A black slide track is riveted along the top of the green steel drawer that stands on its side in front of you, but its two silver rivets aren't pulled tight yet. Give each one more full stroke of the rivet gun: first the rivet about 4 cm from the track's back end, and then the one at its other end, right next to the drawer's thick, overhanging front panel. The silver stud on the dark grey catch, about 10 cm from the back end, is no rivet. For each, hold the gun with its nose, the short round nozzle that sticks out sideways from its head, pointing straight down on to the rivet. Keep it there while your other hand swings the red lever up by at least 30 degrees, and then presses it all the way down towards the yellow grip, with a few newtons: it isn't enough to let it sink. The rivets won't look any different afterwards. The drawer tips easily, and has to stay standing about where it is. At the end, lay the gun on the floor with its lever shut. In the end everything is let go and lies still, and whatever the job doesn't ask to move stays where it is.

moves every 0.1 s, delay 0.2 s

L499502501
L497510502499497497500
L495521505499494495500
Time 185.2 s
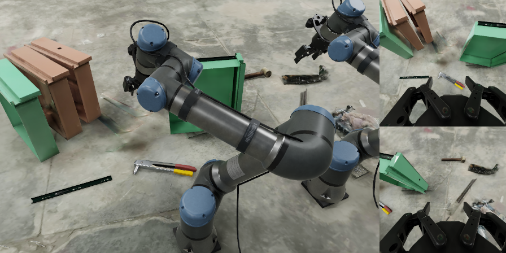C540 R625653541481588544593501538088 L461649473480586547593502536088

L493533507498491491500
L493542509497489490500
L493552510495486488500
L495560511494484487500
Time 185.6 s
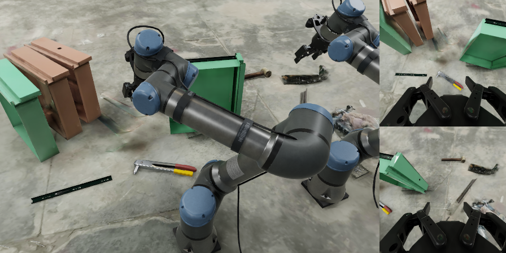C540 R625653541481588544593501538088 L459657475483588544590496544088

L498567510494482487500
L503572509493480487500
L508575507492479488500
L512577505491479488500
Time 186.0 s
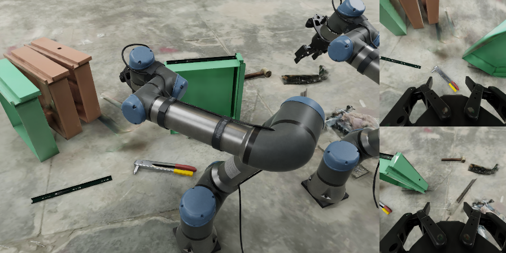C540 R625653541481588544593501538088 L458679479489593534577486562088

L516577501490479489500
L520575497490479491500
L523571493489479493500
L525566490490480494500
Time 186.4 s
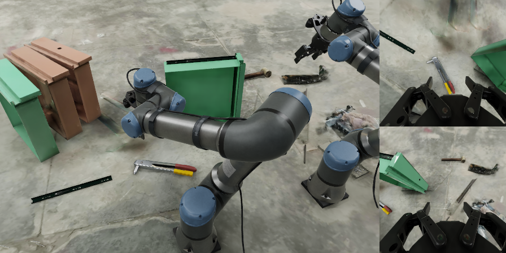C540 R625653541481588544593501538088 L462707480496598521555484582088

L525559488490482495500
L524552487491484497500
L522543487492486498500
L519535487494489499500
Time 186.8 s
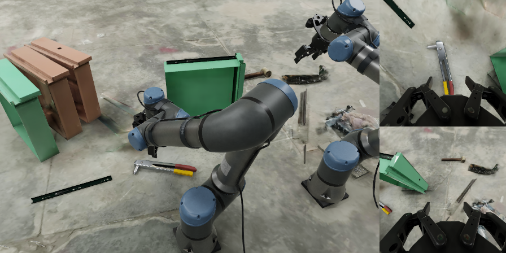C540 R625653541481588544593501538088 L471731477499600508532492594088

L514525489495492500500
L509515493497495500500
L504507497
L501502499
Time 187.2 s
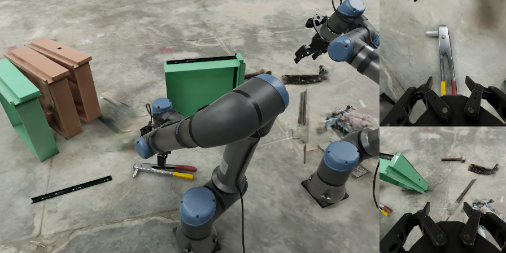C540 R625653541481588544593501538088 L477743473500600500520500598088

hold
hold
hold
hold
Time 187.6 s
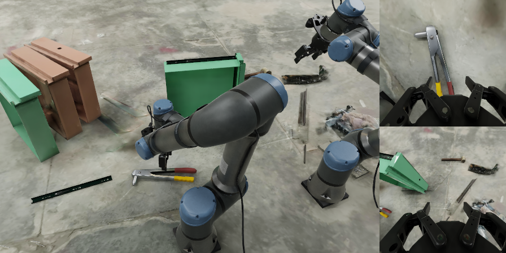C540 R625653541481588544593501538088 L478744472500600500518500598088

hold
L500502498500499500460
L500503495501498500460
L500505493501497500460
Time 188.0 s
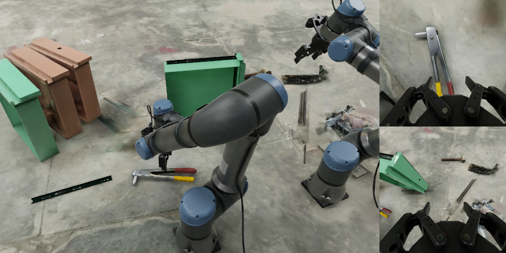C540 R625653541481588544593501538088 L478744472500600500518500598087

L500504492501497500460
L500504492501498500466
L500504492501498500473
L500504493502498500485
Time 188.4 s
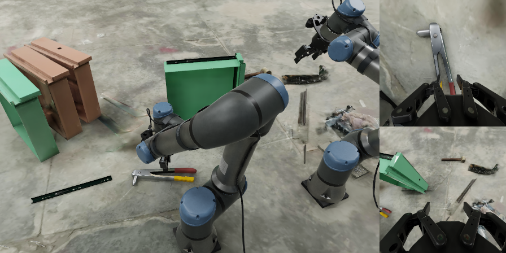C540 R625653541481588544593501538088 L478745470500600501515499599041

L500505493501497500500
L500504493501497500500
L500504493501497500500
L500504492501497500500
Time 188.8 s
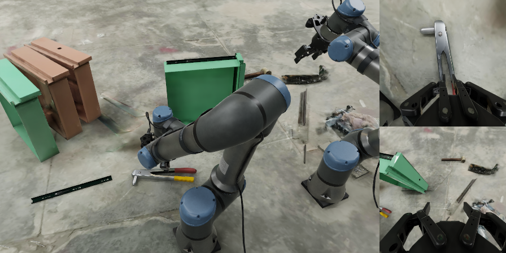C540 R625653541481588544593501538088 L478747467500600502512498599020

L500505492502497499500
L500505492
L500504493501498500500
L500504493501498500500
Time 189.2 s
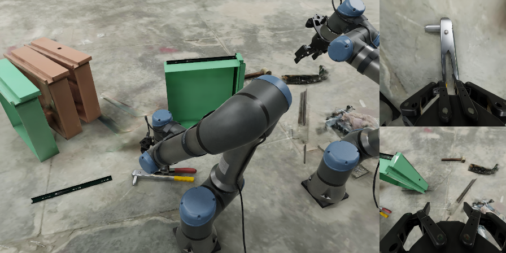C540 R625653541481588544593501538088 L478749464501600504508496600020

L500504493501497500500
L500503495
L501504498
L500505500
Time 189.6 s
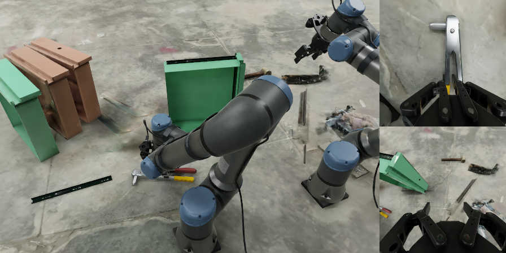C540 R625653541481588544593501538088 L478750462501600505506495600020

L500507500
L500506500
L501506500
L501505500
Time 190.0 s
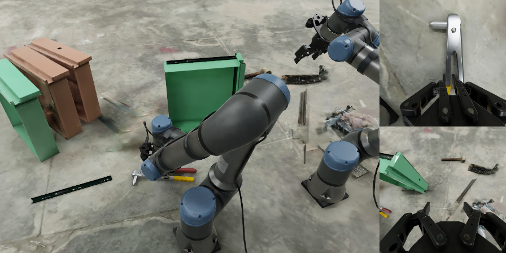C540 R625653541481588544593501538088 L478752461501600505505495600020

L501504500
L501503500
L500503500
L501504500
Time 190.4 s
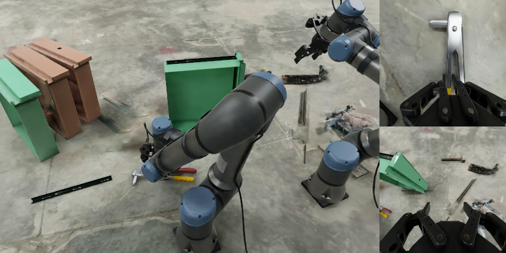C540 R625653541481588544593501538088 L478753461501600505505495600020

L501504500
L501504500
L500503500
L501503500
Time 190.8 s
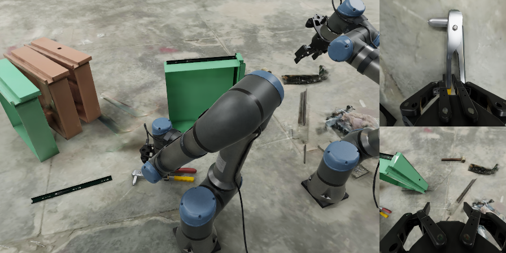C540 R625653541481588544593501538088 L478754462501600505505495600020

L501503500
L501503500
L500503500
L500503500
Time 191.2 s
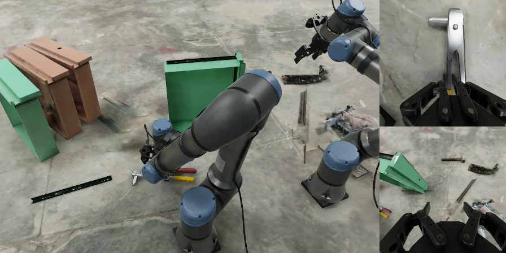C540 R625653541481588544593501538088 L478755462501600505505495600020

L501503500
L501503500
L501503500
hold
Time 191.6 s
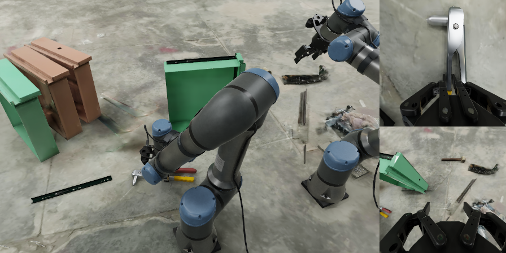C540 R625653541481588544593501538088 L478756462501600505505495600020

L500500500
L500500500
hold
hold
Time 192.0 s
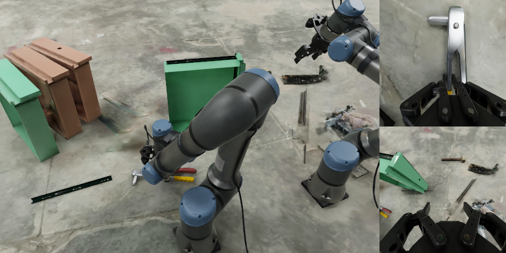C540 R625653541481588544593501538088 L478756462501600505505495600020

hold
hold
L500500500500500500480
L500500500500500500480
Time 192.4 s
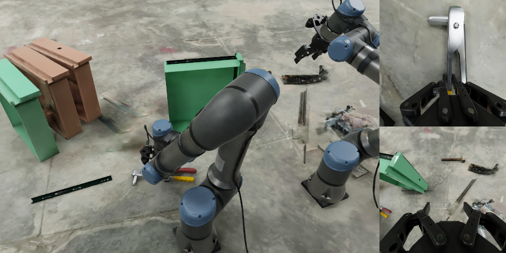C540 R625653541481588544593501538088 L478756461501600505505495600020

L500500500500500500481
L500500500500500500488
L500500500500500500488
L500500500500500500488
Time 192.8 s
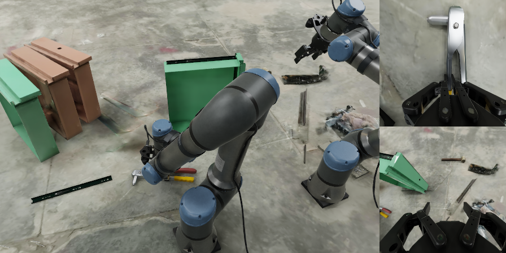C540 R625653541481588544593501538088 L478756462501600505505495600013

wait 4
L500497502
L501494503
R496498501500499501500 L501488506502500501490
R492496501501498501500 L501486508504500502490
R489494502501497502500 L501484509505499502490
R491496502501497501500 L501488507504499501490
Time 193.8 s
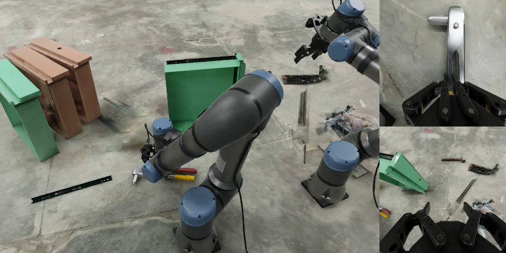C540 R625653541481588544592501538088 L478754462501600506505494600013

R493496502 L501487507504498501490
R493497501501498501500 L501487508504498501490
R492496501 L501484509505497502490
R492496501501497501500 L502484508505497501490
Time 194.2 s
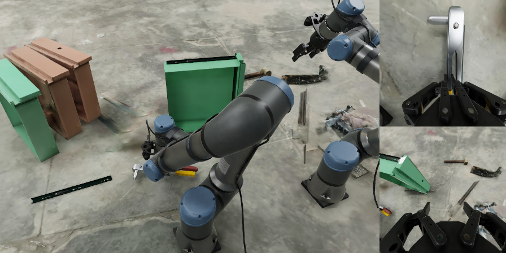C540 R622651541478587544591502541088 L479749465499599511504489599013

R492496501 L502484508506497502490
R492496501501497501500 L502485508506497501490
R492496501 L501485508506498502490
R492496501502497501500 L502484508505498501490
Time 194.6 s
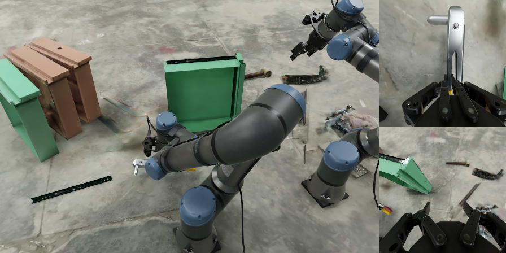C540 R619650541476586544590503544088 L480744468497598518500482598013

R492497500 L502484507505498501490
R493497501501497501500 L502484508506497501490
R494496500 L502484508506497501490
R493495500501498501500 L502485508506497501490
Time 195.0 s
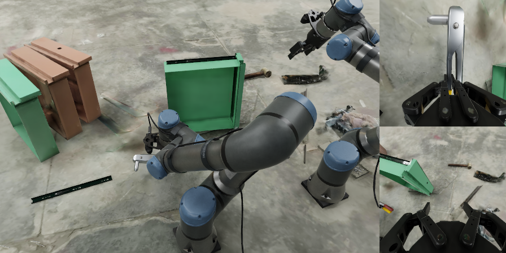C540 R616649542474585545588503546088 L481738470495597524498476597013

R492496500501498501500 L502485507505498501490
R493497501 L501486507505498502490
R494497500501498501500 L501486506505498501490
R493496501501498500500 L502485507505498501490
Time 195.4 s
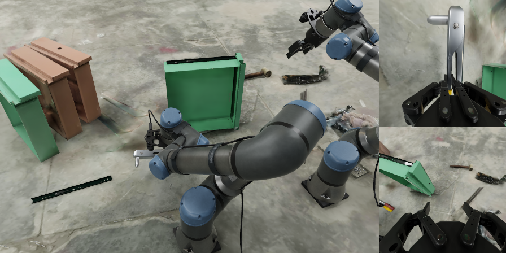C540 R614647541471584545587504549088 L481733473493595530495469595013

R492496500502497501500 L502484507506498501490
R492495500501497501500 L502483508506498501490
R492496500 L501483508506498501490
R492495500501498501500 L502484507505498501490
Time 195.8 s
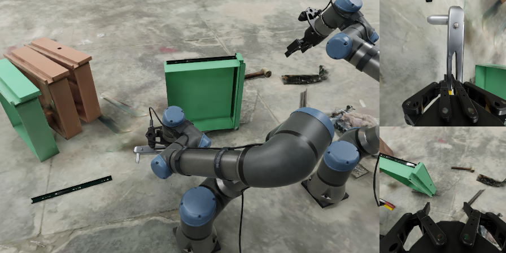C540 R612646542469584546586504551088 L482728475491593536493463593013

R492497500501498501500 L501483508506498501490
R492497501502497501500 L502484508506498501490
R492497500 L502484507506498501490
R492496500501497501500 L502483507505498501490
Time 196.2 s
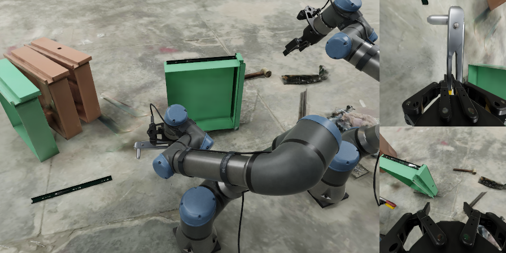C540 R609644541467582546584504553088 L483723477489590542491457590013

R492496499 L502482507505499501490
R492495499501497501500 L502483508506499500490
R491495500 L502483507506499501490
R491496500502497501500 L502483507506498501490
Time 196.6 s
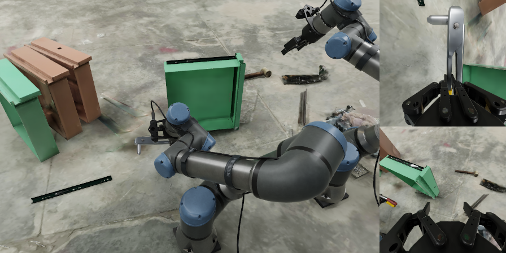C540 R607643541464581546583504556088 L484717480488587547490451587013

R491496500501497501500 L502483507505498501490
R492496500501497501500 L502482508506499500490
R495496500 L501488506504499500490
R494497500501499501500 L501488505504499501490
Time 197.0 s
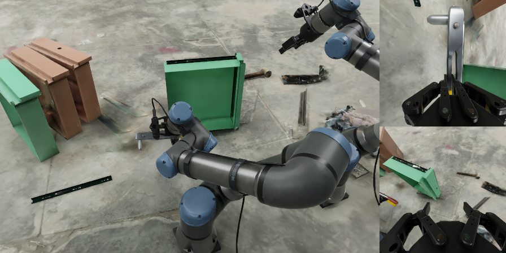C540 R604641541462580546581504559088 L485712482486584553488446583013

R493496499501498501500 L501487505504499501490
R491495499501497501500 L502482507506500501490
R492495499501497501500 L502482507506500500490
R490495499502497501500 L502482507506499500490
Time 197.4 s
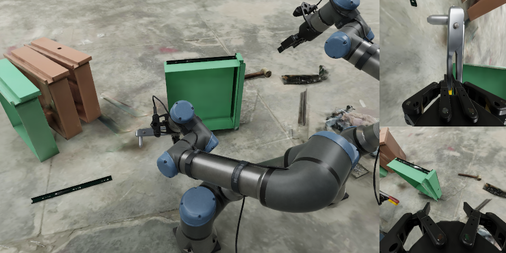C540 R602640541460579546579505561088 L485708484485581557487441580013

R490495499502497501500 L502482507506499501490
R491496499501497501500 L503482507506499501490
R492495499 L503482507506499501490
R494497499501499501500 L502488505504499500490
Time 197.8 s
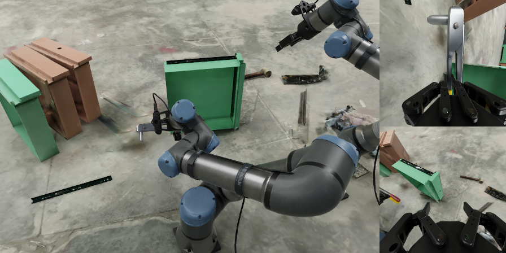C540 R598638540457578546577505564088 L486702486485577562487436576013

R494497499501498501500 L502488505504500500490
R494497499 L502486506504500500490
R492494498501497501500 L502482507506500501490
R491494499501498501500 L502482507506500501490
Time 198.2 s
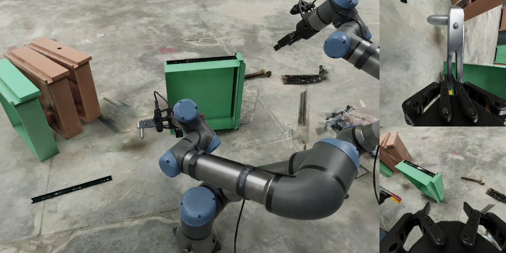C540 R596637540456577546576505565088 L487698488484573566486432572013

R491495499502497501500 L503482507506500501490
R491495498501497501500 L503483507505500500490
R491495498501497501500 L503482507506500500490
R491495498501497501500 L503482507506500500490
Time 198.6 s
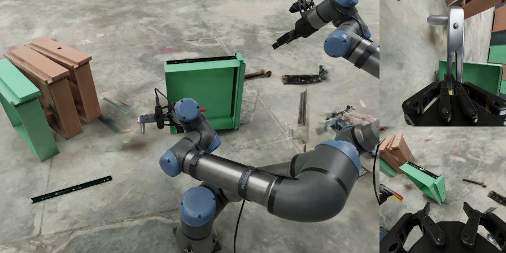C540 R593635539453576546573505568088 L488692490484569571486427567013

R493497499 L502487505504500501490
R493497499501498501500 L502488505504500501490
R493496499501498501500 L503487506504501500490
R491495498501497501500 L504483507506501500490
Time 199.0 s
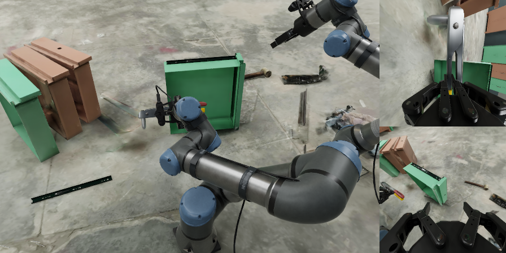C540 R591633538451574545571505570088 L489687492484564575486424563013

R491495498501497501500 L504483507505501500490
R490495498501497501500 L503482507505500500490
R490495498501497501500 L503483507505501500490
R491495498501497501500 L503482507506501500490
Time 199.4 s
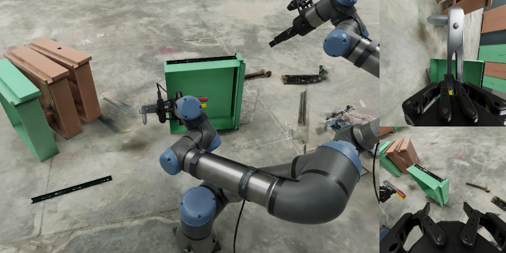C540 R588631538448573544569505572088 L490682494484560578487420559013

R491495498501498501500 L503483507506501500490
R494496499 L503488505504500500490
R494496499501498501500 L503488506503501500490
R494496499 L504487506504501500490
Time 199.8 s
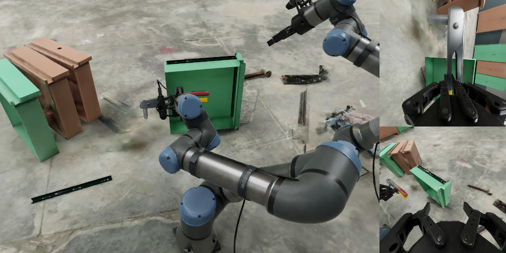C540 R586630537446572544567505574088 L491677497485555582487417553013

R491495498502497501500 L504483508505502500490
R491496497501498501500 L504483508505502500490
R491495497502497501500 L504484508505502500490
R492496497501497501500 L505483508505502500490
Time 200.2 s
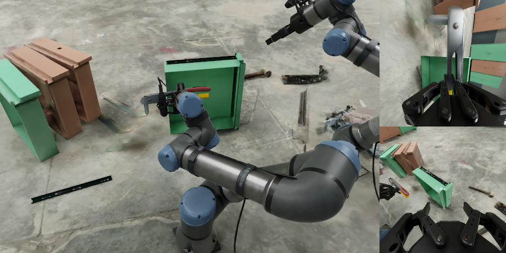C540 R583628536444571543565504576088 L493673499487551585487414550013

R492495498501497501500 L505484507505502500490
R492495498501497501500 L505484508505502500490
R494496499 L503488505504501500490
R493496498 L503488506504501500490
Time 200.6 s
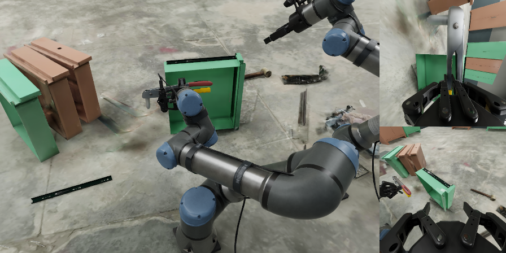C540 R581626535442569543562504578088 L494667502489546588488411545013

R493496498501498501500 L504487506504502500490
R492496497 L505484509505503500490
R492496497501497502500 L506484509505503500490
R492496497 L506484509505503500490
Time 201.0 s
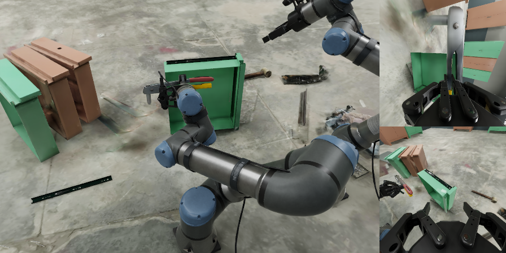C540 R579624534440568542560504580088 L495663504491542590489409541013

R492495497501497501500 L506484509505503500490
R493496497501498501500 L505484509505503500490
R493496497502497501500 L505485509505503500490
R494497498 L504489505503502500490
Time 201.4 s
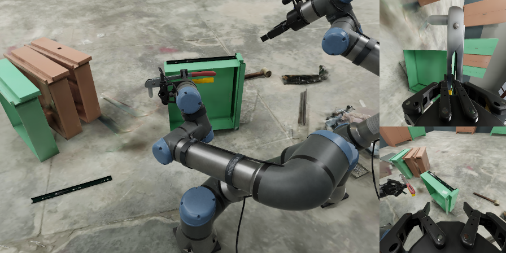C540 R576623533438567541558504582088 L497658507494536593490407536013

R495497498 L505490506503502500490
R494496498501498501500 L506489508503503500490
R493495497 L507486511505504500490
R492496497501497501500 L506486511504504500490
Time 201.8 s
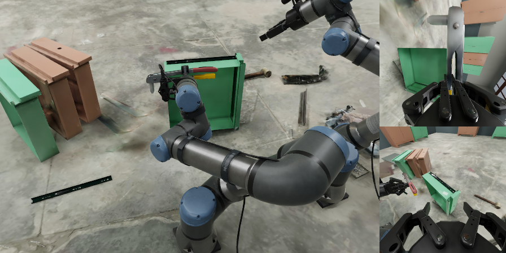C540 R574621532436565541556503583088 L499655509497533594491406532013

R493497497 L506486510505504500490
R493496497501497501500 L507486510504504500490
R493495497 L507486510505504499490
R492496497501497501500 L507486511504504499490
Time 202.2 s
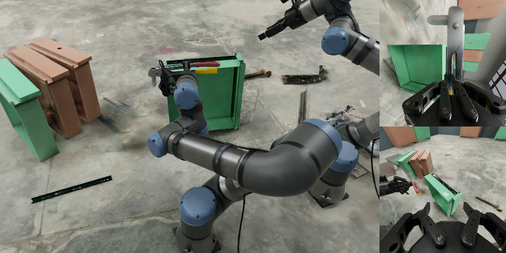C540 R572620531434564540553503584088 L501650513501528596492404528013

R493496497501498501500 L507488511504504500490
R493496497 L508489512504505500490
R493495497501498501500 L508490512504505500490
R494495497501498501500 L508490513504505499490
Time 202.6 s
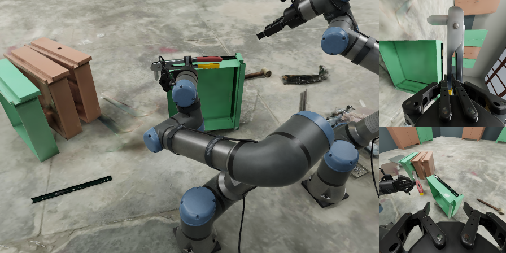C540 R570618530432563538551502586088 L503646517506523597492403523013

R494495497501497501500 L509489512504505500490
R494496497501498501500 L508490513504505500490
R493495496501498501500 L508489512504505500490
R494496497501498501500 L507492510504504500490
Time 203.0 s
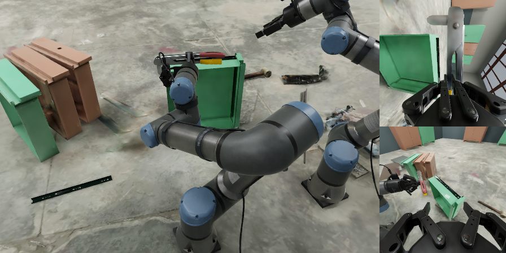C540 R568616529430561537549502587088 L506643522512518598493402519013

R495496498 L507493510504504500490
R495497498501498501500 L508495512503505500490
R494496497 L509494514503505499490
R494497497501498501500 L509494514503506499490
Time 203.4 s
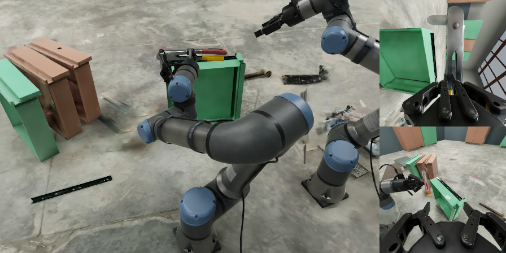C540 R566615527429560537547502588088 L508641526518514597494401515013

R494497497501498501500 L509495514504505499490
R494497497 L509495514504506500490
R495498497501498501500 L509495513504505500490
R495498498 L506495510503504500490
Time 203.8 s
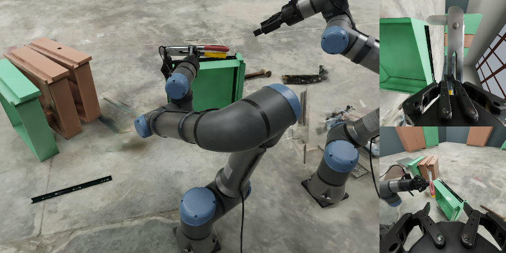C540 R564613526427558536545501589088 L511639531524510596493401512013

R497498499 L506498509502503500490
R497499499 L506499509502504500490
R497498499500499500500 L506499510502504500490
R497498498 L505499509502504500490
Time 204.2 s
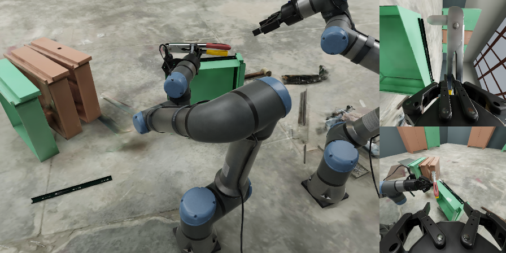C540 R563612525426558535543501590088 L513638535529507595494401509013

R497499499 L505499508502503500490
R497499499501499500500 L505499507502503500490
R498499499 L505499506
R498499499 L504499506501502500490
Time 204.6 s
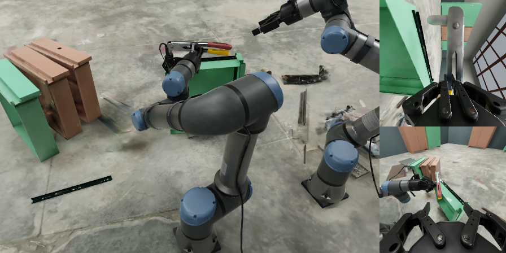C540 R562612525426557534543501591088 L515638538533505594494400507013

R498500499 L504499505
R498499500 L503499505502502500490
R498499499 L503499504
R499499500500499501500 L502499504501502500490
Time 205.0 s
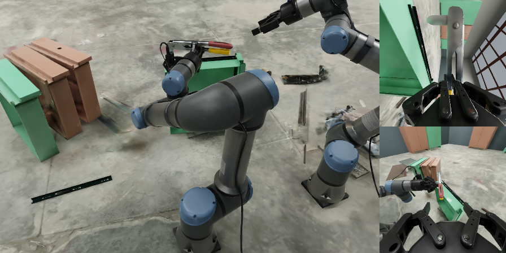C540 R562612524425557534542500591088 L516638540535504593494400506013

R498500499 L503499503
L503499503501502500490
L503499503
L502499503
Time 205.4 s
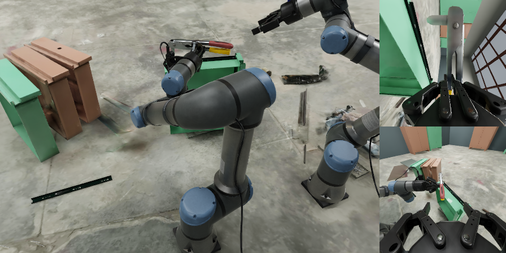C540 R562611524424556534541500591088 L517639541537503593494400505013

R499500500 L502499503
L501499503501501500490
R499500500 L502499502
R499500500 L502499502
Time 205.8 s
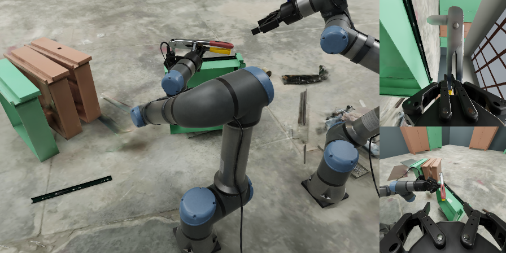C540 R561611524425556534541500591088 L517639542538502592494400505013

R499499500 L502499502501501500490
R499499499 L502499503
L502499503
R499500499 L502499503501501500490
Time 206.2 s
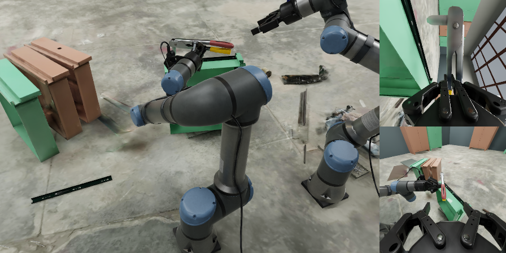C540 R561611524425556534541500591088 L518639543539501592494400504013

L501499502
hold
hold
hold
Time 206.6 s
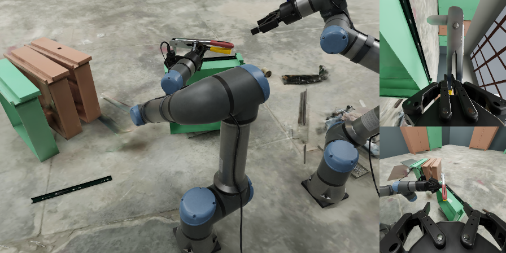C540 R561611524425556534541500591088 L518639544540500592493400503013

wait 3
R486508506
R455529519
R430552529
R436553526
R467530513
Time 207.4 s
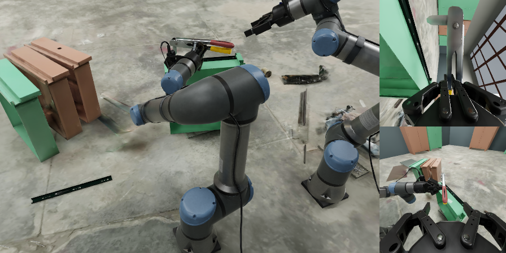C540 R551616528424556534541500591088 L518638544540500592494400503013

R491509504
hold
hold
hold
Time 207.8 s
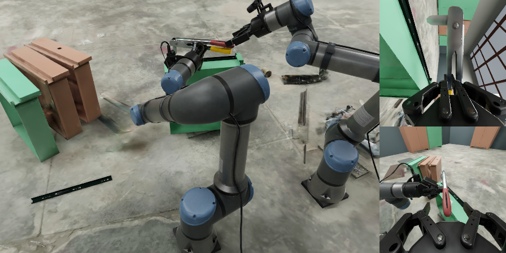C540 R539627532425556534541500591088 L518638544540500592494400503013

R498506501500499500460 L500504500499501500490
R495511502500499500460 L501508500
R494514504500499500460 L501512501498502500490
R494513504500500500469 L501512501
R495512503500500500485 L501511501498501501490
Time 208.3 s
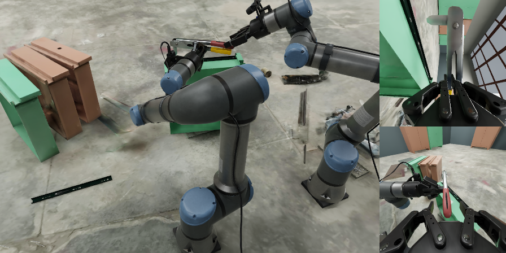C540 R538629533424556533540500592063 L518640544541501591494400504013

R495512502500500500494 L500510500498501501490
R496510502 L500508500
R496509502 L500506499
R496507502 L499505500
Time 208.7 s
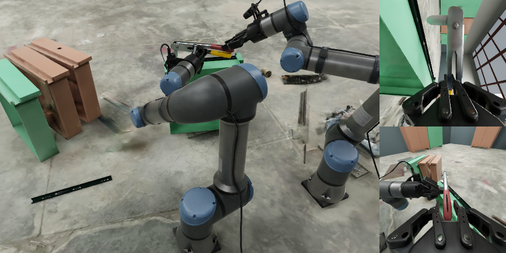C540 R537633534424556533540500592040 L519643544543503590495400506013

R497507502 L499505500
R497507502 L499505500
R498507502 L499505500
R497506502 L500504500
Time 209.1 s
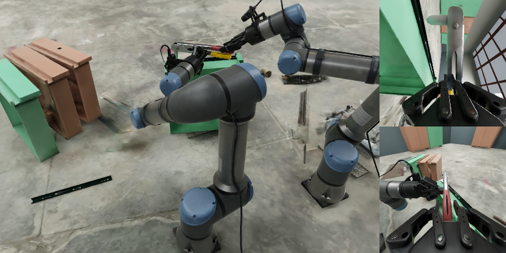C540 R535636534424556533540500592041 L519645544543503590495400506013

R498505501 L500504500
R498505501 L500504500
R498505501 L499504500
R498504501 L499503500
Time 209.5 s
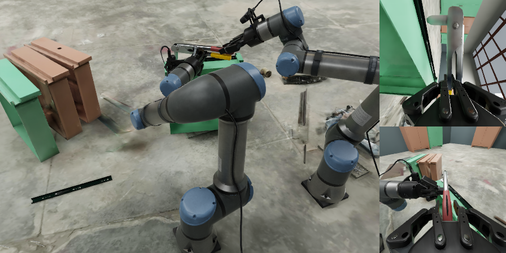C540 R535638535424556533540500592041 L519646544543503590495400506013

R498504501 L499503500
R499503501 L499503500
R499503501 L499503499
R499503501 L500503499
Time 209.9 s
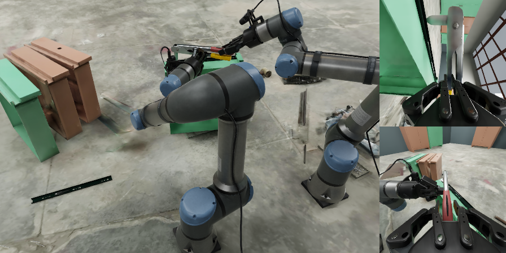C540 R534639535424556533540500592041 L519646544543503590495400506013

R499504501 L500502500
R499504501 L500502500
R499503501 L499502500
R499503501 L499502500
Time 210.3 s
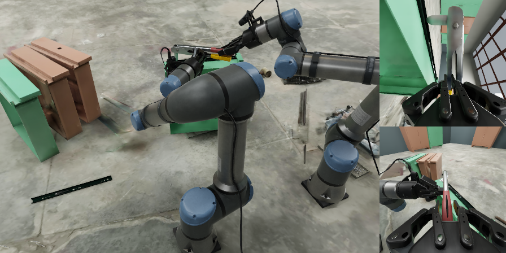C540 R534640535424556533540500592041 L519647544543503590495400506013

R499503501 L499503500
R499503501 L499503500
R498503501 L499503500
R499502501 L499502500
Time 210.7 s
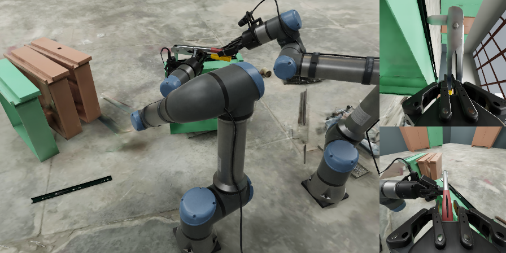C540 R533641535424556533540500592041 L519647544543503590495400506013

L499502500
L499502500
L499502500
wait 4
R500501500500500500460
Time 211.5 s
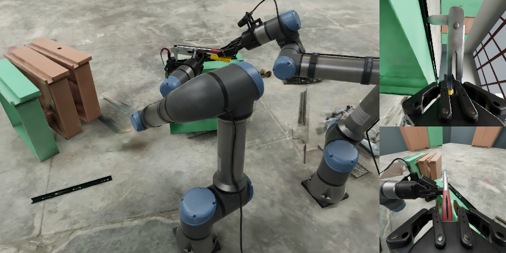C540 R533641536424556533540500592041 L519648544543503590495400506013

R500500500500501500460
R500498500500501499461
R499496501499501498475
R499491501498500496475
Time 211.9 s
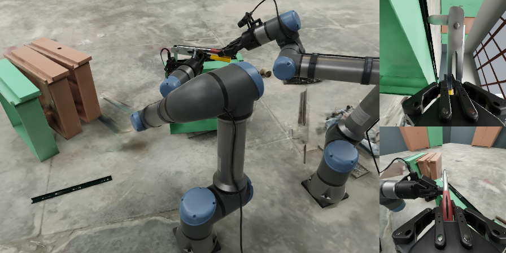C540 R533642536424556533540500591026 L519648544543503590495400506013

R498487501498500494475
R497483501496500491490
R496480502496500489490
R494477503495500489490
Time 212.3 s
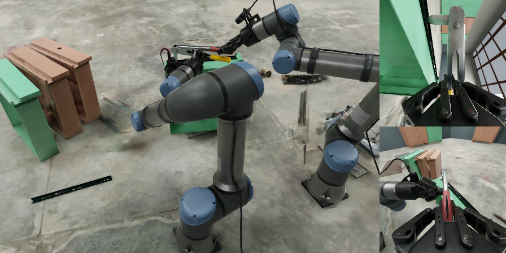C540 R533639536428562532541500591026 L519648544543503590495400506013

R493478503495500489490
R492478503494500488490
R492479503494500488490
R491479504494500488490
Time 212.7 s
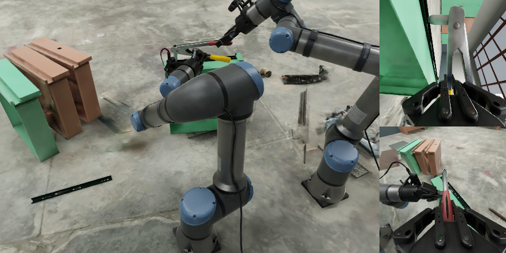C540 R531631537438573528541500591026 L519648544543503590495400506013

R490480504494500488490
R489480504495500488490
R488482504495500488490
R488483505495500488490
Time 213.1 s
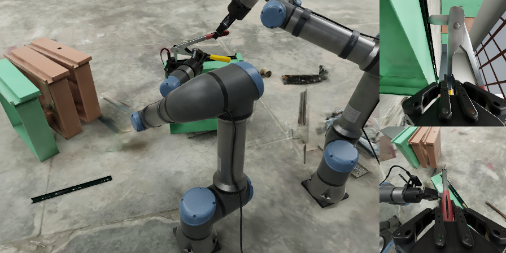C540 R527624539451584522541500591026 L519648544543503590495400506013

R488484505495500489490
R490488504496500491490
R491491503497500493490
R494495502498500496490
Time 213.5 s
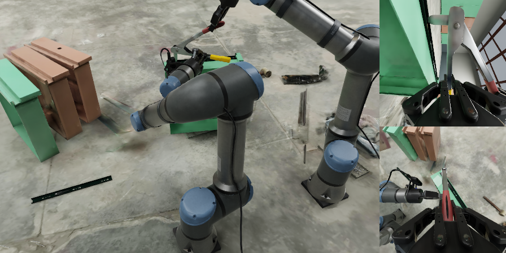C540 R524617540463592516541500591026 L519648544543503590495400506013

R495497501499500497490
R497499500
R498500500
hold
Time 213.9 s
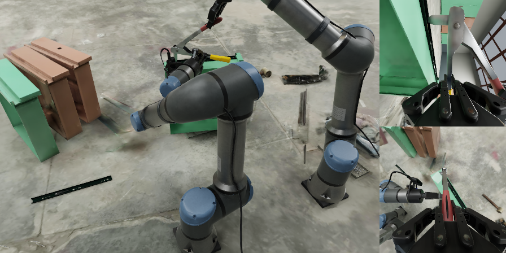C540 R522615541468594514541500591026 L518648544543503590495400506013

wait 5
R500502499
R501503499500500501490
R503505498501500503490 L502500499
R504506497502500505490 L502500499
R507509496503500507490 L503500499
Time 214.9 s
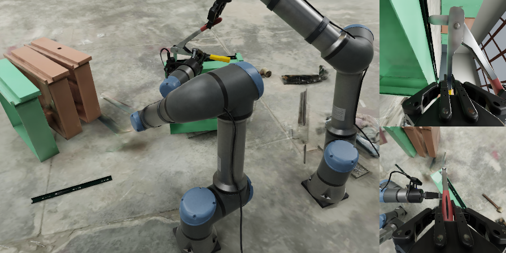C540 R522616541468594514541500591026 L518648544542503590495400506013

R508511495504500508490 L503499499
R507510496503500507490 L503499499
R507510496503500507490 L503499499
R507510496504500507490 L503499499
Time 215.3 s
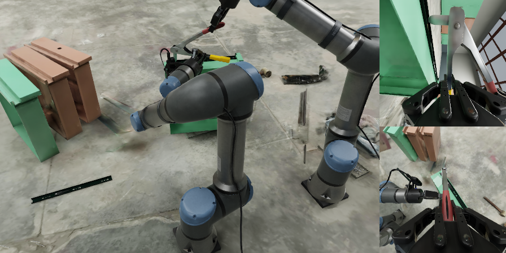C540 R524619540460590518541500591026 L518648544542504591495400506013

R508511496504500508490 L503499499
R507510496504500508490 L503499499
R507510496504500508490 L503499499
R507510496504500508490 L503499499
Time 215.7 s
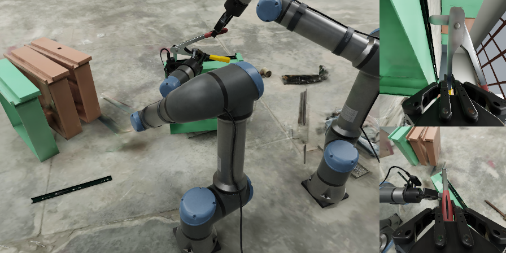C540 R527623539452585522541500591026 L518648544542504591495400506013

R507511496504500508490 L503499499
R507511497504500509490 L503499499
R507511497504500509490 L503499499
R506511497503500508490 L503499499
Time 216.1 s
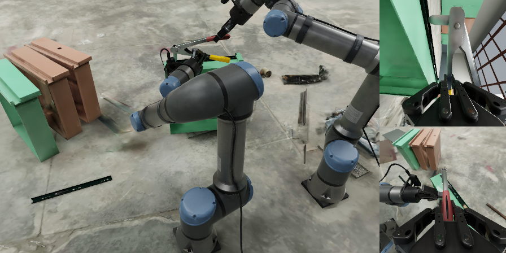C540 R529628538444579525541500591026 L518648544542504591495400506013

R505510497503500508490 L503499499
R505509497503500507490 L503499499
R504506498503500506490 L503499499
R503505498503500505490 L503499499
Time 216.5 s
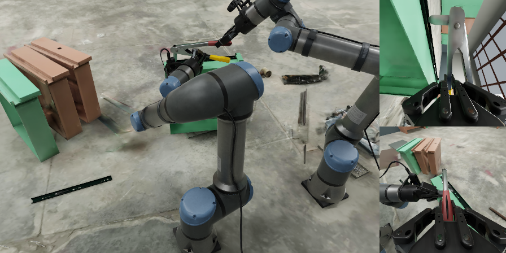C540 R531633537436572528541500591026 L518648544542504590495400506013

R503505498503500505490 L502499499
R503505498503500505490 L502499499
R503505498502500505490 L502499499
R503504499502500505490 L502499499
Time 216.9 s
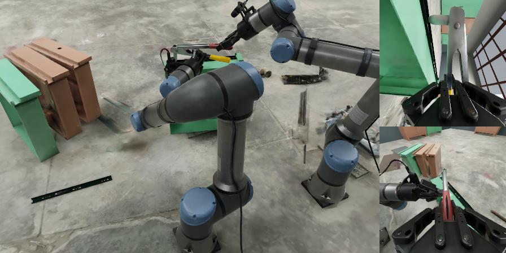C540 R531636537432567531541500591026 L518648544543504590495400506013

R502502499501500503490 L502499499
R502501499501500503490 L502499499
R502501499 L502499499
R502502499501500503490 L502500499
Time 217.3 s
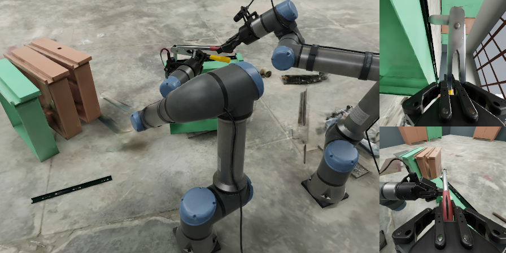C540 R532639536429563532541500591026 L518648544543504590495400506013

R502501499
R502502499501500502490
R502501499
R501501499501500502490
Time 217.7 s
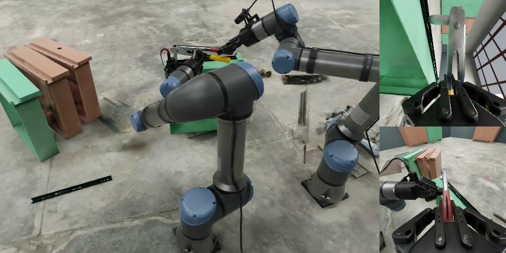C540 R532640536428561532541500591026 L518648544543504590495400506013

R501500499
R501500500501500502490
R501500500
R502500499501500502490
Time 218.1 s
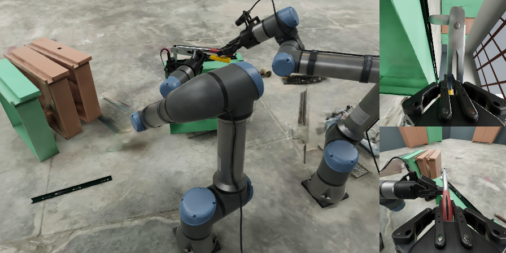C540 R532641536427560532541500591026 L518648544543504590495400506013

R502500499
R502500499
R501500500501500501490
R501500500
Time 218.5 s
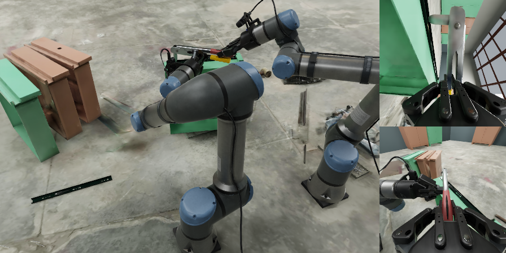C540 R533642536426558533541500591026 L518648544543504590495400506013

R501501499501500502490
R502502499
R502502499
hold
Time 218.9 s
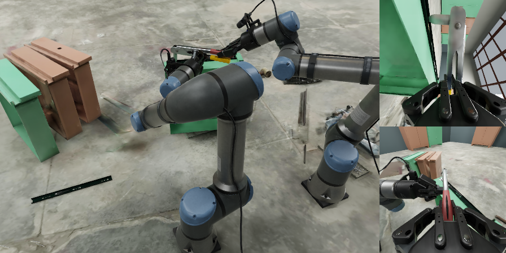C540 R533643536425557533541500591026 L518648544543504590494400507013

hold
hold
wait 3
R501497500500500500520
R500494500500500500520
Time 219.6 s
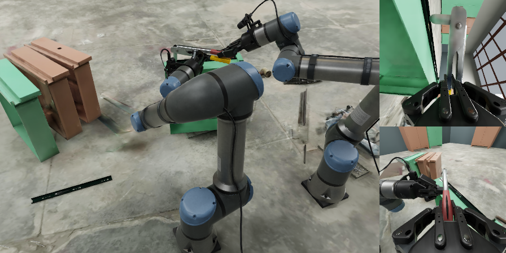C540 R533643536424556533541500591026 L519649544543504590494400507013

R501488499500500500540 L501498500
R502484499500500500540 L500496500
R506470497500500500540 L499487500
R508458496501500501530 L499478500
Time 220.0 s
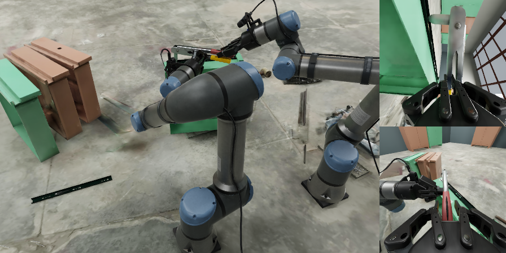C540 R533641536425557533541500591052 L519648544543504590495400506013

R510449495501500501517 L499470500
R509451496501500501505 L499468500
R506468496 L499478500
R503485498 L499490501
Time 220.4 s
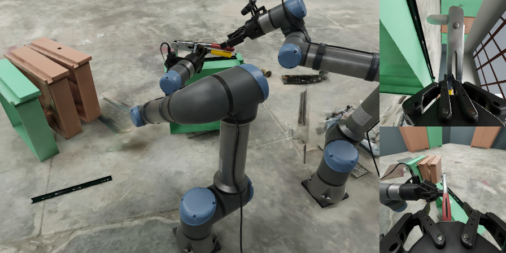C540 R535628535425557534541500591088 L519641544543504590494400507013

R501497499
R501496499
R501496499
R501497499
R501497499
R501497499
R501497499
R501497499
R501497499
R501498499
hold
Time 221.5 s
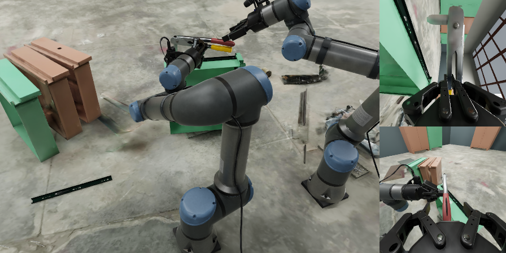C540 R536623534424556534541500591088 L519637544543503590495400506013

hold
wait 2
R508500504500501499500
R530500512499501497500
R561500521499502494500
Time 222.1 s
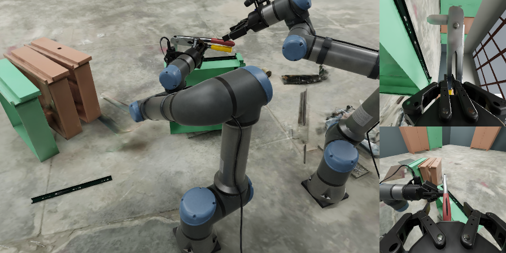C540 R537622534424556534541500591088 L519637544543503590495400506013

R588499524498503492500
R604499518498504491500
R611499507497504492500
R607498494496504494500
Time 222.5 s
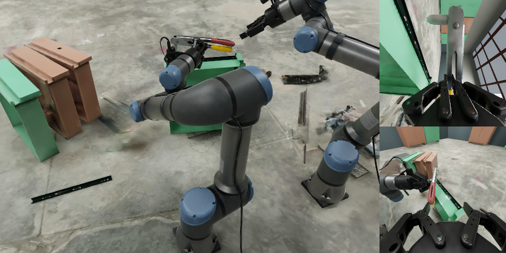C540 R560622541430562535543498590088 L519637544543503590495400506013

R593498485496503497500
R571497482496503498500
R544498486
R519499493
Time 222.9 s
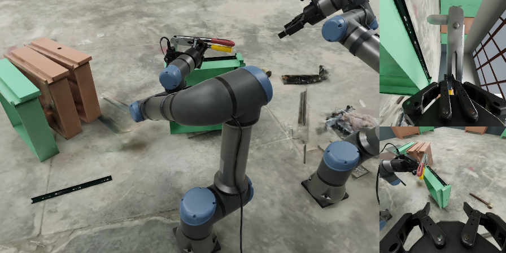C540 R596622540436569535547499588088 L519637544543503590495400506013

R505500498
hold
hold
hold
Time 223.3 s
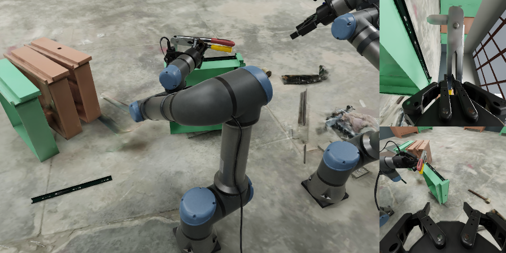C540 R604621537437570535548500588088 L519637544543503590495400506013

L506500502
L524500508500501500490
L551499514500502500490
L576498518500503500490
L594497516500504500490
L604496510500505500490
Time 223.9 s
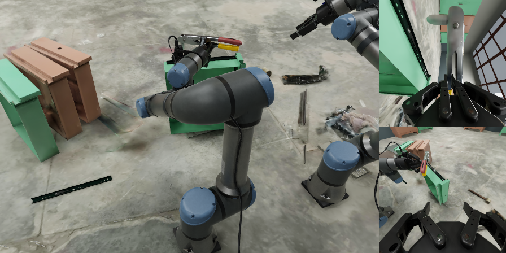C540 R604622537437570534548500588088 L530637548544503590495400506013

L606496501500505500490
L598497494499504499490
L580498490
L551499491
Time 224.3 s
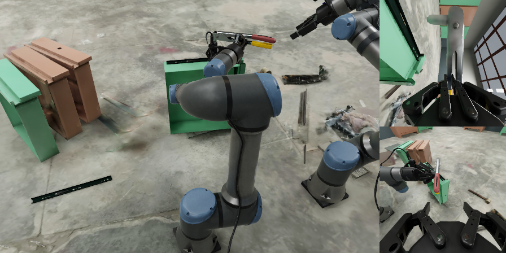C540 R604622537437570534548500588088 L567635551549503587495400506013

L523499495
L505500499
hold
hold
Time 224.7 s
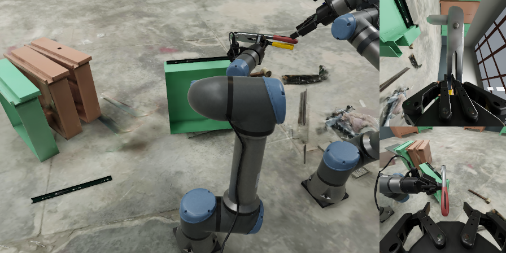C540 R604622537437570534548500588088 L584635549550504586495400507013

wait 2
R498505501500500500460 L501505499501501500490
R496511502500500500460 L501509499
R494515502500500500460 L501514499
R494515501500500501469 L501513500
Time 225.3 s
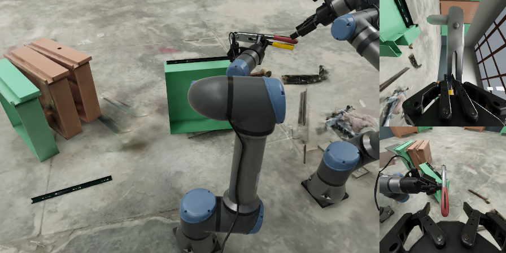C540 R604623537437570534548500588079 L584635549551503586495400507013

R495514501500500501485 L501513500
R495513501500500500493 L501512499
R495511501 L501511499
R496510501 L501509499
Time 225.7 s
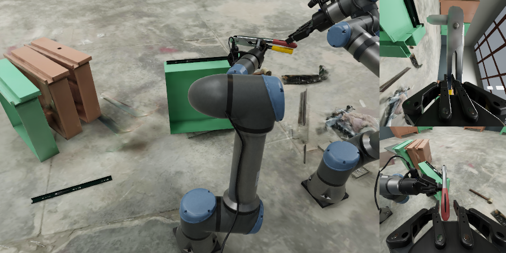C540 R602628538437569534548501588040 L584640549551503586495400506013

R497509501 L501506500
R497508501 L501505499
R497507500 L501504499
R497506500501500501500 L500504499
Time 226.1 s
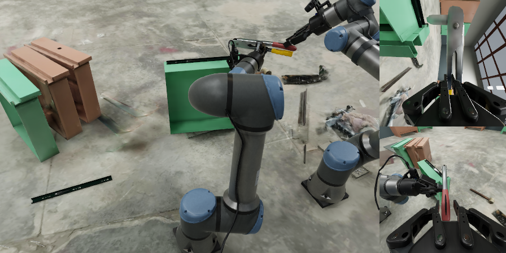C540 R601632538437570534548500588040 L585642549551503586495400506013

R497506500 L500504500
R498505501 L500504500
R498504500 L500503500
R498504500 L500503499
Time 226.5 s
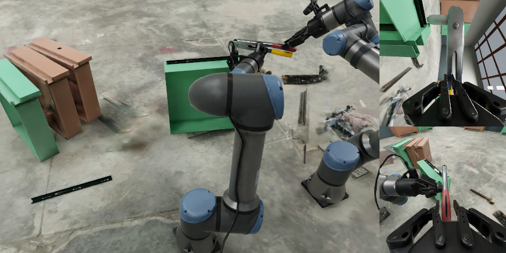C540 R600634539437569535548500588040 L585643549551503586495400506013

R498504500 L500503499
R499504500 L500503499
R499503500 L500503500
R499503500 L500502500
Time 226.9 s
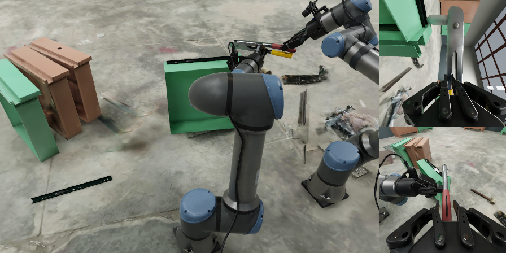C540 R599636539436569535548500588040 L585644549551503586495400506013

R499502500 L500502500
R499502500 L500502499
R499502500 L500502499
R498502500 L500502500
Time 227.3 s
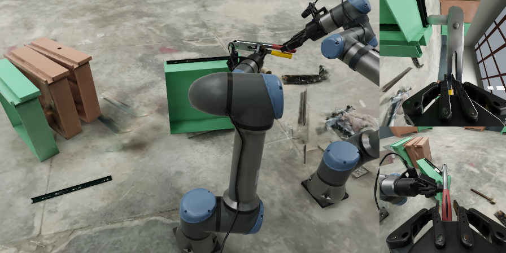C540 R599637539436569535548500588040 L585645549551503586495400506013

R498503500
R498502500 L500502500
R499502501
R499502501 L500502500
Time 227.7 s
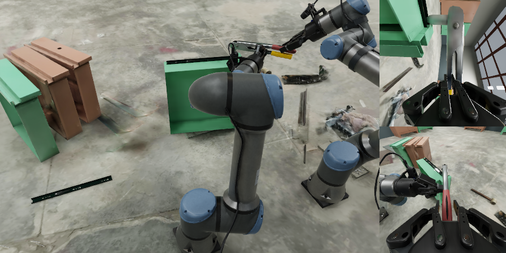C540 R598638539436569535548500588040 L585645549551503586495400506013

R499503501 L500502500
R499503500 L500503500
R499502500 L500502500
L500502500
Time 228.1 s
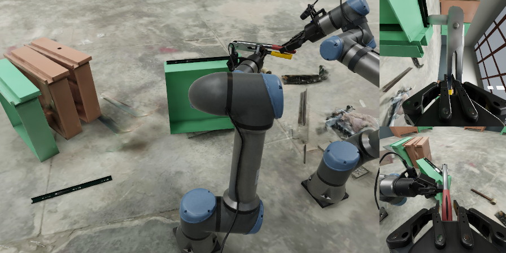C540 R598639539436569535548500588040 L585645549551503586495400506013

hold
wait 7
R500500500500500500460
R500500501500500500460
R500498501499500499461
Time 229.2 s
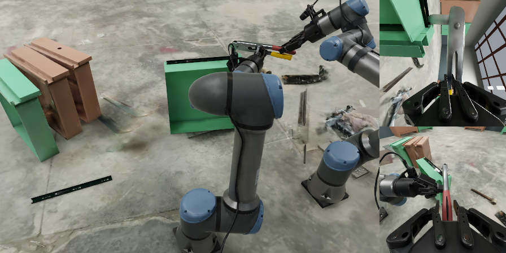C540 R598639539436569535548500588040 L585646549551503586495400506013

R500496501499500498476
R499491501497500495476
R498488501496500493476
R496482502494500490490
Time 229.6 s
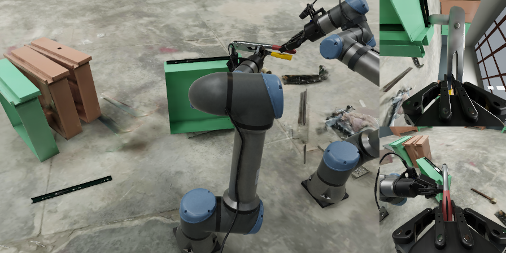C540 R598638539438570534548500588025 L585646548551503586495400506013

R495479503494500489490
R493476504493500487490
R492476504493500487490
R491476505492500487490
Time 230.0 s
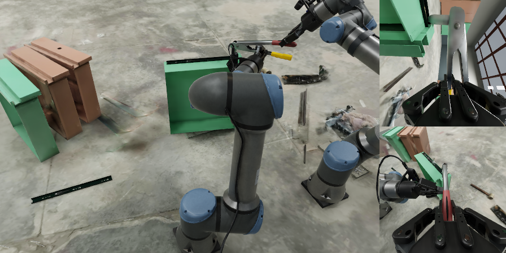C540 R597632540447580529548500587025 L585646548551503586495400506013

R490477505492500487490
R489478506492500487490
R488478506492500487490
R488480506492500487490
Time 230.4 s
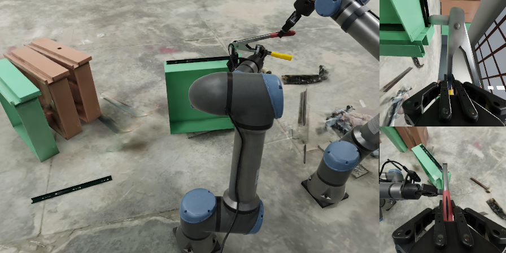C540 R594623542462590521549500587025 L585646548551503586495400506013

R487481506493500487490
R489485506494500490490
R490487505495500492490
R493492504497500495490
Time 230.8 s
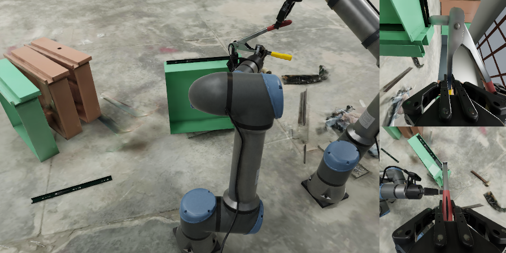C540 R590615544477597513549500587025 L585646548551503586495400506013

R495494502498500496490
R498498501
hold
hold
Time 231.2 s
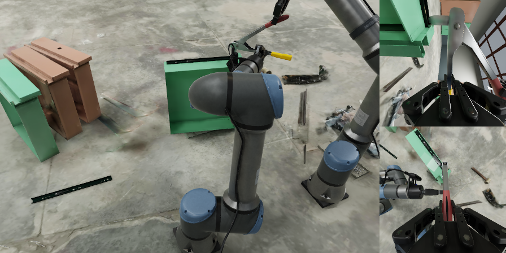C540 R587612545484598509549500587025 L585646548551503586495400506013

hold
R501502500500500501490
R502503499501500502490
R505506497502500504490
R506508496504500506490 L502500499
R508510495504500508490 L502500499
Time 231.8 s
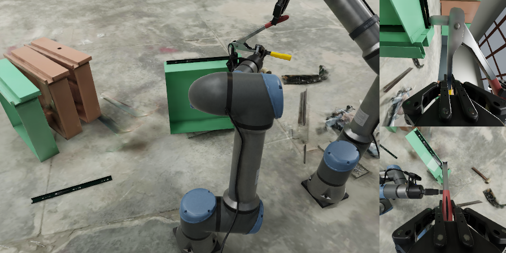C540 R588613545483598509549500587025 L584646549550503586495400506013

R508511495505500508490
R508511495504500508490 L502500499
R508511495505499508490
R508512496505499509490
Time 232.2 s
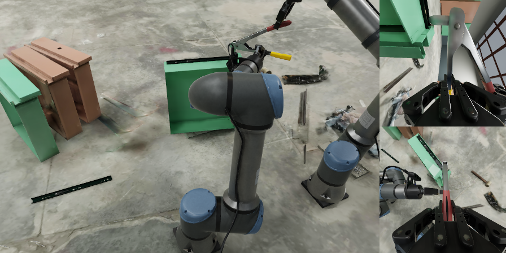C540 R590617544474596514549500587025 L584646549550503586495400506013

R508512496505500509490
R505508497503500506490
R505508497503500506490
R505510497504500507490
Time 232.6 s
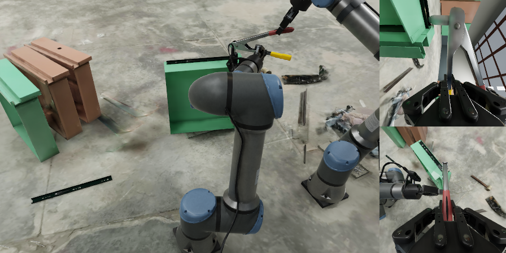C540 R593622542464591519548500588025 L584646549550503586495400506013

R507514496505500509490
R505509497504500506490
R504509497504500506490
R504510497504500506490
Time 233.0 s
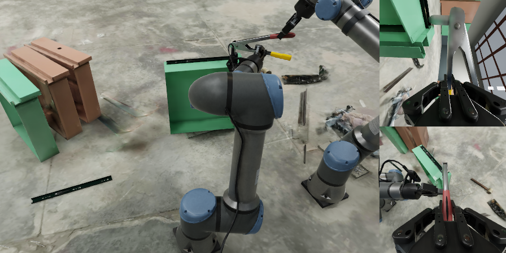C540 R595626541457587523548500588025 L584646549550503586495400506013

R505512497505500508490
R504509498504500506490
R503508498503500506490
R503507499503500505490
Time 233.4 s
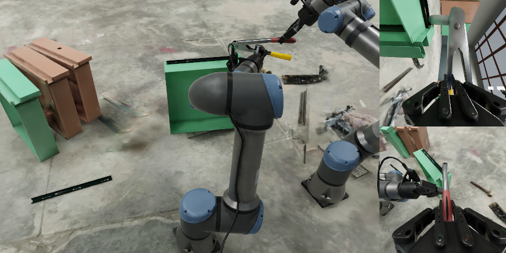C540 R596630540450582527548500588025 L584646549551503586495400506013

R503508498503500505490
R502507498503500505490
R502506499503500505490
R502504499502500504490
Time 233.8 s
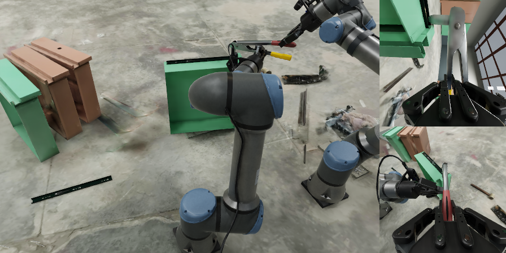C540 R597634540445578530548500588025 L585646549551503586495400506013

R502504499502500503490
R501504499
R501504499502500502490
R501504499
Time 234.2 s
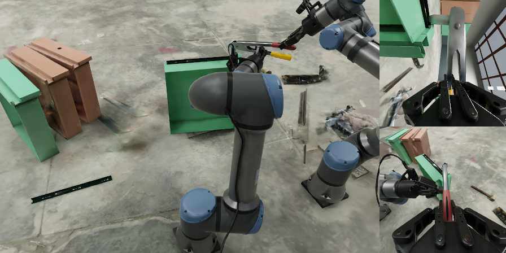C540 R597636540442575532548501588025 L585646549551503586495400506013

R501504499502500502490
R501503499
R501502500501500503490
R501501500
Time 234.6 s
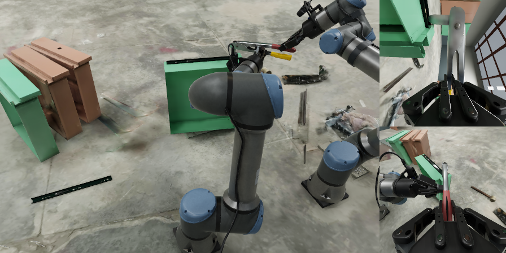C540 R598638539441573533548500587025 L585646549551503586495400506013

R501502500
R501501499502500501490 L501500499
R501502499
R501501499 L501501499
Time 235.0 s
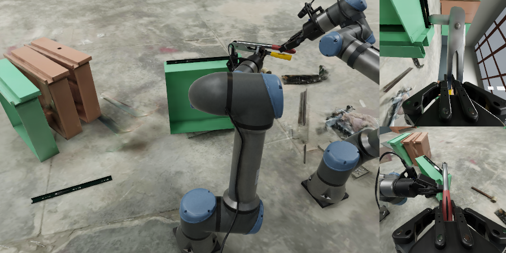C540 R598639539439572533548501587025 L585646549551503586495400506013

R501501500501500501490
R501502500
R501502500501500502490
R501502499
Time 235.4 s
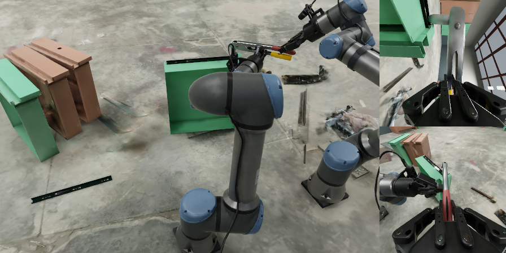C540 R598640539438571534548500588025 L585646549551503586495400506013

R501502499
R501502499501500501490
hold
hold
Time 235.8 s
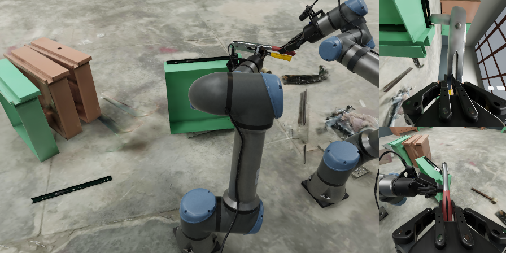C540 R598640539437570535548500588025 L585646549551503586495400507013

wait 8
R500501499
R500502499
hold
hold
L501498500
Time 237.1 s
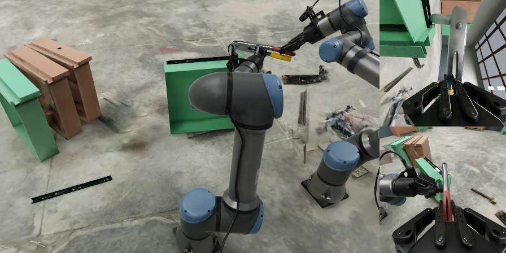C540 R598641539437569535548500587025 L585647549551503586495400507013

L501498500
L501498499
L500498499
L500498499
L500498499
L500498499
L500498499
R500497499500500500521 L500498499
R500494499500500500521 L500498499
R501488499500500500540 L500497499
R501485499500500500540 L500496500
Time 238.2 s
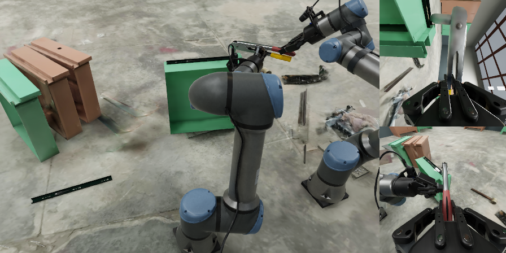C540 R598640539437569535549500587028 L585647549551503586495400507013

R501485499500500500540 L500495500
R503470499500500500530 L500485500
R505452498500500500518 L499474500
R507439497500500500505 L499464500
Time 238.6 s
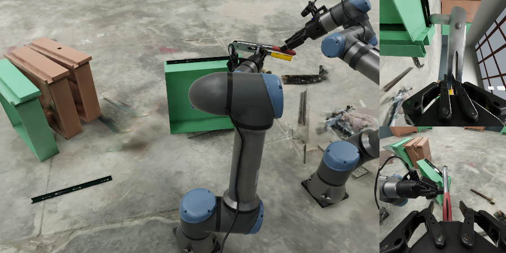C540 R598635539437569535549500587077 L585646549551503586495400507013

R507441497 L499462500
R505463498 L499474500
R502485500 L499487500
L500498500
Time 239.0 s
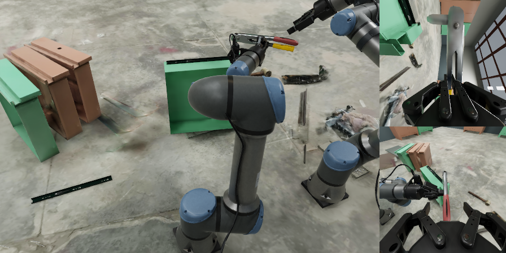C540 R601615538437569535548500587088 L585635549551503586495400507013

L500498500
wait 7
L499499497499499499490
L497497488496496500490
L494496475491492500490
L490498461487488502490
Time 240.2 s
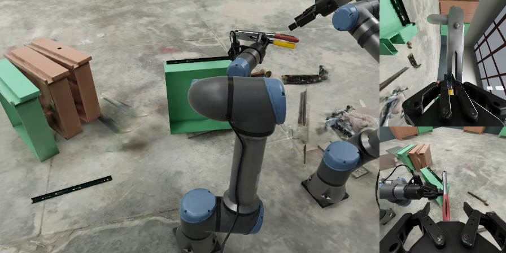C540 R601613538437569535549500587088 L585633548550503587494400507013

L484503450485486503490
L478510441484485506490
L473516437485485507490
L472518439487486508490
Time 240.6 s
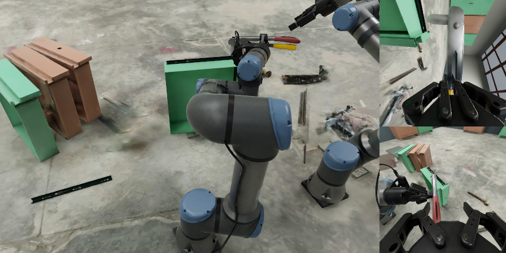C540 R601613538437569535549500587088 L581632534536519591495403522013

L475518449490489507490
L483513466493493505490
L492508485497497502490
L498504496
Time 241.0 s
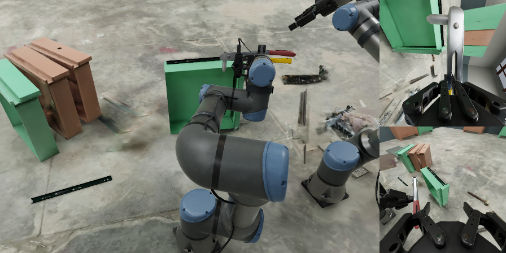C540 R601613538437569535549500587088 L571638513519535592499407536013

L500503500
L500503500
L500502500
L500502500
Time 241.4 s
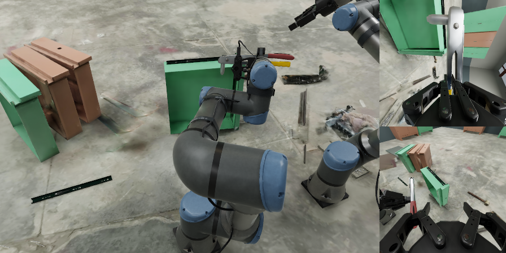C540 R601613538437569535549500587088 L570639510517537592499407537013

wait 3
L493520508495498501490
L473567524483493504490
L441632537466487507490
L451606526472490506490
L434630512465487505490
L420654488456484503490
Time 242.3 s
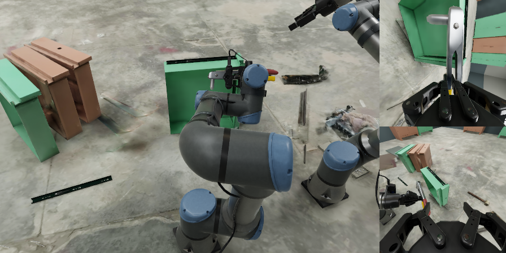C540 R601613538437569535549500587088 L558667519506559580499420559013

L427637487461485502490
L435622462462486499490
L441614442462486496490
L448600446466487497490
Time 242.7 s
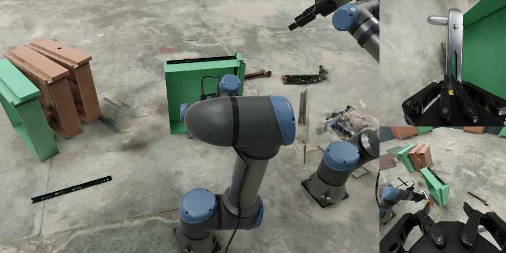C540 R601613538437569535549500587088 L533715516493589544488455589013

L469565451475490496490
L483539466483494496490
L484533470486495497490
L497508493497499499490
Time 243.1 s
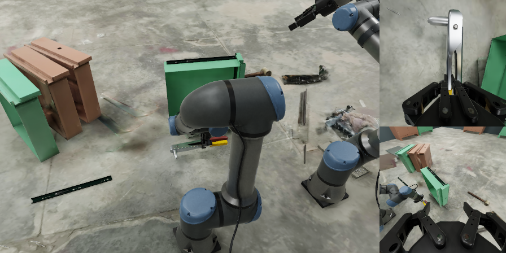C540 R601613538437569535549500587088 L518746497494600506473492596012

hold
hold
hold
hold
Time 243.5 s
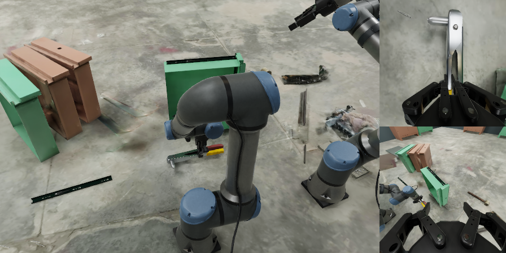C540 R601613538437569535549500587088 L515751493496600499470500595012

hold
hold
hold
hold
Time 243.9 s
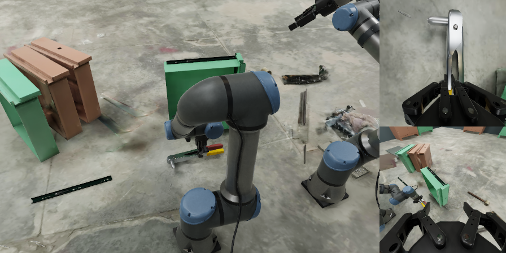C540 R601613538437569535549500587088 L515752493496600499470500595012

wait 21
L500501500
L500502500
hold
L500502500
hold
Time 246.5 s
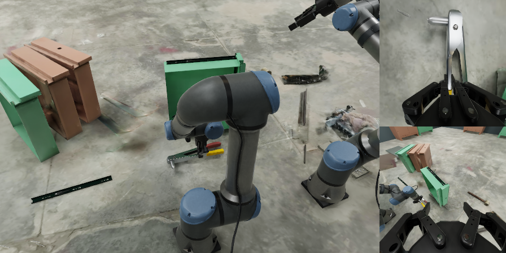C540 R601613538437569535549500587088 L515752493496600499470500595012

L500502500
L500502500
L501502500
L501502500
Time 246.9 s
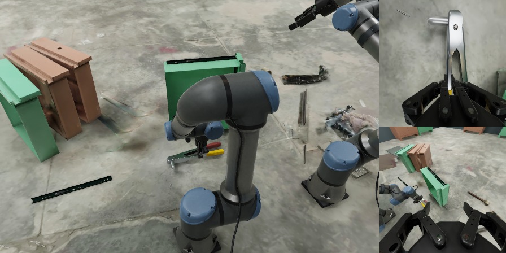C540 R601613538437569535549500587088 L515753493496600499470500595012

L500502500
L499502500
L500502500
L500502500
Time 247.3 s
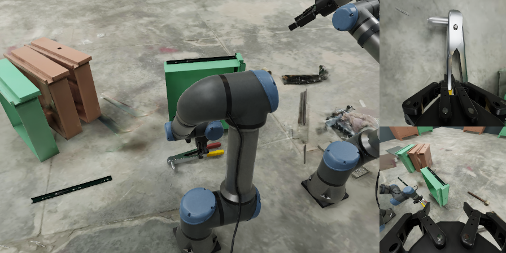C540 R601613538437569535549500587088 L516753493496600499470500595012

L500502500
L500502499
L500502499
L500502500
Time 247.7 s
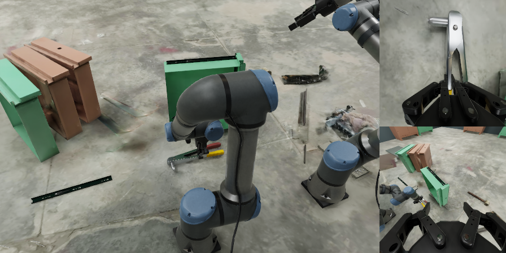C540 R601613538437569535549500587088 L515754493496600499470500595012

L500500500
hold
hold
hold
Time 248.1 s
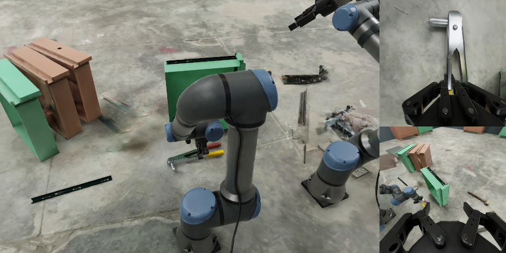C540 R601613538437569535549500587088 L515754493496600499470500595012

L500500501500500500514
L500500501500500499506
L500493501501500499506
L500487500
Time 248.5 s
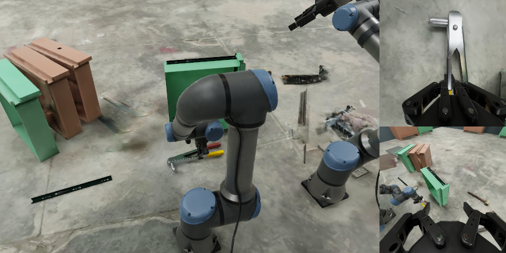C540 R601613538437569535549500587088 L515754493496600499470500595016

L500480500
L500478501
L500485501
L500493501
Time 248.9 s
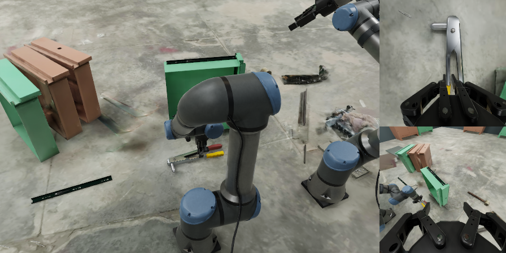C540 R601613538437569535549500587088 L516750493496600499470500595018

hold
hold
L499502505500501498540
L497503511501502496540
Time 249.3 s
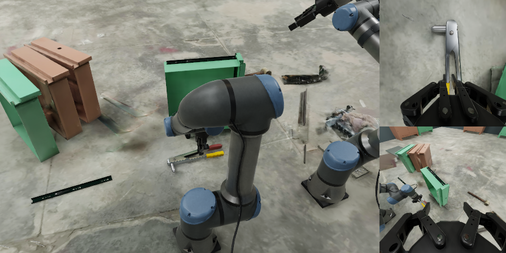C540 R601613538437569535549500587088 L516747493496600499470500595018

L496507514501501497540
L496510512501500498540
L498510508500500500529
L499511504500500500516
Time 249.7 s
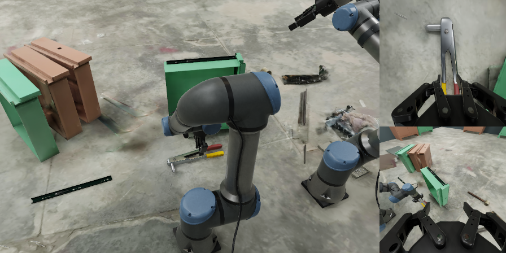C540 R601613538437569535549500587088 L515748496500600500472500596051

L500513502
L500513500
L500514498
L501514496
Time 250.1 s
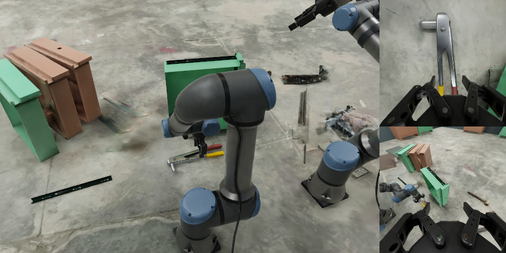C540 R601613538437569535549500587088 L514752498500600501471499596074

L501512496
L502506492
L503503488
L503501489
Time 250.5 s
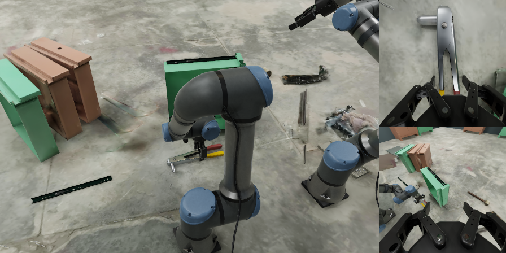C540 R601613538437569535549500587088 L514756497500600501471499596074

L503501491500500500494
L503500491500500500494
L502500492499500500494
L501498496
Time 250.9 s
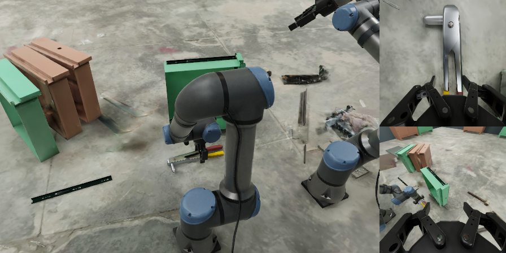C540 R601613538437569535549500587088 L515757494500600501471499596071

L499481502
L499464505
L498445507501500500520
L499439504501500500520
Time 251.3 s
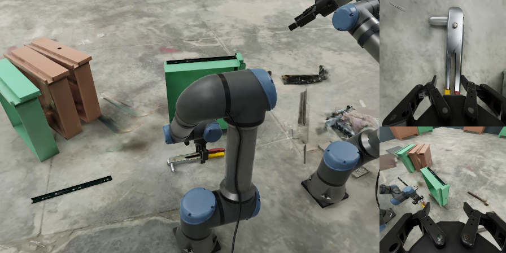C540 R601613538437569535549500587088 L516753493500600499471500596068

L499458502501500500519
L500483501500500500507
hold
hold
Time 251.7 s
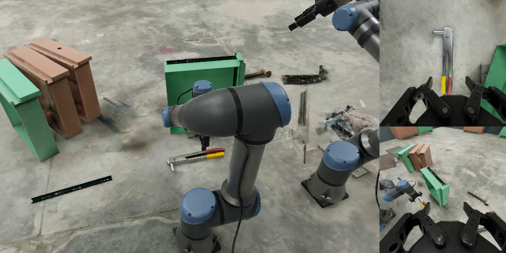C540 R601613538437569535549500587088 L515735494500600501471499596088

hold
hold
hold
hold
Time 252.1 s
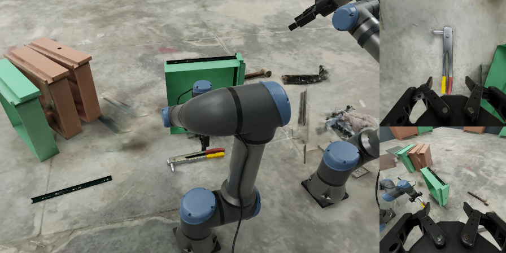C540 R601613538437569535549500587088 L515736494500600500471500596088

hold
hold
hold
hold
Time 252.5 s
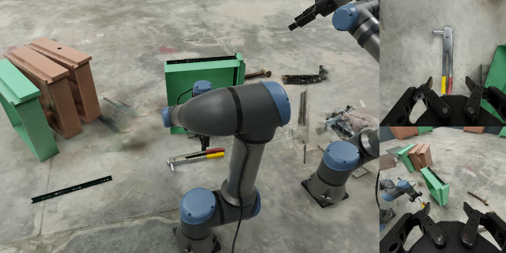C540 R601613538437569535549500587088 L515736494500600500471500596088

hold
hold
hold
hold
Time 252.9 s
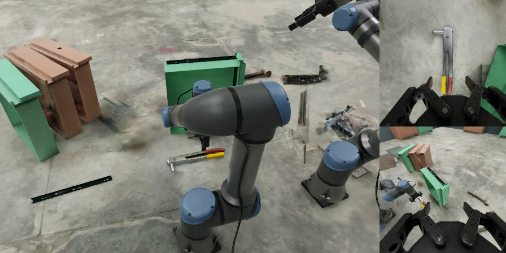C540 R601613538437569535549500587088 L515736494500600500471500596088

done
